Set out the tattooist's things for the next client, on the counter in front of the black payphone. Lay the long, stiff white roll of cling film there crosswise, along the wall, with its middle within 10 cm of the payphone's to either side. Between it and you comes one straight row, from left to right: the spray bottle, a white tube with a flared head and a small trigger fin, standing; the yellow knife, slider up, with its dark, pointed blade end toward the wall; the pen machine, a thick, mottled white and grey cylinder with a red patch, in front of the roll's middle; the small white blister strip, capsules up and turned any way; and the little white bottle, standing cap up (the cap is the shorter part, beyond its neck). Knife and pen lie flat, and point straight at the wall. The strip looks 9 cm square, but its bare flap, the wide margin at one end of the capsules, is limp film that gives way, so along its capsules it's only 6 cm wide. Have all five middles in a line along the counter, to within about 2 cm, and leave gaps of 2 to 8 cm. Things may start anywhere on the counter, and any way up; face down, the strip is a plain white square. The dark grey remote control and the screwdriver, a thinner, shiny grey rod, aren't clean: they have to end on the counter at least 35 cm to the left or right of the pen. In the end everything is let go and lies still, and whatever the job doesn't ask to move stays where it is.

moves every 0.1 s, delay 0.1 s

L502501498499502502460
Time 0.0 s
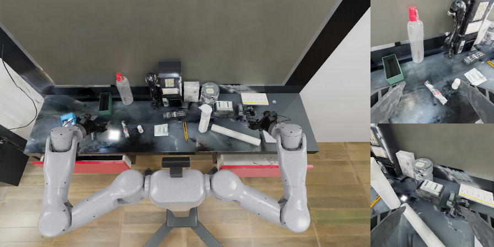C562 R589732385468558575592501539082e604720263 L390735383530560574593498463083e378711260

L503502496497504503460
L507503493494508506472
L508504491492510509491
L512504488489514512500e499477514
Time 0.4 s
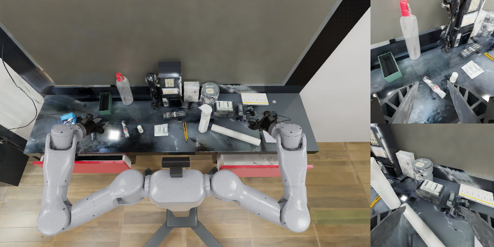C562 R589732385468558575592501539082e604720263 L392736380532569565589503454042e378708263

L514505485487517514500e500472517
L514508483486518516500
L515508483486518515500
L517508484486519515500
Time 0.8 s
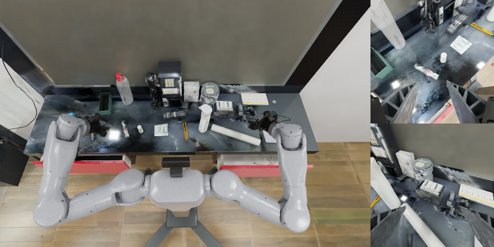C562 R589732385468558575592501539082e604720263 L398739372529586542573509432041e377698270

L518508486487519515500e507466523
L524510491489521512500e510463524
L527514492489522512500
L535518499492525508500
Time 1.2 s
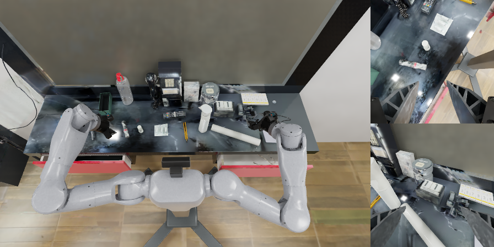C562 R589732385468558575592501539082e604720263 L407742368521596520548508412041e379688281

L541518505495527505500
L546521509497528502500e512478539
L549522512498528501500e519473542
L548523512497528502500
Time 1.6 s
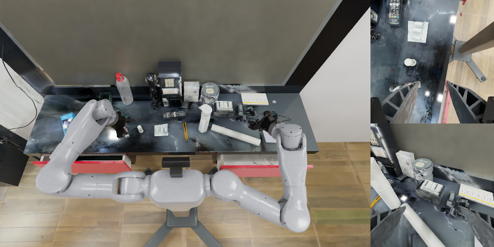C562 R589732385468558575592501539082e604720263 L426749372523597508509507401041e383681296

L549523512497529501500
L549522513497528501500
L549522513498528501500
L550522514498529501500
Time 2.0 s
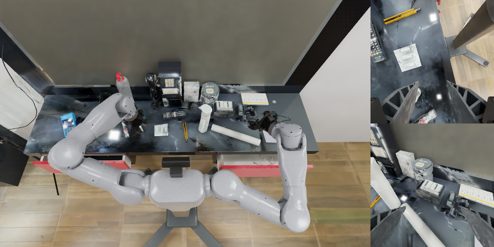C562 R589732385468558575592501539082e604720263 L446757378523597497468504405041e394674316

L549522513498529501500e544494550
L549522514498528501500e547498548
L549522514498528501500
L550522515498529501500
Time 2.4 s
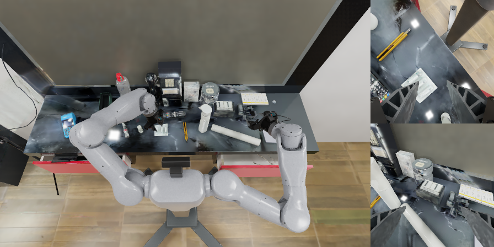C562 R589732385468558575592501539082e604720263 L466765384519597486432502427041e411674335

L550522514498528501500
L551522514499528500500
L550522513498528500500
L546520512498525501500e556523523
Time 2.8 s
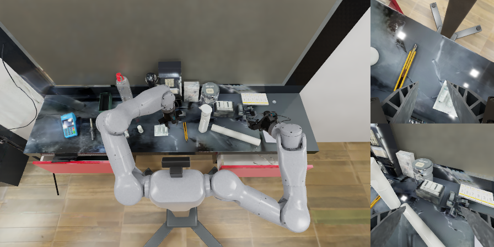C562 R589732385468558575592501539082e604720263 L485773390510597477408501461041e430681350

L542518511499523501500e554522516
L531514510500518501500
L525512507500514500500
L514507504500507500500
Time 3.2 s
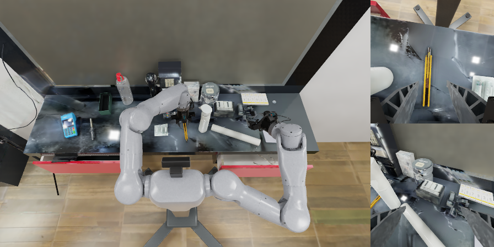C562 R589732385468558575592501539082e604720263 L499779394503597475401500487041e446689356

L506503501
hold
hold
hold
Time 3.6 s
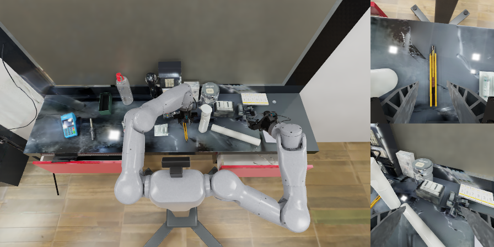C562 R589732385468558575592501539082e604720263 L500779395503597475401500489041e449691357

hold
L500507498
L500514496
L499526492
L498534490
L498533489
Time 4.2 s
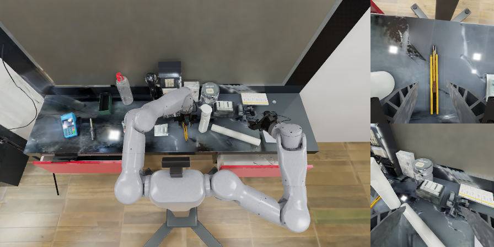C562 R589732385468558575592501539082e604720263 L500788392503597475401500489041e449693357

L499528491
L499518494
L499511496
L500505499500500500460
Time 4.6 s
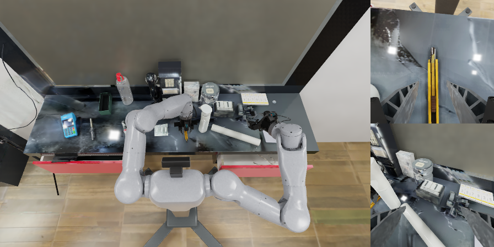C562 R589732385468558575592501539082e604720263 L500796390503597474401500489041e449696358

L499502500500500500460
L499501501500500500474
L499501501500500500486e504498499
L499501501500500500486e504498499
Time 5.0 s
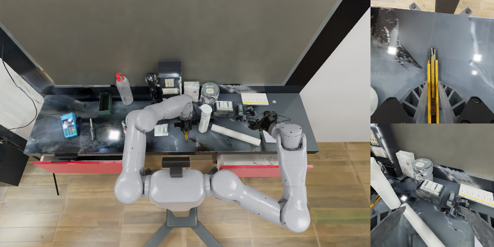C562 R589732385468558575592501539082e604720263 L500796390503597474401500489015e450696358

L499501501500500500486
L499495500
L500490500
L500479500
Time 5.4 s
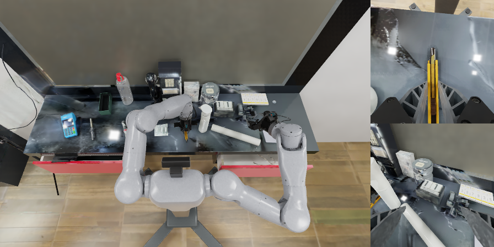C562 R589732385468558575592501539082e604720263 L500795390503596474401500489015e450695358

L501472501
L501475502
L501482501
L500490500
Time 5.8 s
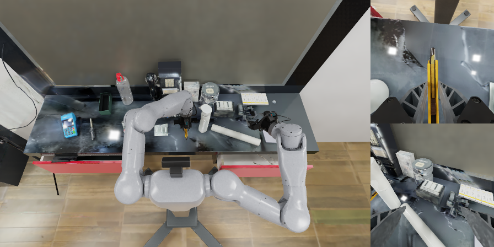C562 R589732385468558575592501539082e604720263 L500787390503597474401500489015e449691357

L501495500
hold
hold
hold
hold
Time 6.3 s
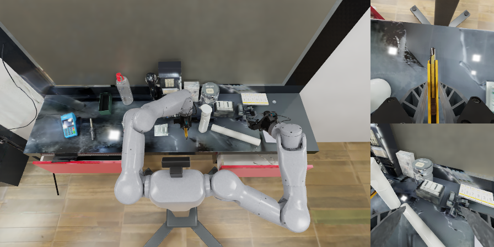C562 R589732385468558575592501539082e604720263 L500786390503596474401500489015e449690356

hold
hold
hold
L497500501501496501490
L495499500501493502490
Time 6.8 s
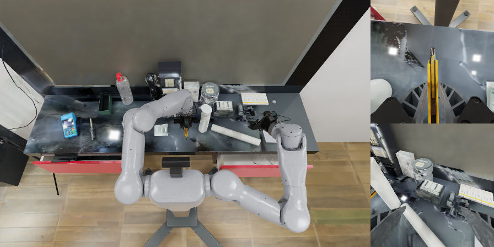C562 R589732385468558575592501539082e604720263 L500785390503597475401500487015e448689356

R493501496499499498500 L490497500502486503490
R487503493499497497500e496488493 L485496500503480504490
R474506486497494494500e494484488 L481496500504476505490
R466512479495493491500 L479495500504474506490
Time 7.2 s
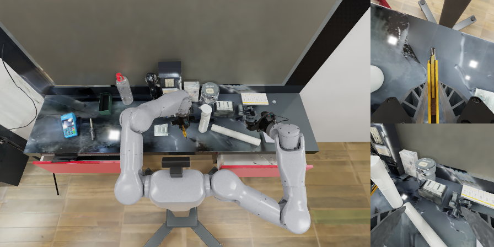C562 R583732382467560573590498543082e604718261 L495784390504598479408495461015e445685353

R454513476494491489500 L479495500504473506490
R450512475494490488500 L479495500504473505490
R446514481495488488500e499482502 L479496499504473505490
R446516487495487489500e504479513 L478496500504473504490e494483487
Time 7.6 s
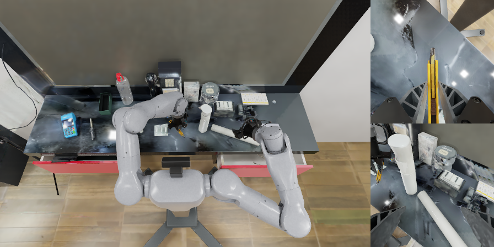C562 R563737373468570564582487555082e603715261 L487783389503599486432491427015e441678349

R449521492493488490500 L478498500504473503490e493484487
R451519498494488492500 L476499501505473504490
R454516501495488493500 L478499499504473503490
R459517501495489494500e506472539 L479499499504473502490
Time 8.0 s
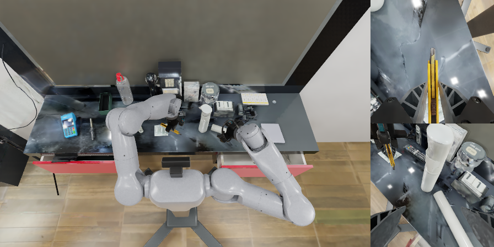C562 R545743372469578554571482568082e606708273 L478782389502600493467494406015e437673345

R464519501495491495500 L478500500504472501490
R468519500494492495500 L478500499504472501490
R467518499494491496500e499479540 L478500499504473501490
R468519500494492495500e490464537 L479500499504473500490
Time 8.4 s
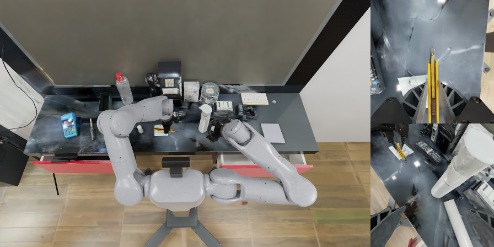C562 R533747373469582548563480575082e607700286 L471782389502600499503499400015e431671342

R467520501494492495500 L478500499504472500490
R467521501494491494500 L478500499504472499490
R467522501494490493500e457437535 L479500498504473499490e491491487
R466520502495490493500e451443537 L478500498504473499490e497488486
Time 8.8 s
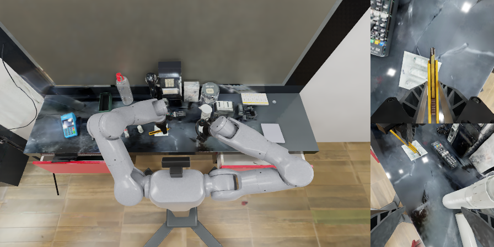C562 R516753374467586538551483584082e597681302 L462782389503600507548505412015e423669338

R466521503495490492500 L476500500505473499490
R461521504495489493500 L477501499505473498490
R455523506494487493500 L478503498504473497490
R451524508493485493500 L478504498504473496490e500492489
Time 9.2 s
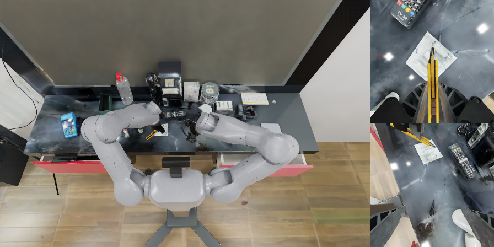C562 R501761376470591527536484592082e577667319 L453783389501599515579508439015e421665333

R450526515493484494500 L478504499504473496490e500493490
R451527521493484495500e439506551 L476504499504473497490
R452528526493485496500e439514547 L478506498504474496490
R454528530494484496500 L479507498504474495490
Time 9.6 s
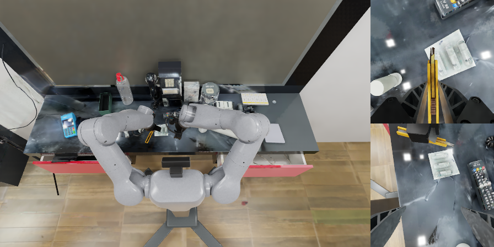C562 R481770384472595512513492599082e556669338 L445785389501598522597505475015e420664329

R458527529494485497500 L483512498503479496490
R461524526494487498500 L486517498502484497490
R471518518496491499500 L492523496501491498490e483515510
R480513512498494499500 L496525496500496499490e481519513
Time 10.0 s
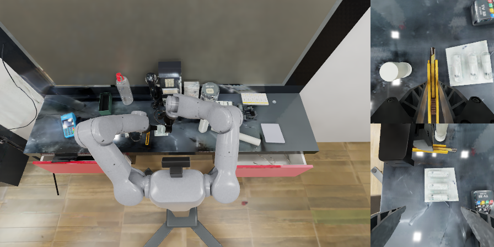C562 R467778394473596499495499600082e538677350 L439790390499596527600501499015e416666330

R491507506499497499500 L501520496
R497504502 L501515497
L500507499
L500503499e492506501
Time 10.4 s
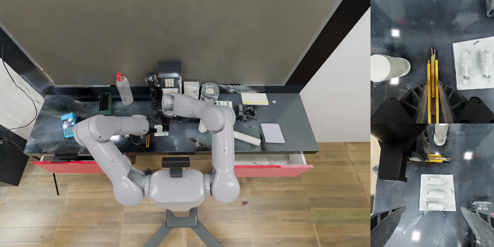C562 R464780395474597498492500600082e534681352 L439796389500597526600500500015e413670333

L501501500500500500521e493504500
L501501499499500500521
L501501499499500500517
hold
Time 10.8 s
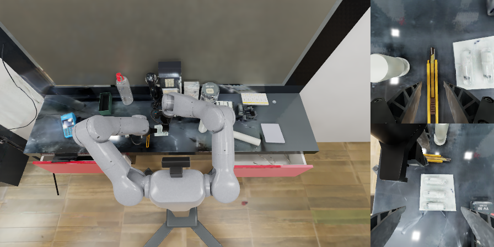C562 R464780395474597498492500600082e534681352 L439796389500597526600500500035e411671334

hold
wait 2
L500496499
L500492498
L498479496
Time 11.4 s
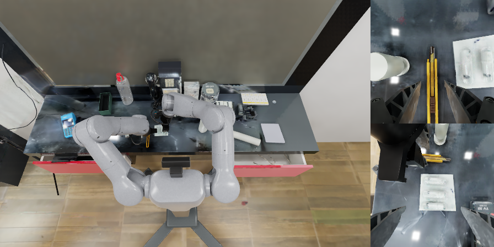C562 R464780395474597498492500600082e534681352 L439796388500597525600500500035e411671332

L496470494e482491473
L485463496e475492464
L478461497
L461466500
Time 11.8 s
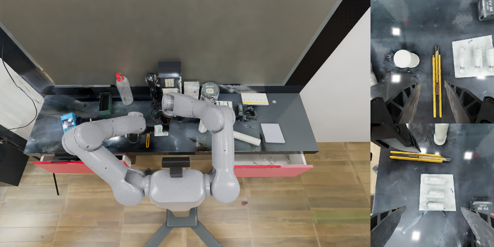C562 R464780395474597498492500600082e534681352 L434782385500597524600500500035e404668320

L452472501
L451480502
L455485503
L467491502
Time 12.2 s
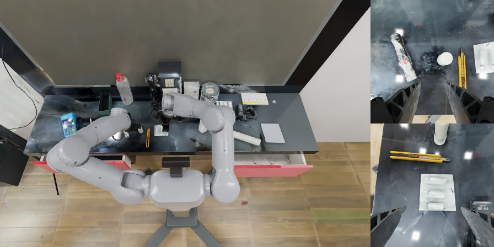C562 R464780395474597498492500600082e534681352 L415774385500597525600501499035e396668308

L478495502
L491498500
L497499500e502498498
hold
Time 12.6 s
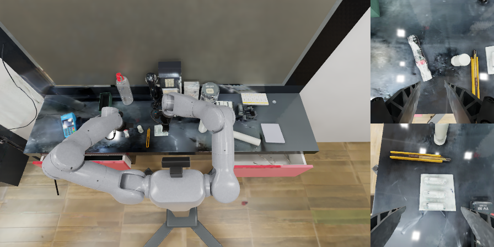C562 R464780395474597498492500600082e534681352 L410773385500597525600500500035e393670304

hold
hold
hold
R498506500
R495513500
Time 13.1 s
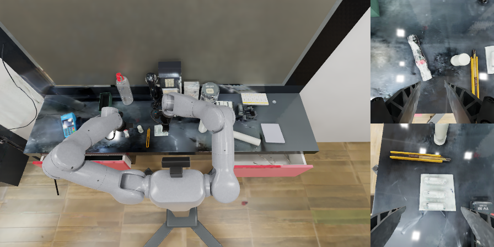C562 R464780395474597498492500600082e533682353 L409773385500597525600500500035e393669304

R492525498
R490534498
R491534497
R492529496
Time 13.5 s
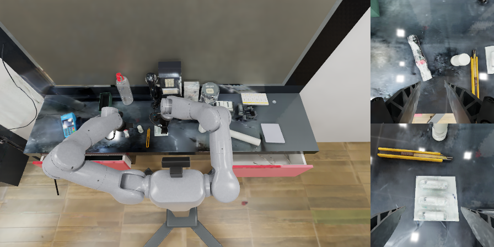C562 R461792396474597499492499600082e530687356 L409772385500597525600500500035e393669304

R494518497
R497511498
R498504500500501500462
R499502499500501500462
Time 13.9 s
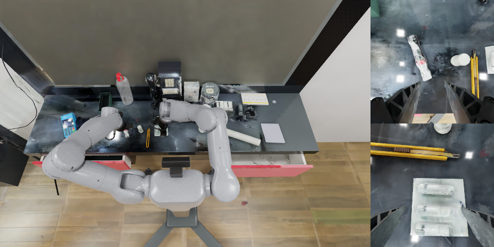C562 R459797395474597498492500600069e528691357 L409772385500597525600500500035e393669304

R500500499499500500476
R500500499499500500484
R500500499500500500484
R500500499500500500484
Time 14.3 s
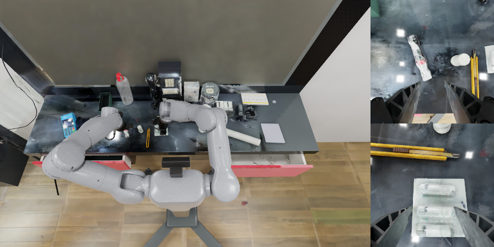C562 R459797395474597499493500600061e528691357 L409772385500597525600500500035e393669304

R500495498
R500489499
R500479501
R500471501
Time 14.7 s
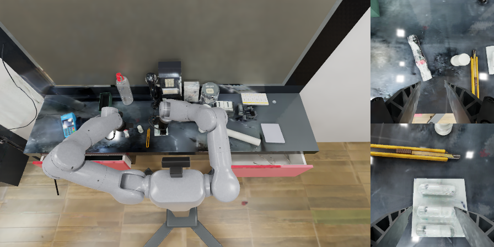C562 R459793394475597497492501600061e528689356 L409772385500597525600500500035e393669304

R499474502
R499481502
R500490501
R500495501
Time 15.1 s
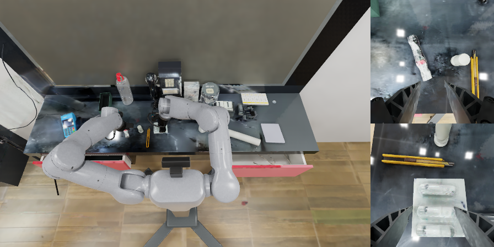C562 R459786395474597498492500600061e529686355 L409772385500597525600500500035e393669304

hold
hold
R507498497 L502500502503502501515
R513497494500501500490 L504499503506504501515
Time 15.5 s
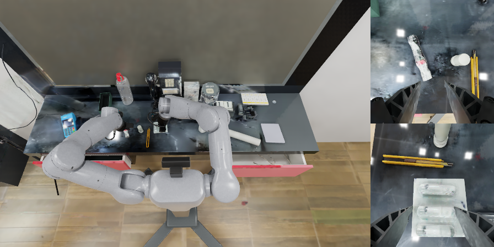C562 R460786394474597498492500600061e531684354 L409772386499596528600501499042e393670303

R527496489500503500490 L510500504510508502508
R538496484500504500490 L514499507513511503500
R545501481500504500490 L521500508510514505500
R546506480500504501490 L523501511507517507500
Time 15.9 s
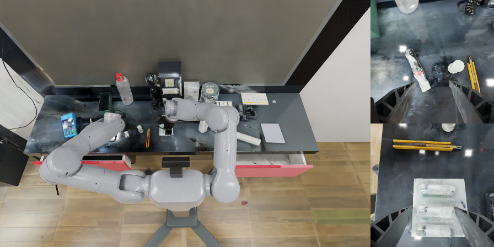C562 R473786388475597499496500600061e540680352 L414771390499591542599508485050e391671302

R536515484500503501490 L524503511497518507500
R524520490e513501499 L523505509489517506500
R511522494e501505504 L517504511483515506500
R505521497 L515505509478513504500
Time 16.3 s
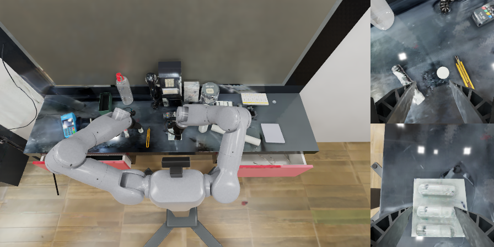C562 R484792384474596500499499600061e548679350 L422773393501595530591512459050e397670313

R501515498 L511505510479511503500e538495547
R501509499 L509505508481509502500e540497543
R500504501 L503504505486506503500
R500502502 L503504504491503502500
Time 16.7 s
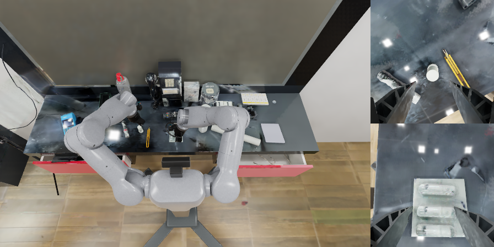C562 R484796383474596499499500600061e548680352 L426774396501600504584501446050e408669328

R500501502500501500519 L502503501496501501500e516499511
R501501501500501500519 L502501501e512496504
R501501501500500499515 L499500499
hold
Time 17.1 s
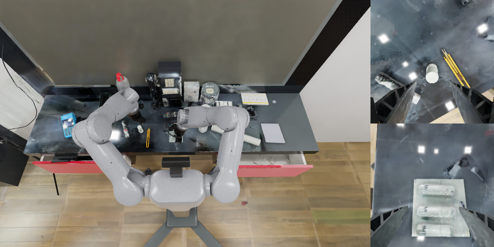C562 R484796383474596500500500600077e548681352 L427774396500600501583500445050e412669332

hold
hold
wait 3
R501495500
R502491500
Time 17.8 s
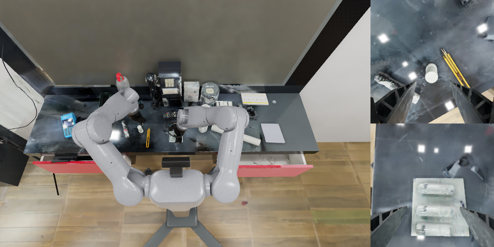C562 R484796383475597499500501600079e548680351 L427774396500600500583500445050e413668332

R505477501 Le517493502
R507466500 Le523491503
R506466503 L498499500
R504473502
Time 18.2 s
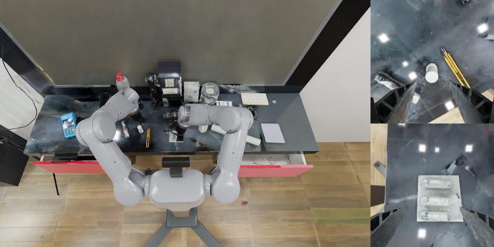C562 R487786383475597499500501600079e550675348 L427774396500600500584500445050e417667332

R502485501 Le514496502
R500494500 Le515495502
R499498499
R499499499
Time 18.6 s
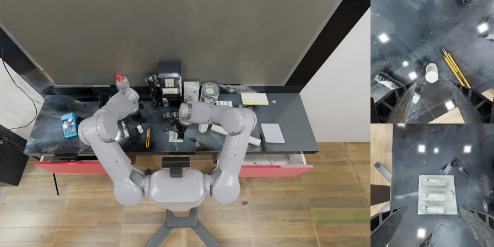C562 R488783384475597499500501600079e551673345 L427774396499600500583501445050e419666333

R499499500
R499499500
R499499499
hold
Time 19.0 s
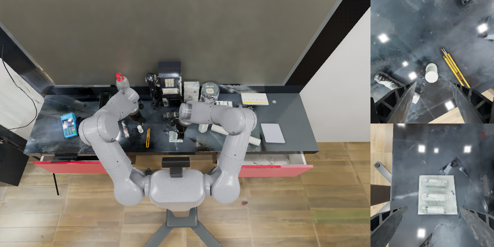C562 R487783383475597499500500600079e552673345 L427774396500600500583500445050e420666333

hold
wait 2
L499507501
L499514501
L498527499
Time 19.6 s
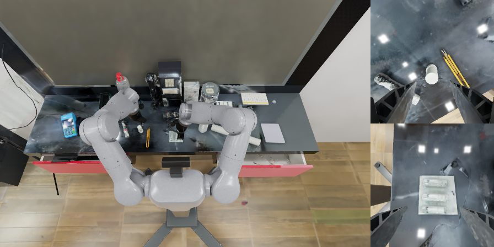C562 R487783383475597500500500600079e552673345 L427776397500600501583500445050e421667334

L498536498e508512518
L498535496e510512518
L497529496
L499519498
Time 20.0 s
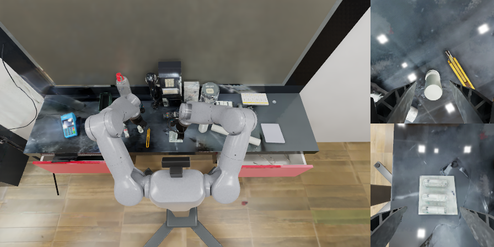C562 R487783383475597500500500600079e552673345 L427787397500600501583500445050e422670339

L499512498
L499506500499500500460
L500503500499500500460
L500501499500500500474
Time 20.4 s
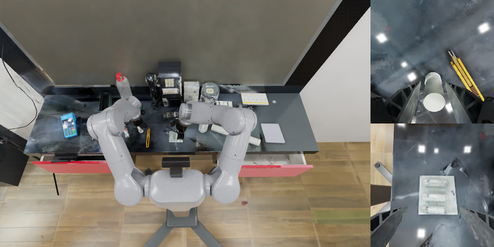C562 R487783383475597500500500600079e552673345 L426792397500600500584500445030e423673341

L500501499500501500488
L500501499500501500488
L500501499500500500488
L500496499
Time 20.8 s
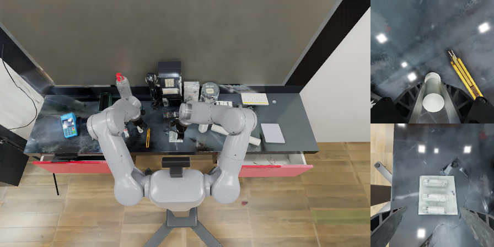C562 R487783383475597500500500600079e552673345 L426792396500600500583500445024e423672341

L500490499
L500480500
L500473501
L499476501
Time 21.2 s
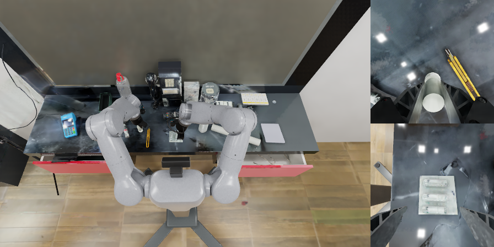C562 R487783383475597500500500600079e552673345 L427785396501600500583499445024e423670339

L499482502
L499491501e509495497
L499496501e508497500
L498499500
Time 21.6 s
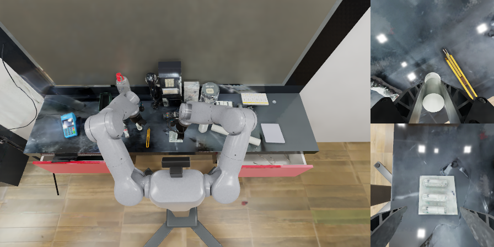C562 R487783383475597500500500600079e552673345 L426781396500600500583500445024e424667336

hold
hold
hold
R499494501502499504475 L506496499500500497490
R499488501503498507475 L511493499500500493490
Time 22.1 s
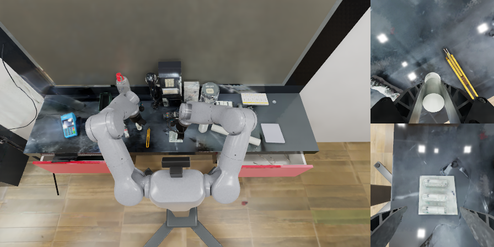C562 R487782383474596500499500600074e553673344 L427781396501600500583499445024e424667336

R500476501505496513485 L522486498500500485490
R500467501507495518500 L530481496500499479490
R504459501509495523500 L537476496500498475490
R506455502510494525500 L541475495500498472490
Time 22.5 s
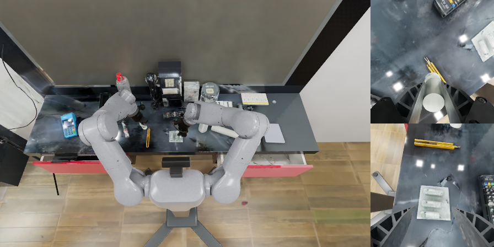C562 R486770383450586506491489599054e568673337 L439773394529596499580475446024e417667332

R512455502511494526500 L542474495500499471490
R516456502512495526500 L542474494499499471490
R522458502512496526500e549526464 L543473494499499471490
R524458502513497525500e544531464 L543474493499499471490
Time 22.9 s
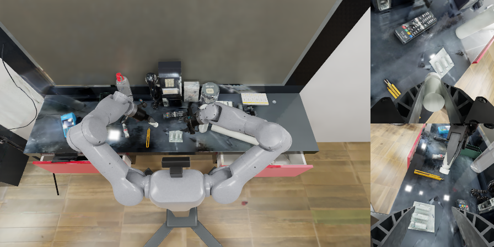C562 R491752384421561512490468594054e588681325 L457762392565576500564445447024e406671329

R524463503512498523500 L542475492499499471490
R521465502512498522500 L542475492498499471490
R517476503508500515500 L542476492498500472490
R512484503505500510500 L542476492498500472490
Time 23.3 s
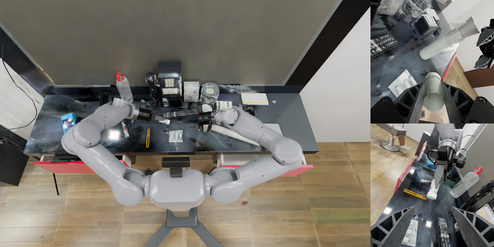C562 R499738384407534516498452588054e601691315 L474751390590543501537423448024e398678330

R506493501503500505500 L540476492498500472490
R504500501 L538477492498500473490
R502501500 L530483493498500479490
L523488494498501484490
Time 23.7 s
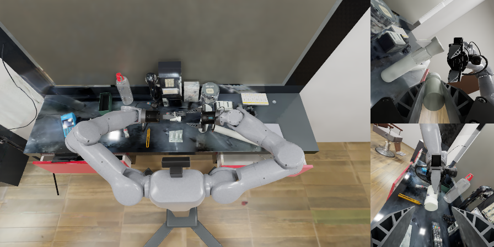C562 R500736384406529517500450586054e603695313 L490741387600508501507414449024e396687335

L512493497498501491490
R500502500 L504499499
hold
hold
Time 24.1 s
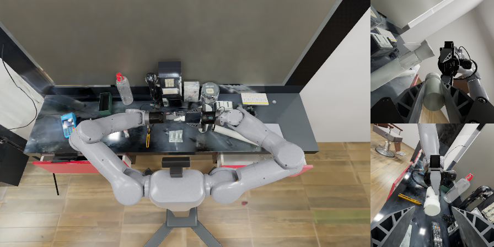C562 R500736384406529517500450586054e603694313 L492740387600500500500413450024e396690338

hold
R495503501
R490504502
R482506502
R475508502
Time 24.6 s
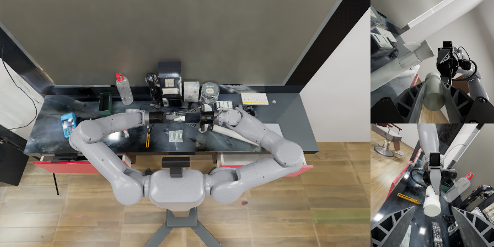C562 R497737386406529518501450586054e601693316 L492740387600500500500413450024e396690338

R476509501
R479508500
R485505500
R489502500
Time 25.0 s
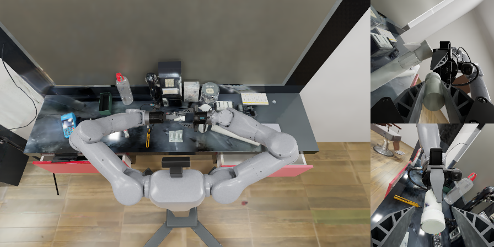C562 R490740387406529518501450586054e597690322 L492740387600500500500413450024e396690338

R494500500500499500460
R497499500500499500460
R499498500500500500473
R499498500500500500490
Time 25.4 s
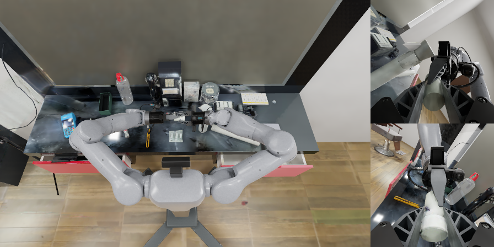C562 R488741387406530517500450587024e596689324 L493740387600500500499413450024e396690338

R499498499500499500490
R499499499500499500490
hold
hold
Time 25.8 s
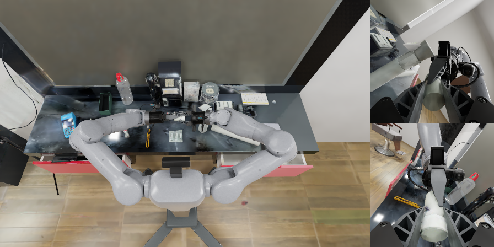C562 R488741387406530517500450587024e596689324 L493739387600499500499413450024e396690338

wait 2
L500501499501500501528
L500501499500500501528
L500500500500500500519
hold
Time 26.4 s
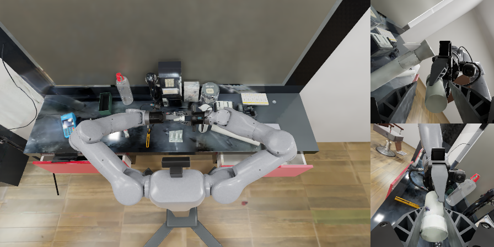C562 R488741386406530516499450587024e595689324 L493740387600500500500413450050e396690338

hold
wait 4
L498500500
L495500500
L483500500
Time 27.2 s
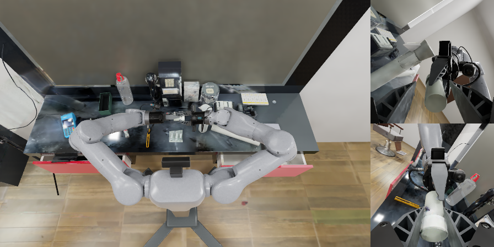C562 R488741386406530516499450587024e595689324 L492740387600500500500413450050e395690337

L473500501
R502503500500501497490 L464502503505499503500
R504507500500501493490 L460505503509499506500
R507513499500500486490 L463507504514500510500
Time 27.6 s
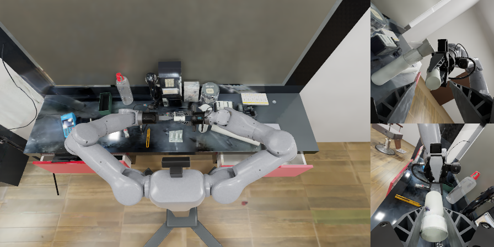C562 R489742387408534518498451587024e594687323 L479741386600504499503417445050e391690332

R509519498500500479490 L468509505519500513500
R511522498500500475490 L472509505522501514500
R512524497500500472490 L474511505522501515500
R513526498500500471490 L475511505522502515500
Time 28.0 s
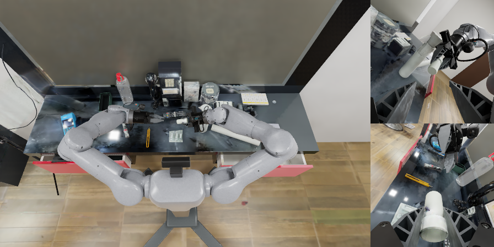C562 R494752387425564518484455588024e588679323 L467747387597525501517439423050e389686326

R513526497500500471490 L475511505522504515500
R513526498499500471490 L475511505522506516500
R512525497499499471490e449469511 L475511505521506516500
R513526498499499470490e444473513 L475511505521508516500
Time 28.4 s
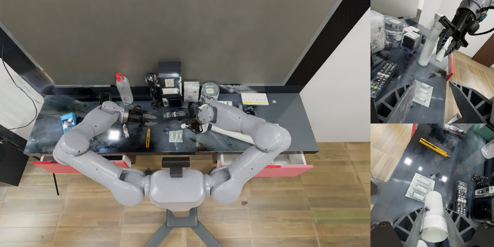C562 R500762386452586518470465589024e576669325 L458751388590544504520467408050e388683321

R514527499499499470490 L475512504520509516500
R512527498499499471490 L475511504519510517500
R513528497499499470490 L476511504518510517500
R512528497498499471490 L476511504518512517500
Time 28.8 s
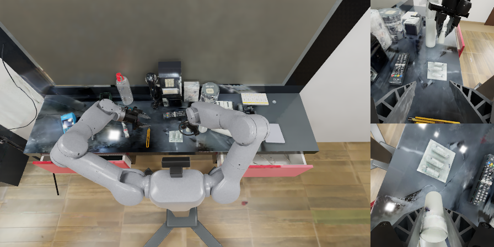C562 R507774386498598517459483590024e551662332 L446758390576565508508502400050e390678318

R511528498498499473490 L476511503517513517500
R508530498498499479490 L476511503516513517500
R505532497498499484490 L476511503515514518500
R502530498499499491490 L476511503514515518500
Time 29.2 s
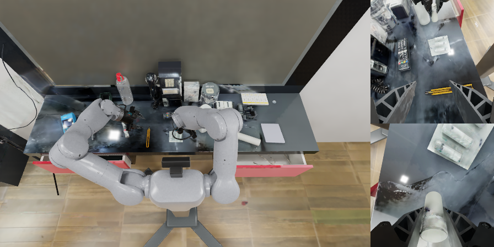C562 R511784386525595516456497590024e533665338 L437762391561579511488523403050e392674316

R500527498499499496490 L476511503514515518500
R500519498 L476512503513516517500
R500512499 L477512502511516517500
R500505500 L477512503510517518500
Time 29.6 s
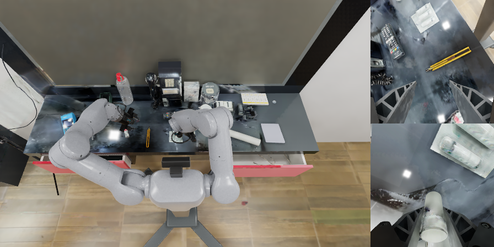C562 R512793385530594515455500589024e527671343 L426768392541590515458533416050e395671314

L477511502509518519500
R500501500500500500525 L477511502508518519500
R500501500500500500525 L478512502507518518500e501500501
R500501499500500500518 L478513503505518519500
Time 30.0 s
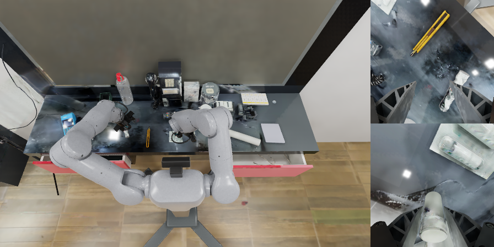C562 R512793385530594515455500589037e527671343 L415773393518596519429527435050e397669315

L479513503504518519500
R499496499 L481512502503517517500
R497491498 L483511501502515515500
R493478497 L488508500501510511500
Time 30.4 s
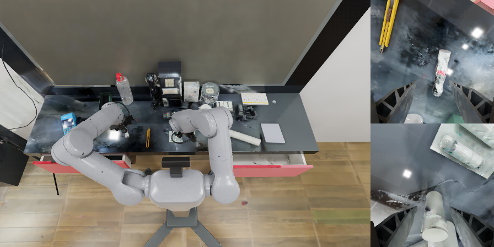C562 R512793385531594515456500590048e527670343 L406778394497597523410507457050e398669316

R489467495 L493506500501507507500
R489468498 L497503500501504503500
R492475499 L500502499
R495487500
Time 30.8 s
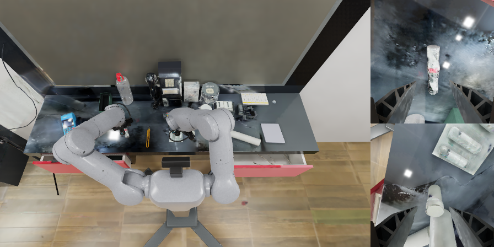C562 R509782383531594515456501590048e527665337 L403780394490597524406500465050e399669317

R497495500
R498499500
R498499500
hold
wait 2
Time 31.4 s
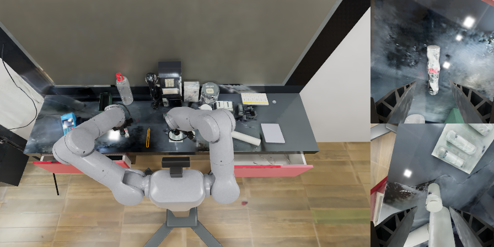C562 R508780383531594515455500590048e527664336 L403780394491597525406500465050e399669318

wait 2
L499507502
L498513504
L496525507
L495533509
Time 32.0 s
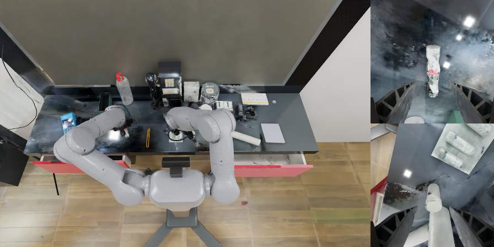C562 R508780383531594515455500589048e528664336 L402785396491596525406500465050e398672321

L496533506
L498528505
L499518504
L500511502
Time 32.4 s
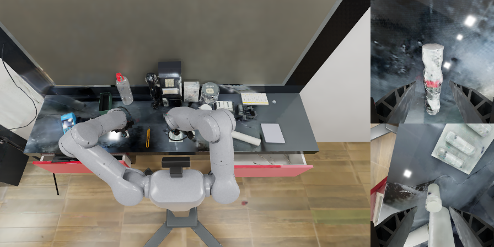C562 R508780383531594515455500589048e528664336 L401796398491597525406500465050e397677328

L500504502500500500461
L500501501500501500461
L500499501500501500475
L500500501500500500485
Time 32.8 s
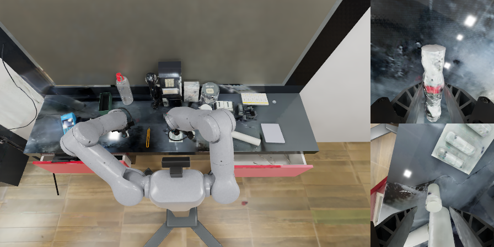C562 R508780383531594515455500589048e528664336 L401797399491596525406500466027e397678329

L500500501500500500485
L500500501500500500485
L500494501
L500489500
L500479501
L500473501
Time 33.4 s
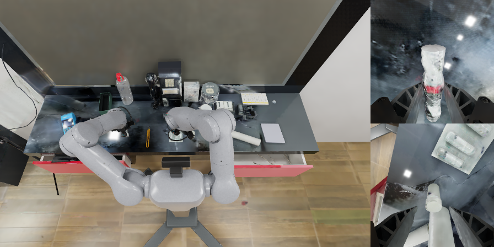C562 R508780383531594515455500589048e528664336 L401793398491597524406500466027e397677327

L499475502
L499481501
L499491500
L499496501
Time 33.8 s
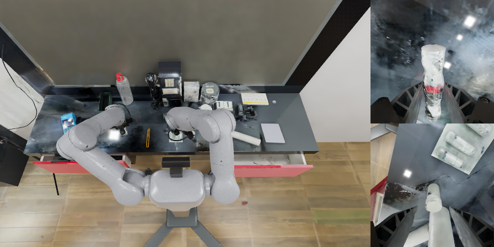C562 R508780383531594515455500589048e528664336 L401786399491597525406500466027e398673323

hold
hold
R500497500499502503500 L507497499500501500490
R500495500499505506500 L514495497500502500490
R500489501498510511500 L532493493500506500490
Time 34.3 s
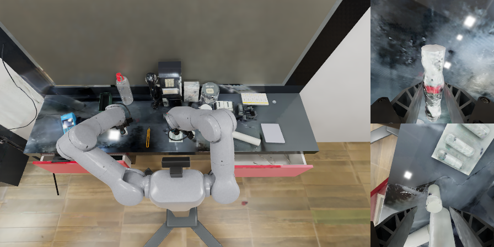C562 R507779383527595513458499591048e531663335 L403785398492597524406500467027e399672323

R501486500497513514500 L544492490500508501490
R502485501497513514500 L555493487500510500490
R502486501497512513500 L560494486500511500490
R502492500498507508500 L562498485500511500490
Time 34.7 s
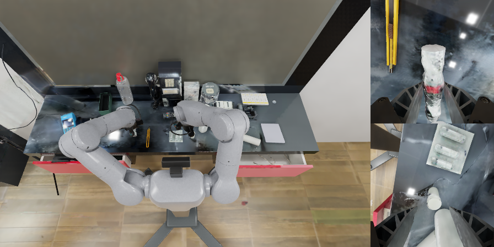C562 R507774383512599506473497596048e540662335 L421783394494597525403500477027e404669323

R502498501500502503500 L562501485500512501490
L560507483499512501490e531493515
R502501499 L558510484500511501490
R502501499 L545518487500509501490
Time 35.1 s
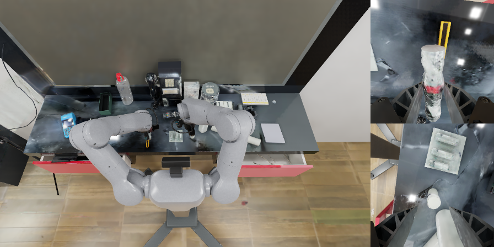C562 R507772383507600505476497597048e544662334 L448784388498596526400500493027e415666329

L534524489499507500490
L519526493499504500490
L509525496
L503518498
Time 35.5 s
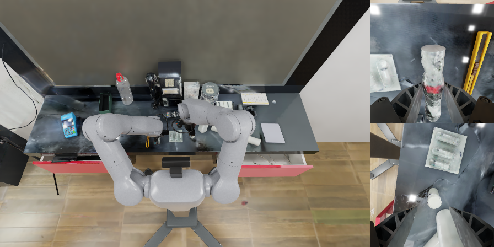C562 R507773383507600505477497597048e544662334 L457793386500596526400500499027e422668336

L501512498
L501506500
L500503500
L500500501500500500520
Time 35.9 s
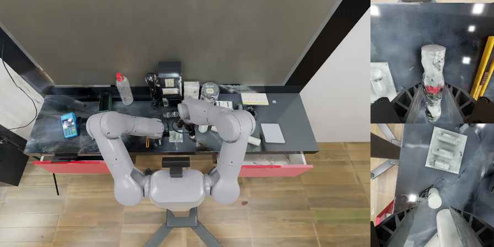C562 R507773383507600505477497597048e544662334 L457797385500597526400500500027e423671339

L500500501500500500520
L500500500500500500514
hold
hold
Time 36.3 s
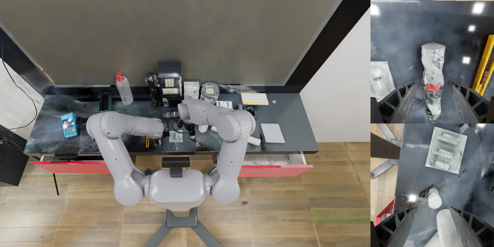C562 R507773383507600505477497597048e545662333 L457796386500597526400500499046e423670339

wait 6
R504494498 L500496499
R509488495 L500491498
R518475490 L502479496500501499500
R526466485 L504468495501502498500
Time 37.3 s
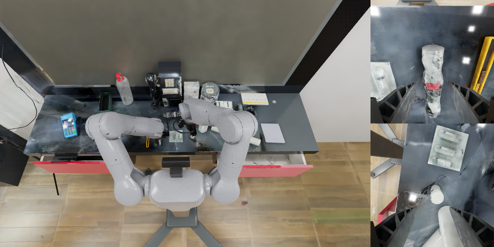C562 R511768380508600504476498597048e548659328 L458793384500597525400500500046e421668336

R533457482 L513461498503507496534
R536454479 L521459500504512494534
R537455479 L531465505506517490520
R538457479 L538471508508521488500
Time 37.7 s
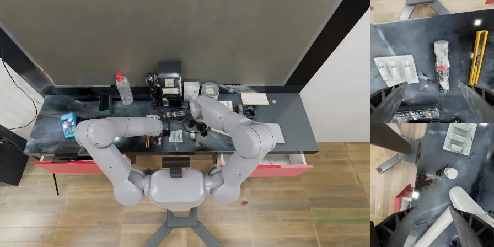C562 R526751372508600504476498597048e559655312 L466778384513595529402508518079e417664327

R533465481 L542478507509522488500e489502495
R528471484 L544482508511522488500e493504501
R515484491 L544485508512521489500
R504494499e496498492 L545488507512521489500
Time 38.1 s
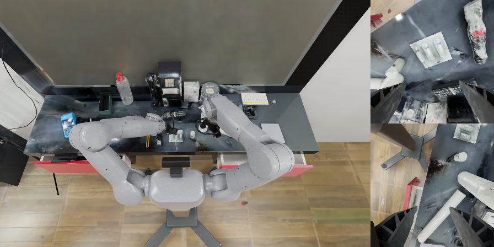C562 R537740366507600505477497597048e566654298 L484770387539585535415518550079e413665327

Re492497498 L546488508514520489500
L545489508515519489500
L545488507516518489500
L545488507517517490500e518506519
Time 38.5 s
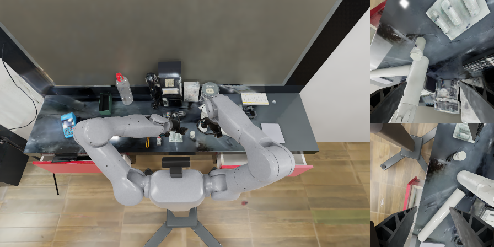C562 R537740366507600505476497597048e565654296 L503765391562569538437514576079e414669333

L541489505517515491500e521504517
L536490505516513493500
L525493504511509495500
L516495503507505496500
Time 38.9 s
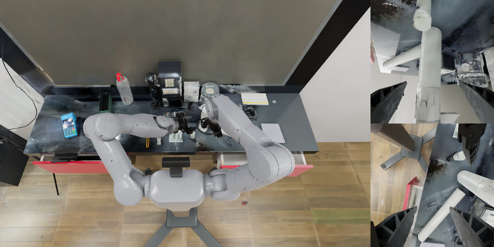C562 R537740366507600505476497597048e565654296 L517760393576553539454502589079e420671338

L508498502503502498500
Re495498499 L503500501
Re495498499
hold
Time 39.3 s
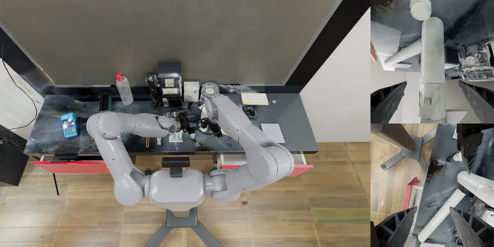C562 R537740366507600505477497597048e565653296 L519759394577550539455500589079e422672340

hold
hold
L505503504
L509507506
L518514509
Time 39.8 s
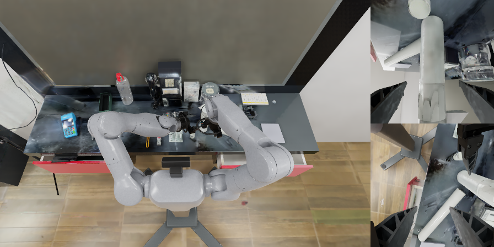C562 R537740366507600505476497597048e564653296 L521760395577550539455500589079e423673342

L524518512
L524517511
L520514510
L513508506
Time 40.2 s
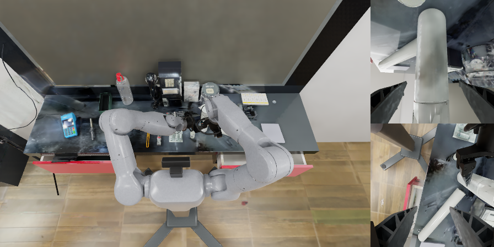C562 R537740366507600505476497597048e564653296 L530767400577550539455500589079e431678348

L508505503
L504502502501500500461
L501501501500500500461
L500500501500500500474
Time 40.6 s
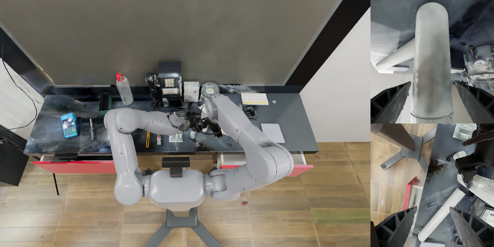C562 R537740366507600505476497597048e564653296 L532768401577550539455500589053e433680350

L500500500500500500487
L500499500500500500487
L500499500500500500487
L500494500
L500489500
L500478501
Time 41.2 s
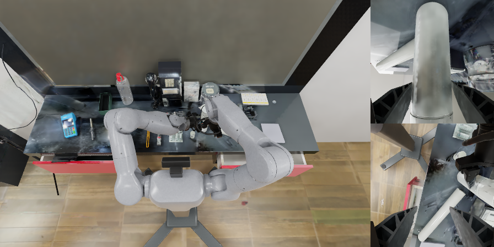C562 R537740366507600505476497597048e564653296 L532767400577551538455500589053e433678349

L501469501
L501471502e499483486
L502478501e501487489
L501489501
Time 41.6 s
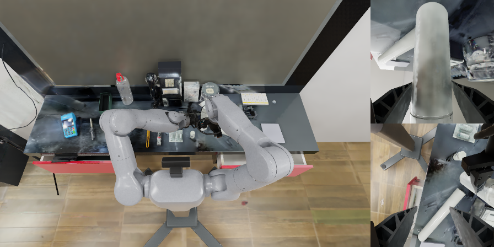C562 R537740366507600505476497597048e564653296 L532759401577551538455500589053e432674345

L501495500
L501497500
L501497500
L501496501
L501496501
L501497501
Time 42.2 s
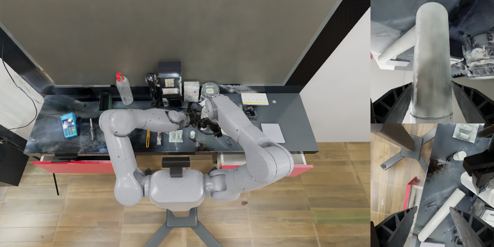C562 R537740366507600505476497597048e564653296 L532757400577551538455500590053e432673344

L500498501
hold
hold
hold
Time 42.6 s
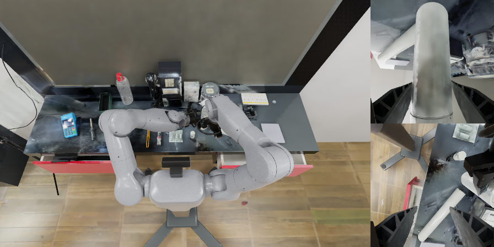C562 R537740366507600505476497597048e564653296 L532757401577550539455500590053e431673343

hold
L493498499
L486495498
L470491497
L459488495
R496504505500501501520 L447486495500498500490
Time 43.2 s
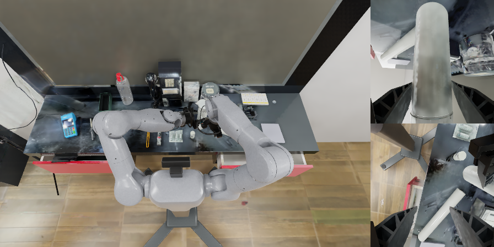C562 R537740366507600505476497597048e564653297 L522753399578550538456500590053e423670338

R492508511499501503520 L442486494e465486465
R484517522498501506512 L439490494500497500490e467488463
R477524532498502509500 L438493495
R472530538497502511500 L438497494
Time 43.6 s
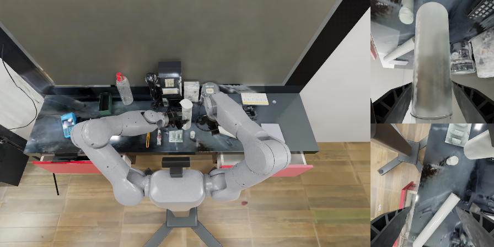C562 R531745375499600505479495598067e563655307 L498749396577550539455500589053e409667325

R470533542496502512500 L437499494
R468535544496502512500 L437500494499497500490
R468536544496502512500 L437500494500497500490e481501466
R468536543496502512500 L438500494500497499490e486500468
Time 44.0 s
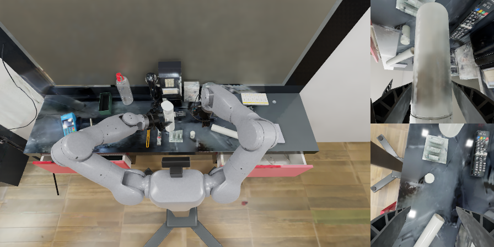C562 R518757393481598501483495598068e561663328 L474749392577550540454500589053e397668311

R469536544496503513500 L436501495500497500490
R468536544496503513500 L436502496
R468537544496502512500e482545546 L437504496
R469536541496502512500 L438509495500497500490
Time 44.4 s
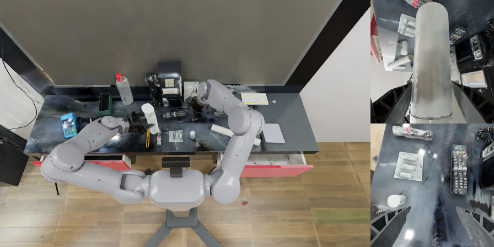C562 R505770412463593498488497599068e556678347 L449750389576550541453500588053e392670301

R471535539496502511500 L439514495500497500490
R477528531496501509500 L445519495
R481523524497501506500 L450523496499497500490
R489513512499501503500 L464528496
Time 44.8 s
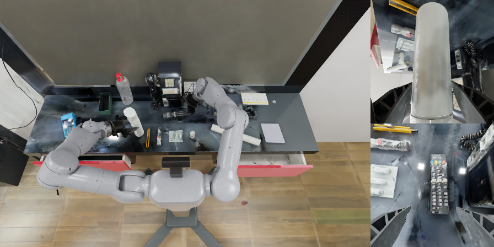C562 R496780425451587496491500600068e550694358 L426756387575549543451499587053e387675299

R495506502 L475530496
R498501499 L489527497
L496523499e496509511
L500515500e499504509
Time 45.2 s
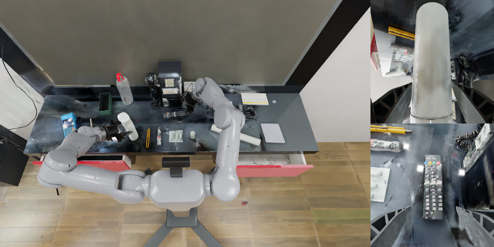C562 R495782426451587496491500600068e548698360 L420766386575549544450500587053e383680301

L500509499
L500504499
L500502500
L500502500500500500522
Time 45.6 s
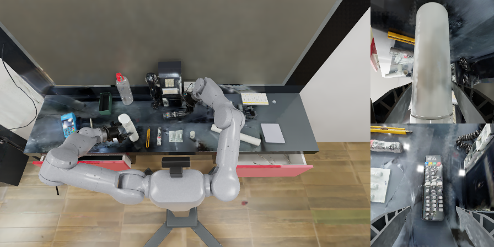C562 R494782426451587495491500600068e548698360 L420768386575550543450500587053e383681303

L500502500500500500522
L499502500500499500515
L499502499
L500501498
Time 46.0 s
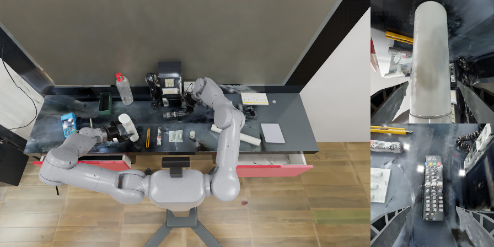C562 R494782426450587495491500600068e548698360 L420768386575549544449500586073e383681303

hold
hold
L495497497
L490493494
L477482488
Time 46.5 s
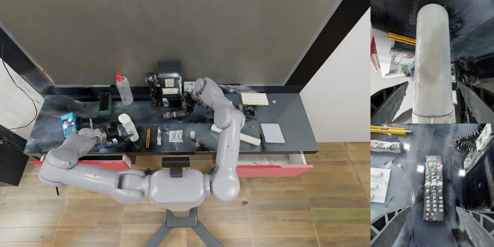C562 R494782426450587495491500600068e548698360 L419767385575549544450500586073e383680301

L466473483
L467474486
L474480489
L487489494
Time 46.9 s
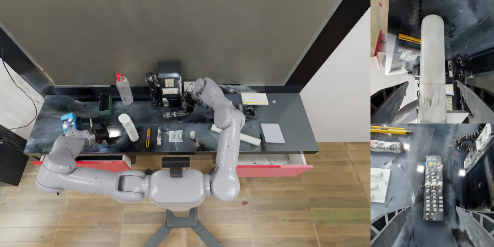C562 R494782426450587495491500600068e548698360 L407758378575549544450500587073e385677296

Re495498500 L495496499
Re495498500
hold
hold
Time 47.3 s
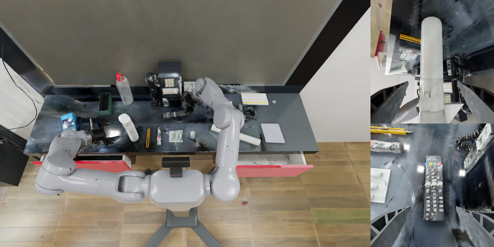C562 R495782426451587495491500600068e548697360 L406757378575550544449500586073e386676294

hold
hold
hold
hold
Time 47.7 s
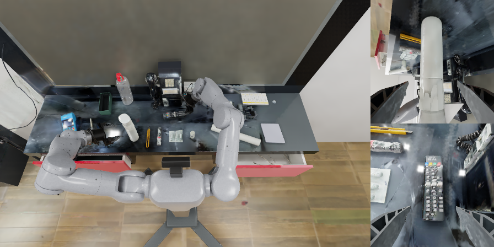C562 R494782426450587495491500600068e547697360 L406757378575549544449500586073e386676294

hold
R497506500
R493512500
R486523499
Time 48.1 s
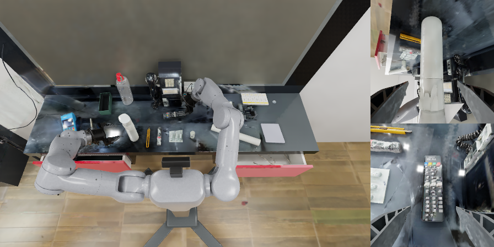C562 R493784426450587496491500600068e546699361 L406757378575549544449500586073e386676294

R482529499
R482529497
R484525497
R489516498
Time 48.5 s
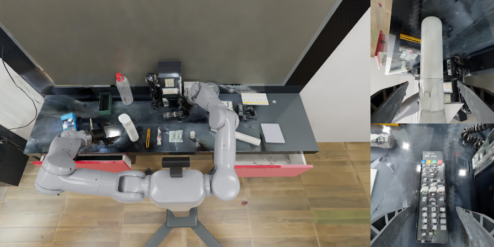C562 R488793425451587496491500600068e543704362 L406757378575549544449500586073e386676294

R493510499
R497504501500501501461
R499501500500501501461e495499500
R500500499500500500474e495498500
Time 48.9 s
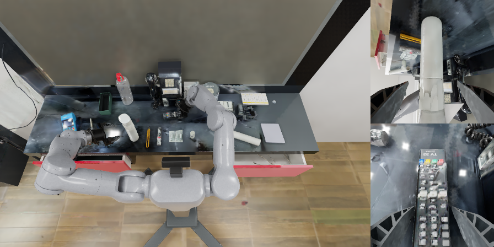C562 R485796425449586496492500600045e541706363 L406757378575549544449500586073e386676294

R501501500500499499484
R500500500500500500484
R500501500500500500484
R501495500
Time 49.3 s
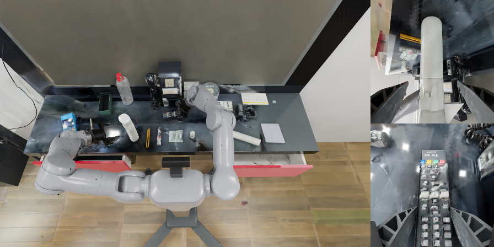C562 R485796425450586496491500600045e540706363 L406757378575549544449500586073e386676294

R501489500
R500479501
R500472501
R499474502
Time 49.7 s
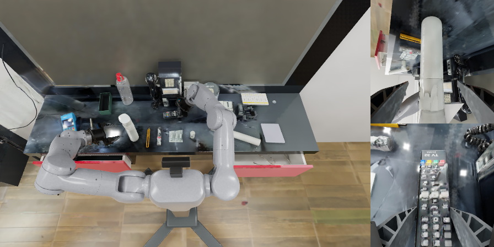C562 R486790424451587495491500600045e541702362 L406757378575549544449500586073e386676294

R499480502
R500489501
R499495501
R499498501
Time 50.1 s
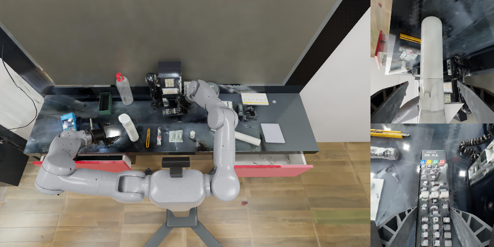C562 R486786425450587495491500600045e542699361 L406757378575549544449500586073e386676294

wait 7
R506498495 L497500500497498500509
R512496490500502500490 L494499500494496500509
R525492479500503500490 L488498500489490500506
R536489471500504499490 L483498500485486500500
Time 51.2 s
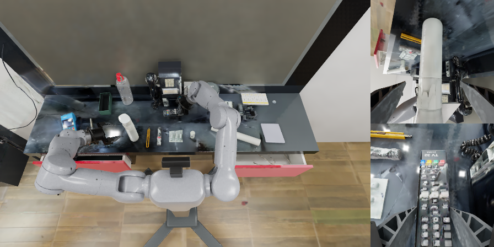C562 R489784421450586496493500600045e547693358 L404756378572553545443508582082e388674295

R544485464500505499490 L480498499482483499500
R547482461500506500490 L478498500481481499500
R551484464500506500490 L477500500481480499500
R554487468500506500490 L476501500482479499500
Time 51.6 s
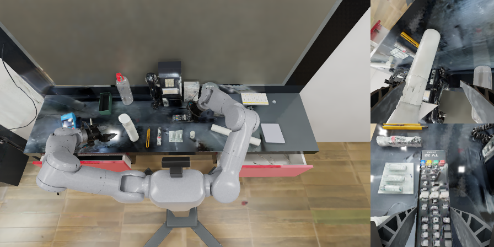C562 R508779406451587500500501600045e561680347 L395755378561563548424529558082e394668296

R557491475500507500490 L475502500483477499500
R560494480501507501490 L475501499484477499500
R562497484501507501490 L477502499485476498500
R562498485500507501490e527498473 L477504499486476498500
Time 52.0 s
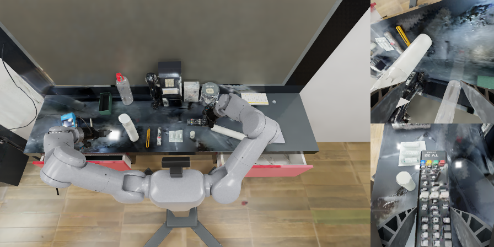C562 R532777398452587504509500600045e575675335 L385755379546573551412542521082e400663298

R562499486500507501490 L478505498488476498500
R562499486500507500490 L478506499489476498500
R563499486501507501490 L482506498491481498500
R563499487501506501490 L486506498493485499500
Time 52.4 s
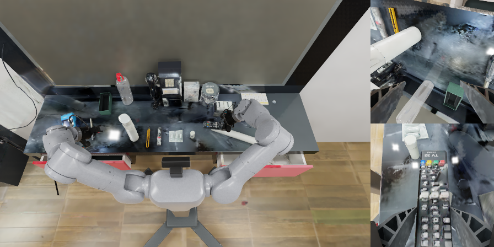C562 R557777392452587508517500599045e585676325 L377756378533579552413546485082e404660301

R562502491500507501490 L492504498496492500500
R561504496501507501490 L498502498
R561510505501507500490 L500502499
R560514512500507500490 L500502499
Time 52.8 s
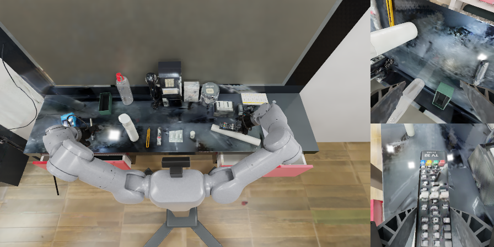C562 R582778391452587513526500597045e592682322 L375757378529580552414546477082e405660302

R554520517500506501490
R550525519500506501490
R538530513499504500490
R528533507499503499490
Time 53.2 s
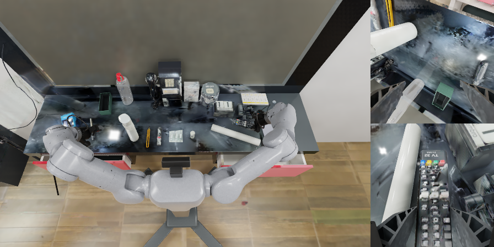C562 R601786399452586517533499594045e596694328 L375757378529580552414546477082e405660302

R514530502
R506526498
R501517498
R500510499
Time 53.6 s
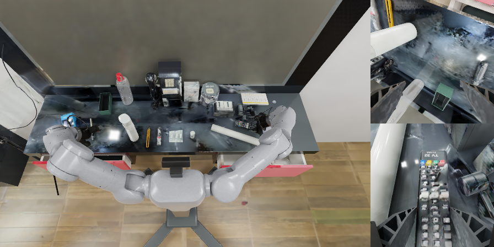C562 R604795399453587517534500594045e596702333 L375757378529580552414546477082e405660302

R500504500
hold
R500501500500500500519
R500501500500500500519
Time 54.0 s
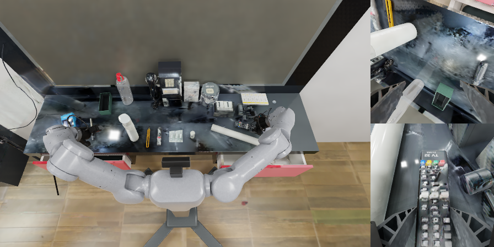C562 R604796399453587517534500594048e596703333 L375757378529580552414546477082e405660302

R500501500500500500514
hold
hold
hold
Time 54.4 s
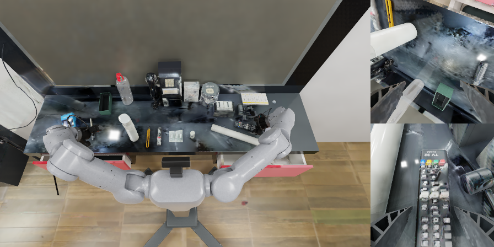C562 R604796399453587517534500594062e596703333 L375757378529580552414546477082e405660302

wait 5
R502495499
R504491498
R507480495
R509472491
R496468486500501500505
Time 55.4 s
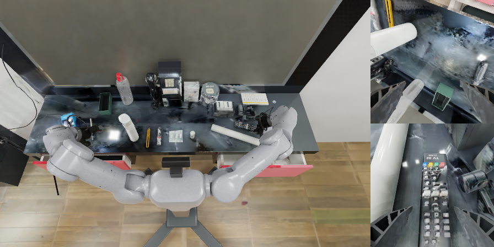C562 R606789397453587517534500594062e597699329 L375757378529580552414546477082e405660302

R483469482500501500505
R464477478
R453486476501501501500
R455492477
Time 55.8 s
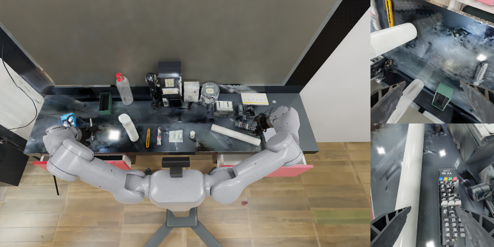C562 R595782389453587517536500593066e597687319 L375757378529580552414546477082e405660302

R463496481
R480499489
R494499495
hold
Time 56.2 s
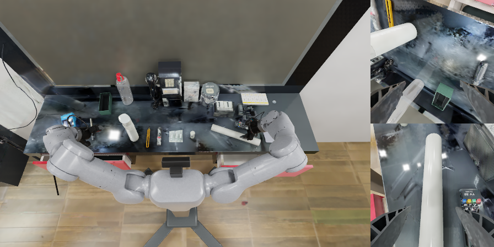C562 R585781384453586518535500594066e595681313 L375757378529580552414546477082e405660302

R501500498
R501500498
R501501498
hold
hold
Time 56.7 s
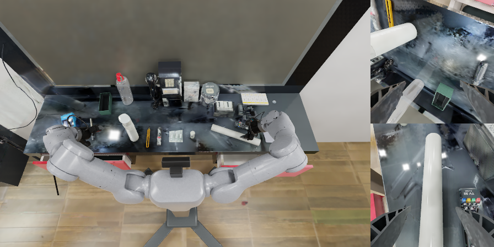C562 R586781384453587518536500593066e595681314 L375757378529580552414546477082e405660302

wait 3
R496506501
R493512502
R487522504
R483530505500501500500
R483530503
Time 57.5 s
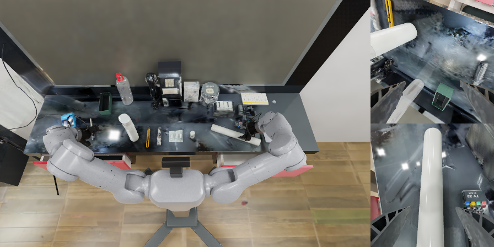C562 R583787385454587518536499593066e596683316 L375757378529580552414546477082e405660302

R485525502
R490517502
R494510501
R497504501500500501461
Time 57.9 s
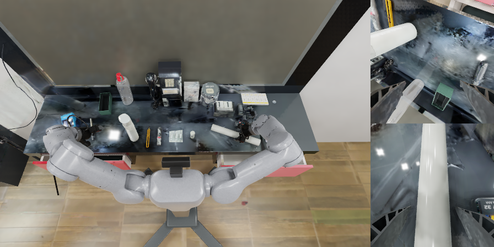C562 R578796386454587518536500593066e596686320 L375757378529580552414546477082e405660302

R499501501501500501461
R500500502501500500474
R499500502500500500486
R500500502500500500486
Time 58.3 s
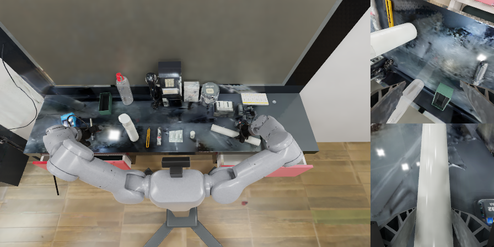C562 R577796386453587518536500593043e596687320 L375758378529580552414546477082e405660302

R500500501501500500486
R500495501
R500489500
R499479501
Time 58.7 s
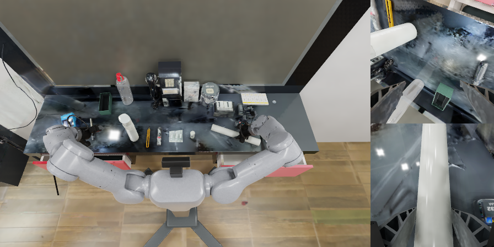C562 R578795386454587518536500593043e596686319 L375758378529580552414546477082e405660302

R499471502
R500474503
R500480503
R499490502
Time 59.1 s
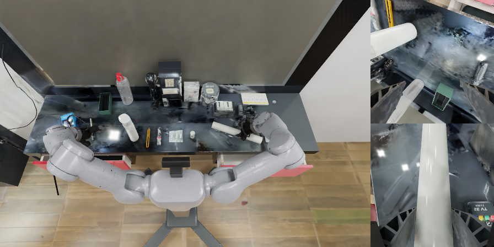C562 R578786386453587518536500593043e595682316 L375758378529580552414546477082e405660302

R499496502e502501496
Re503503497
R498497502
R498497502
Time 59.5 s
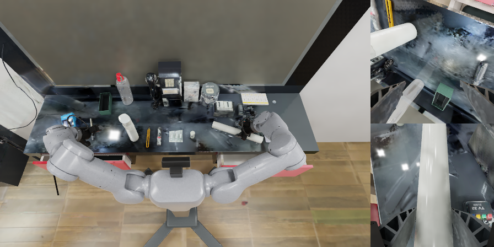C562 R578786386454587518536500593043e595682315 L375758378529580552414546477082e405660302

R499498502
R499499501
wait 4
R492499502
R485497504500499500490
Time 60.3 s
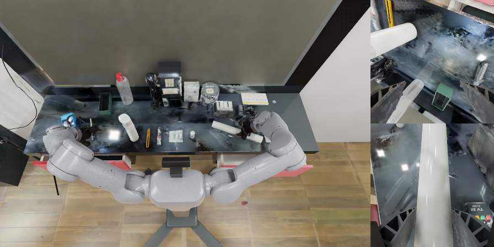C562 R576785387454587519537500593043e595681316 L375758378529580552414546477082e405660302

R469495508499497500490
R457494511499496499490
R445493513500494499490
R441494514500494499490
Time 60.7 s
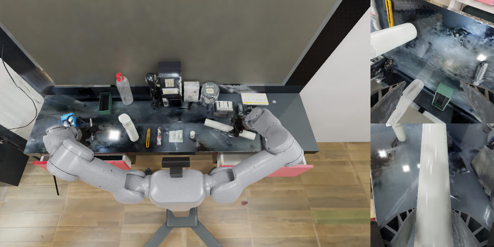C562 R563783391453587517533500594043e592679319 L375758378529580552414546477082e405660302

R438496514499493500490
R438498513499493499490
R439501514499494499490
R438502513499493499490
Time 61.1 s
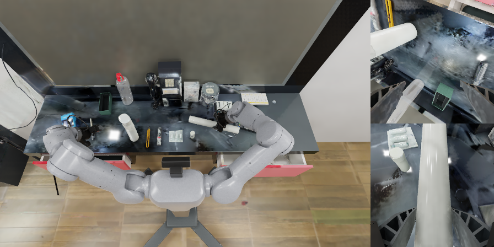C562 R535780398451586513525500597043e582677330 L375758378529580552414546477082e405660302

R439503514499494499490
R438503515499494499490
R438503515500493499490
R438504515500493499490
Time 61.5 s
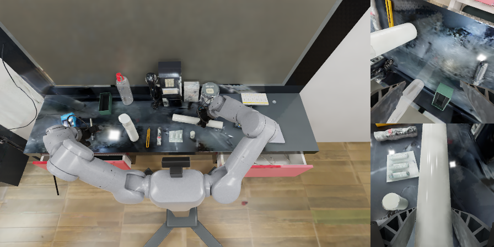C562 R510780404451587509517500599043e568678342 L375758378529580552414546477082e405660302

R438504515500494499490
R438505516500494499490
R437507515500494500490
R437509515500494500490
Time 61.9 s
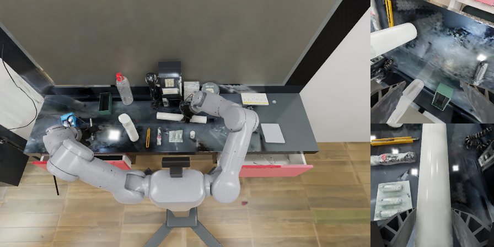C562 R485781410450587505510500600043e552683352 L375758378529580552414546477082e405660302

R438511514499494500490
R438512514500494500490
R448518511500495500490
R457522508500496500490
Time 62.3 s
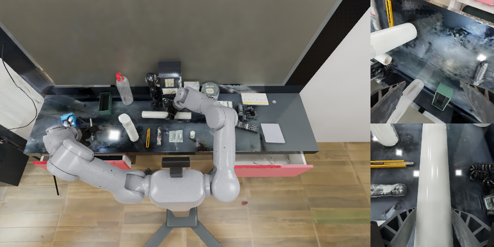C562 R462785416450586501502500600043e536693359 L375758378529580552414546477082e405660302

R475526505
R486527501
R495522500
R499517500
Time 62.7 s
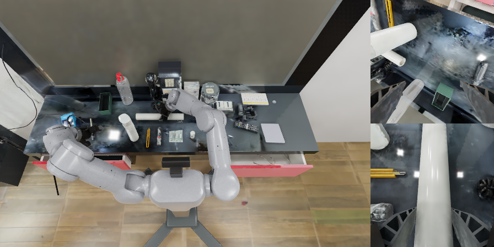C562 R455794417450586500501500600043e528702361 L375758378529580552414546477082e405660302

R500509501
R501504501e494501499
R500501501500499500521e494499499
R501500501501499499521
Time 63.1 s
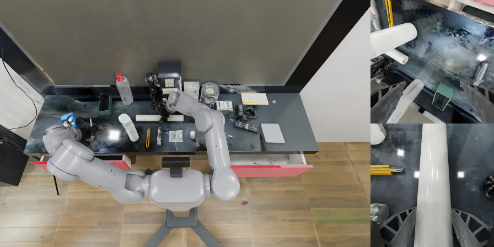C562 R455796417449586500500501600045e527704361 L375758378529580552414546477082e405660302

R500500501501500499515
R501502500
R501502500
R501502500
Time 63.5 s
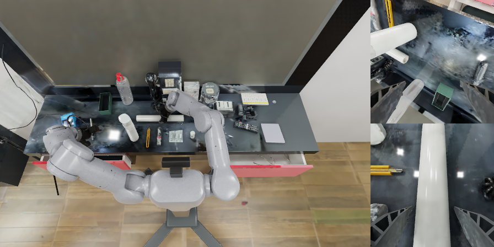C562 R455796417450586500500500600062e526703361 L375758378529580552414546477082e405660302

hold
R503495500
R506490500
R513472500
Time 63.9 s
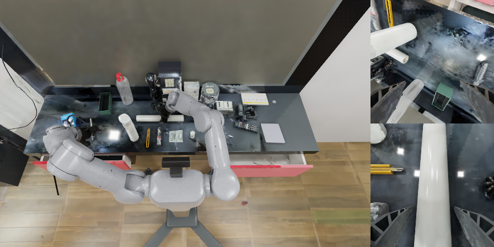C562 R456794417450587500500500600062e528700360 L375758378529580552414546477082e405660302

R517458498
R513446494501500501521
R508442488500500501521
R503453488500500501512
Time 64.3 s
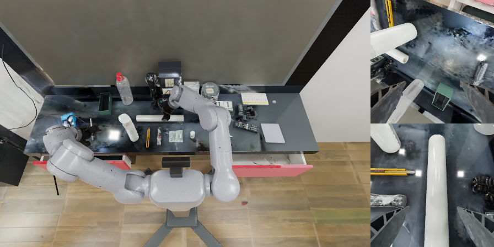C562 R461777413451587499499501600081e532690357 L375758378529580552414546477082e405660302

R501466491
R500484494
R500493498e498493495
hold
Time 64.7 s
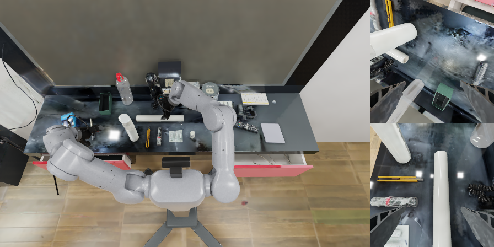C562 R461768411449586499500501600082e534682353 L375758378529580552414546477082e405660302

hold
hold
hold
hold
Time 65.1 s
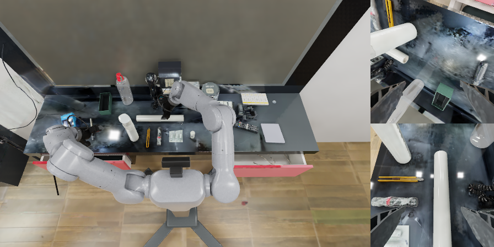C562 R462768411450587500500500600082e534682353 L375758378529580552414546477082e405660302

hold
hold
hold
hold
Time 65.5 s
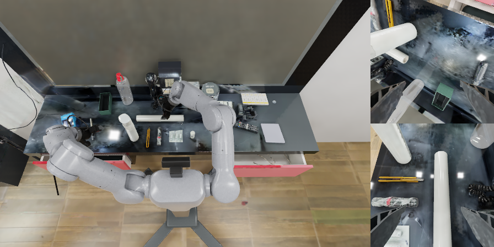C562 R461768411450586500500500600082e534682353 L375758378529580552414546477082e405660302

hold
hold
hold
hold
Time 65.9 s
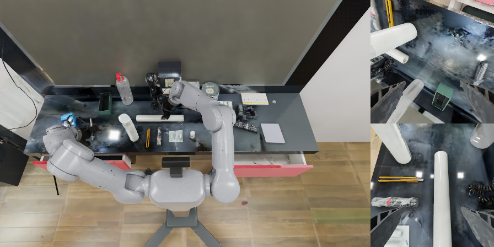C562 R461768411450586500500500600082e534682353 L375758378529580552414546477082e405660302

hold
hold
hold
hold
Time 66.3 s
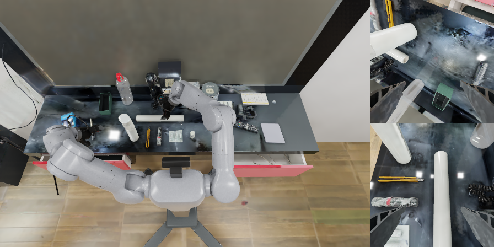C562 R461768411450586500500500600082e534682353 L375758378529580552414546477082e405660302

done
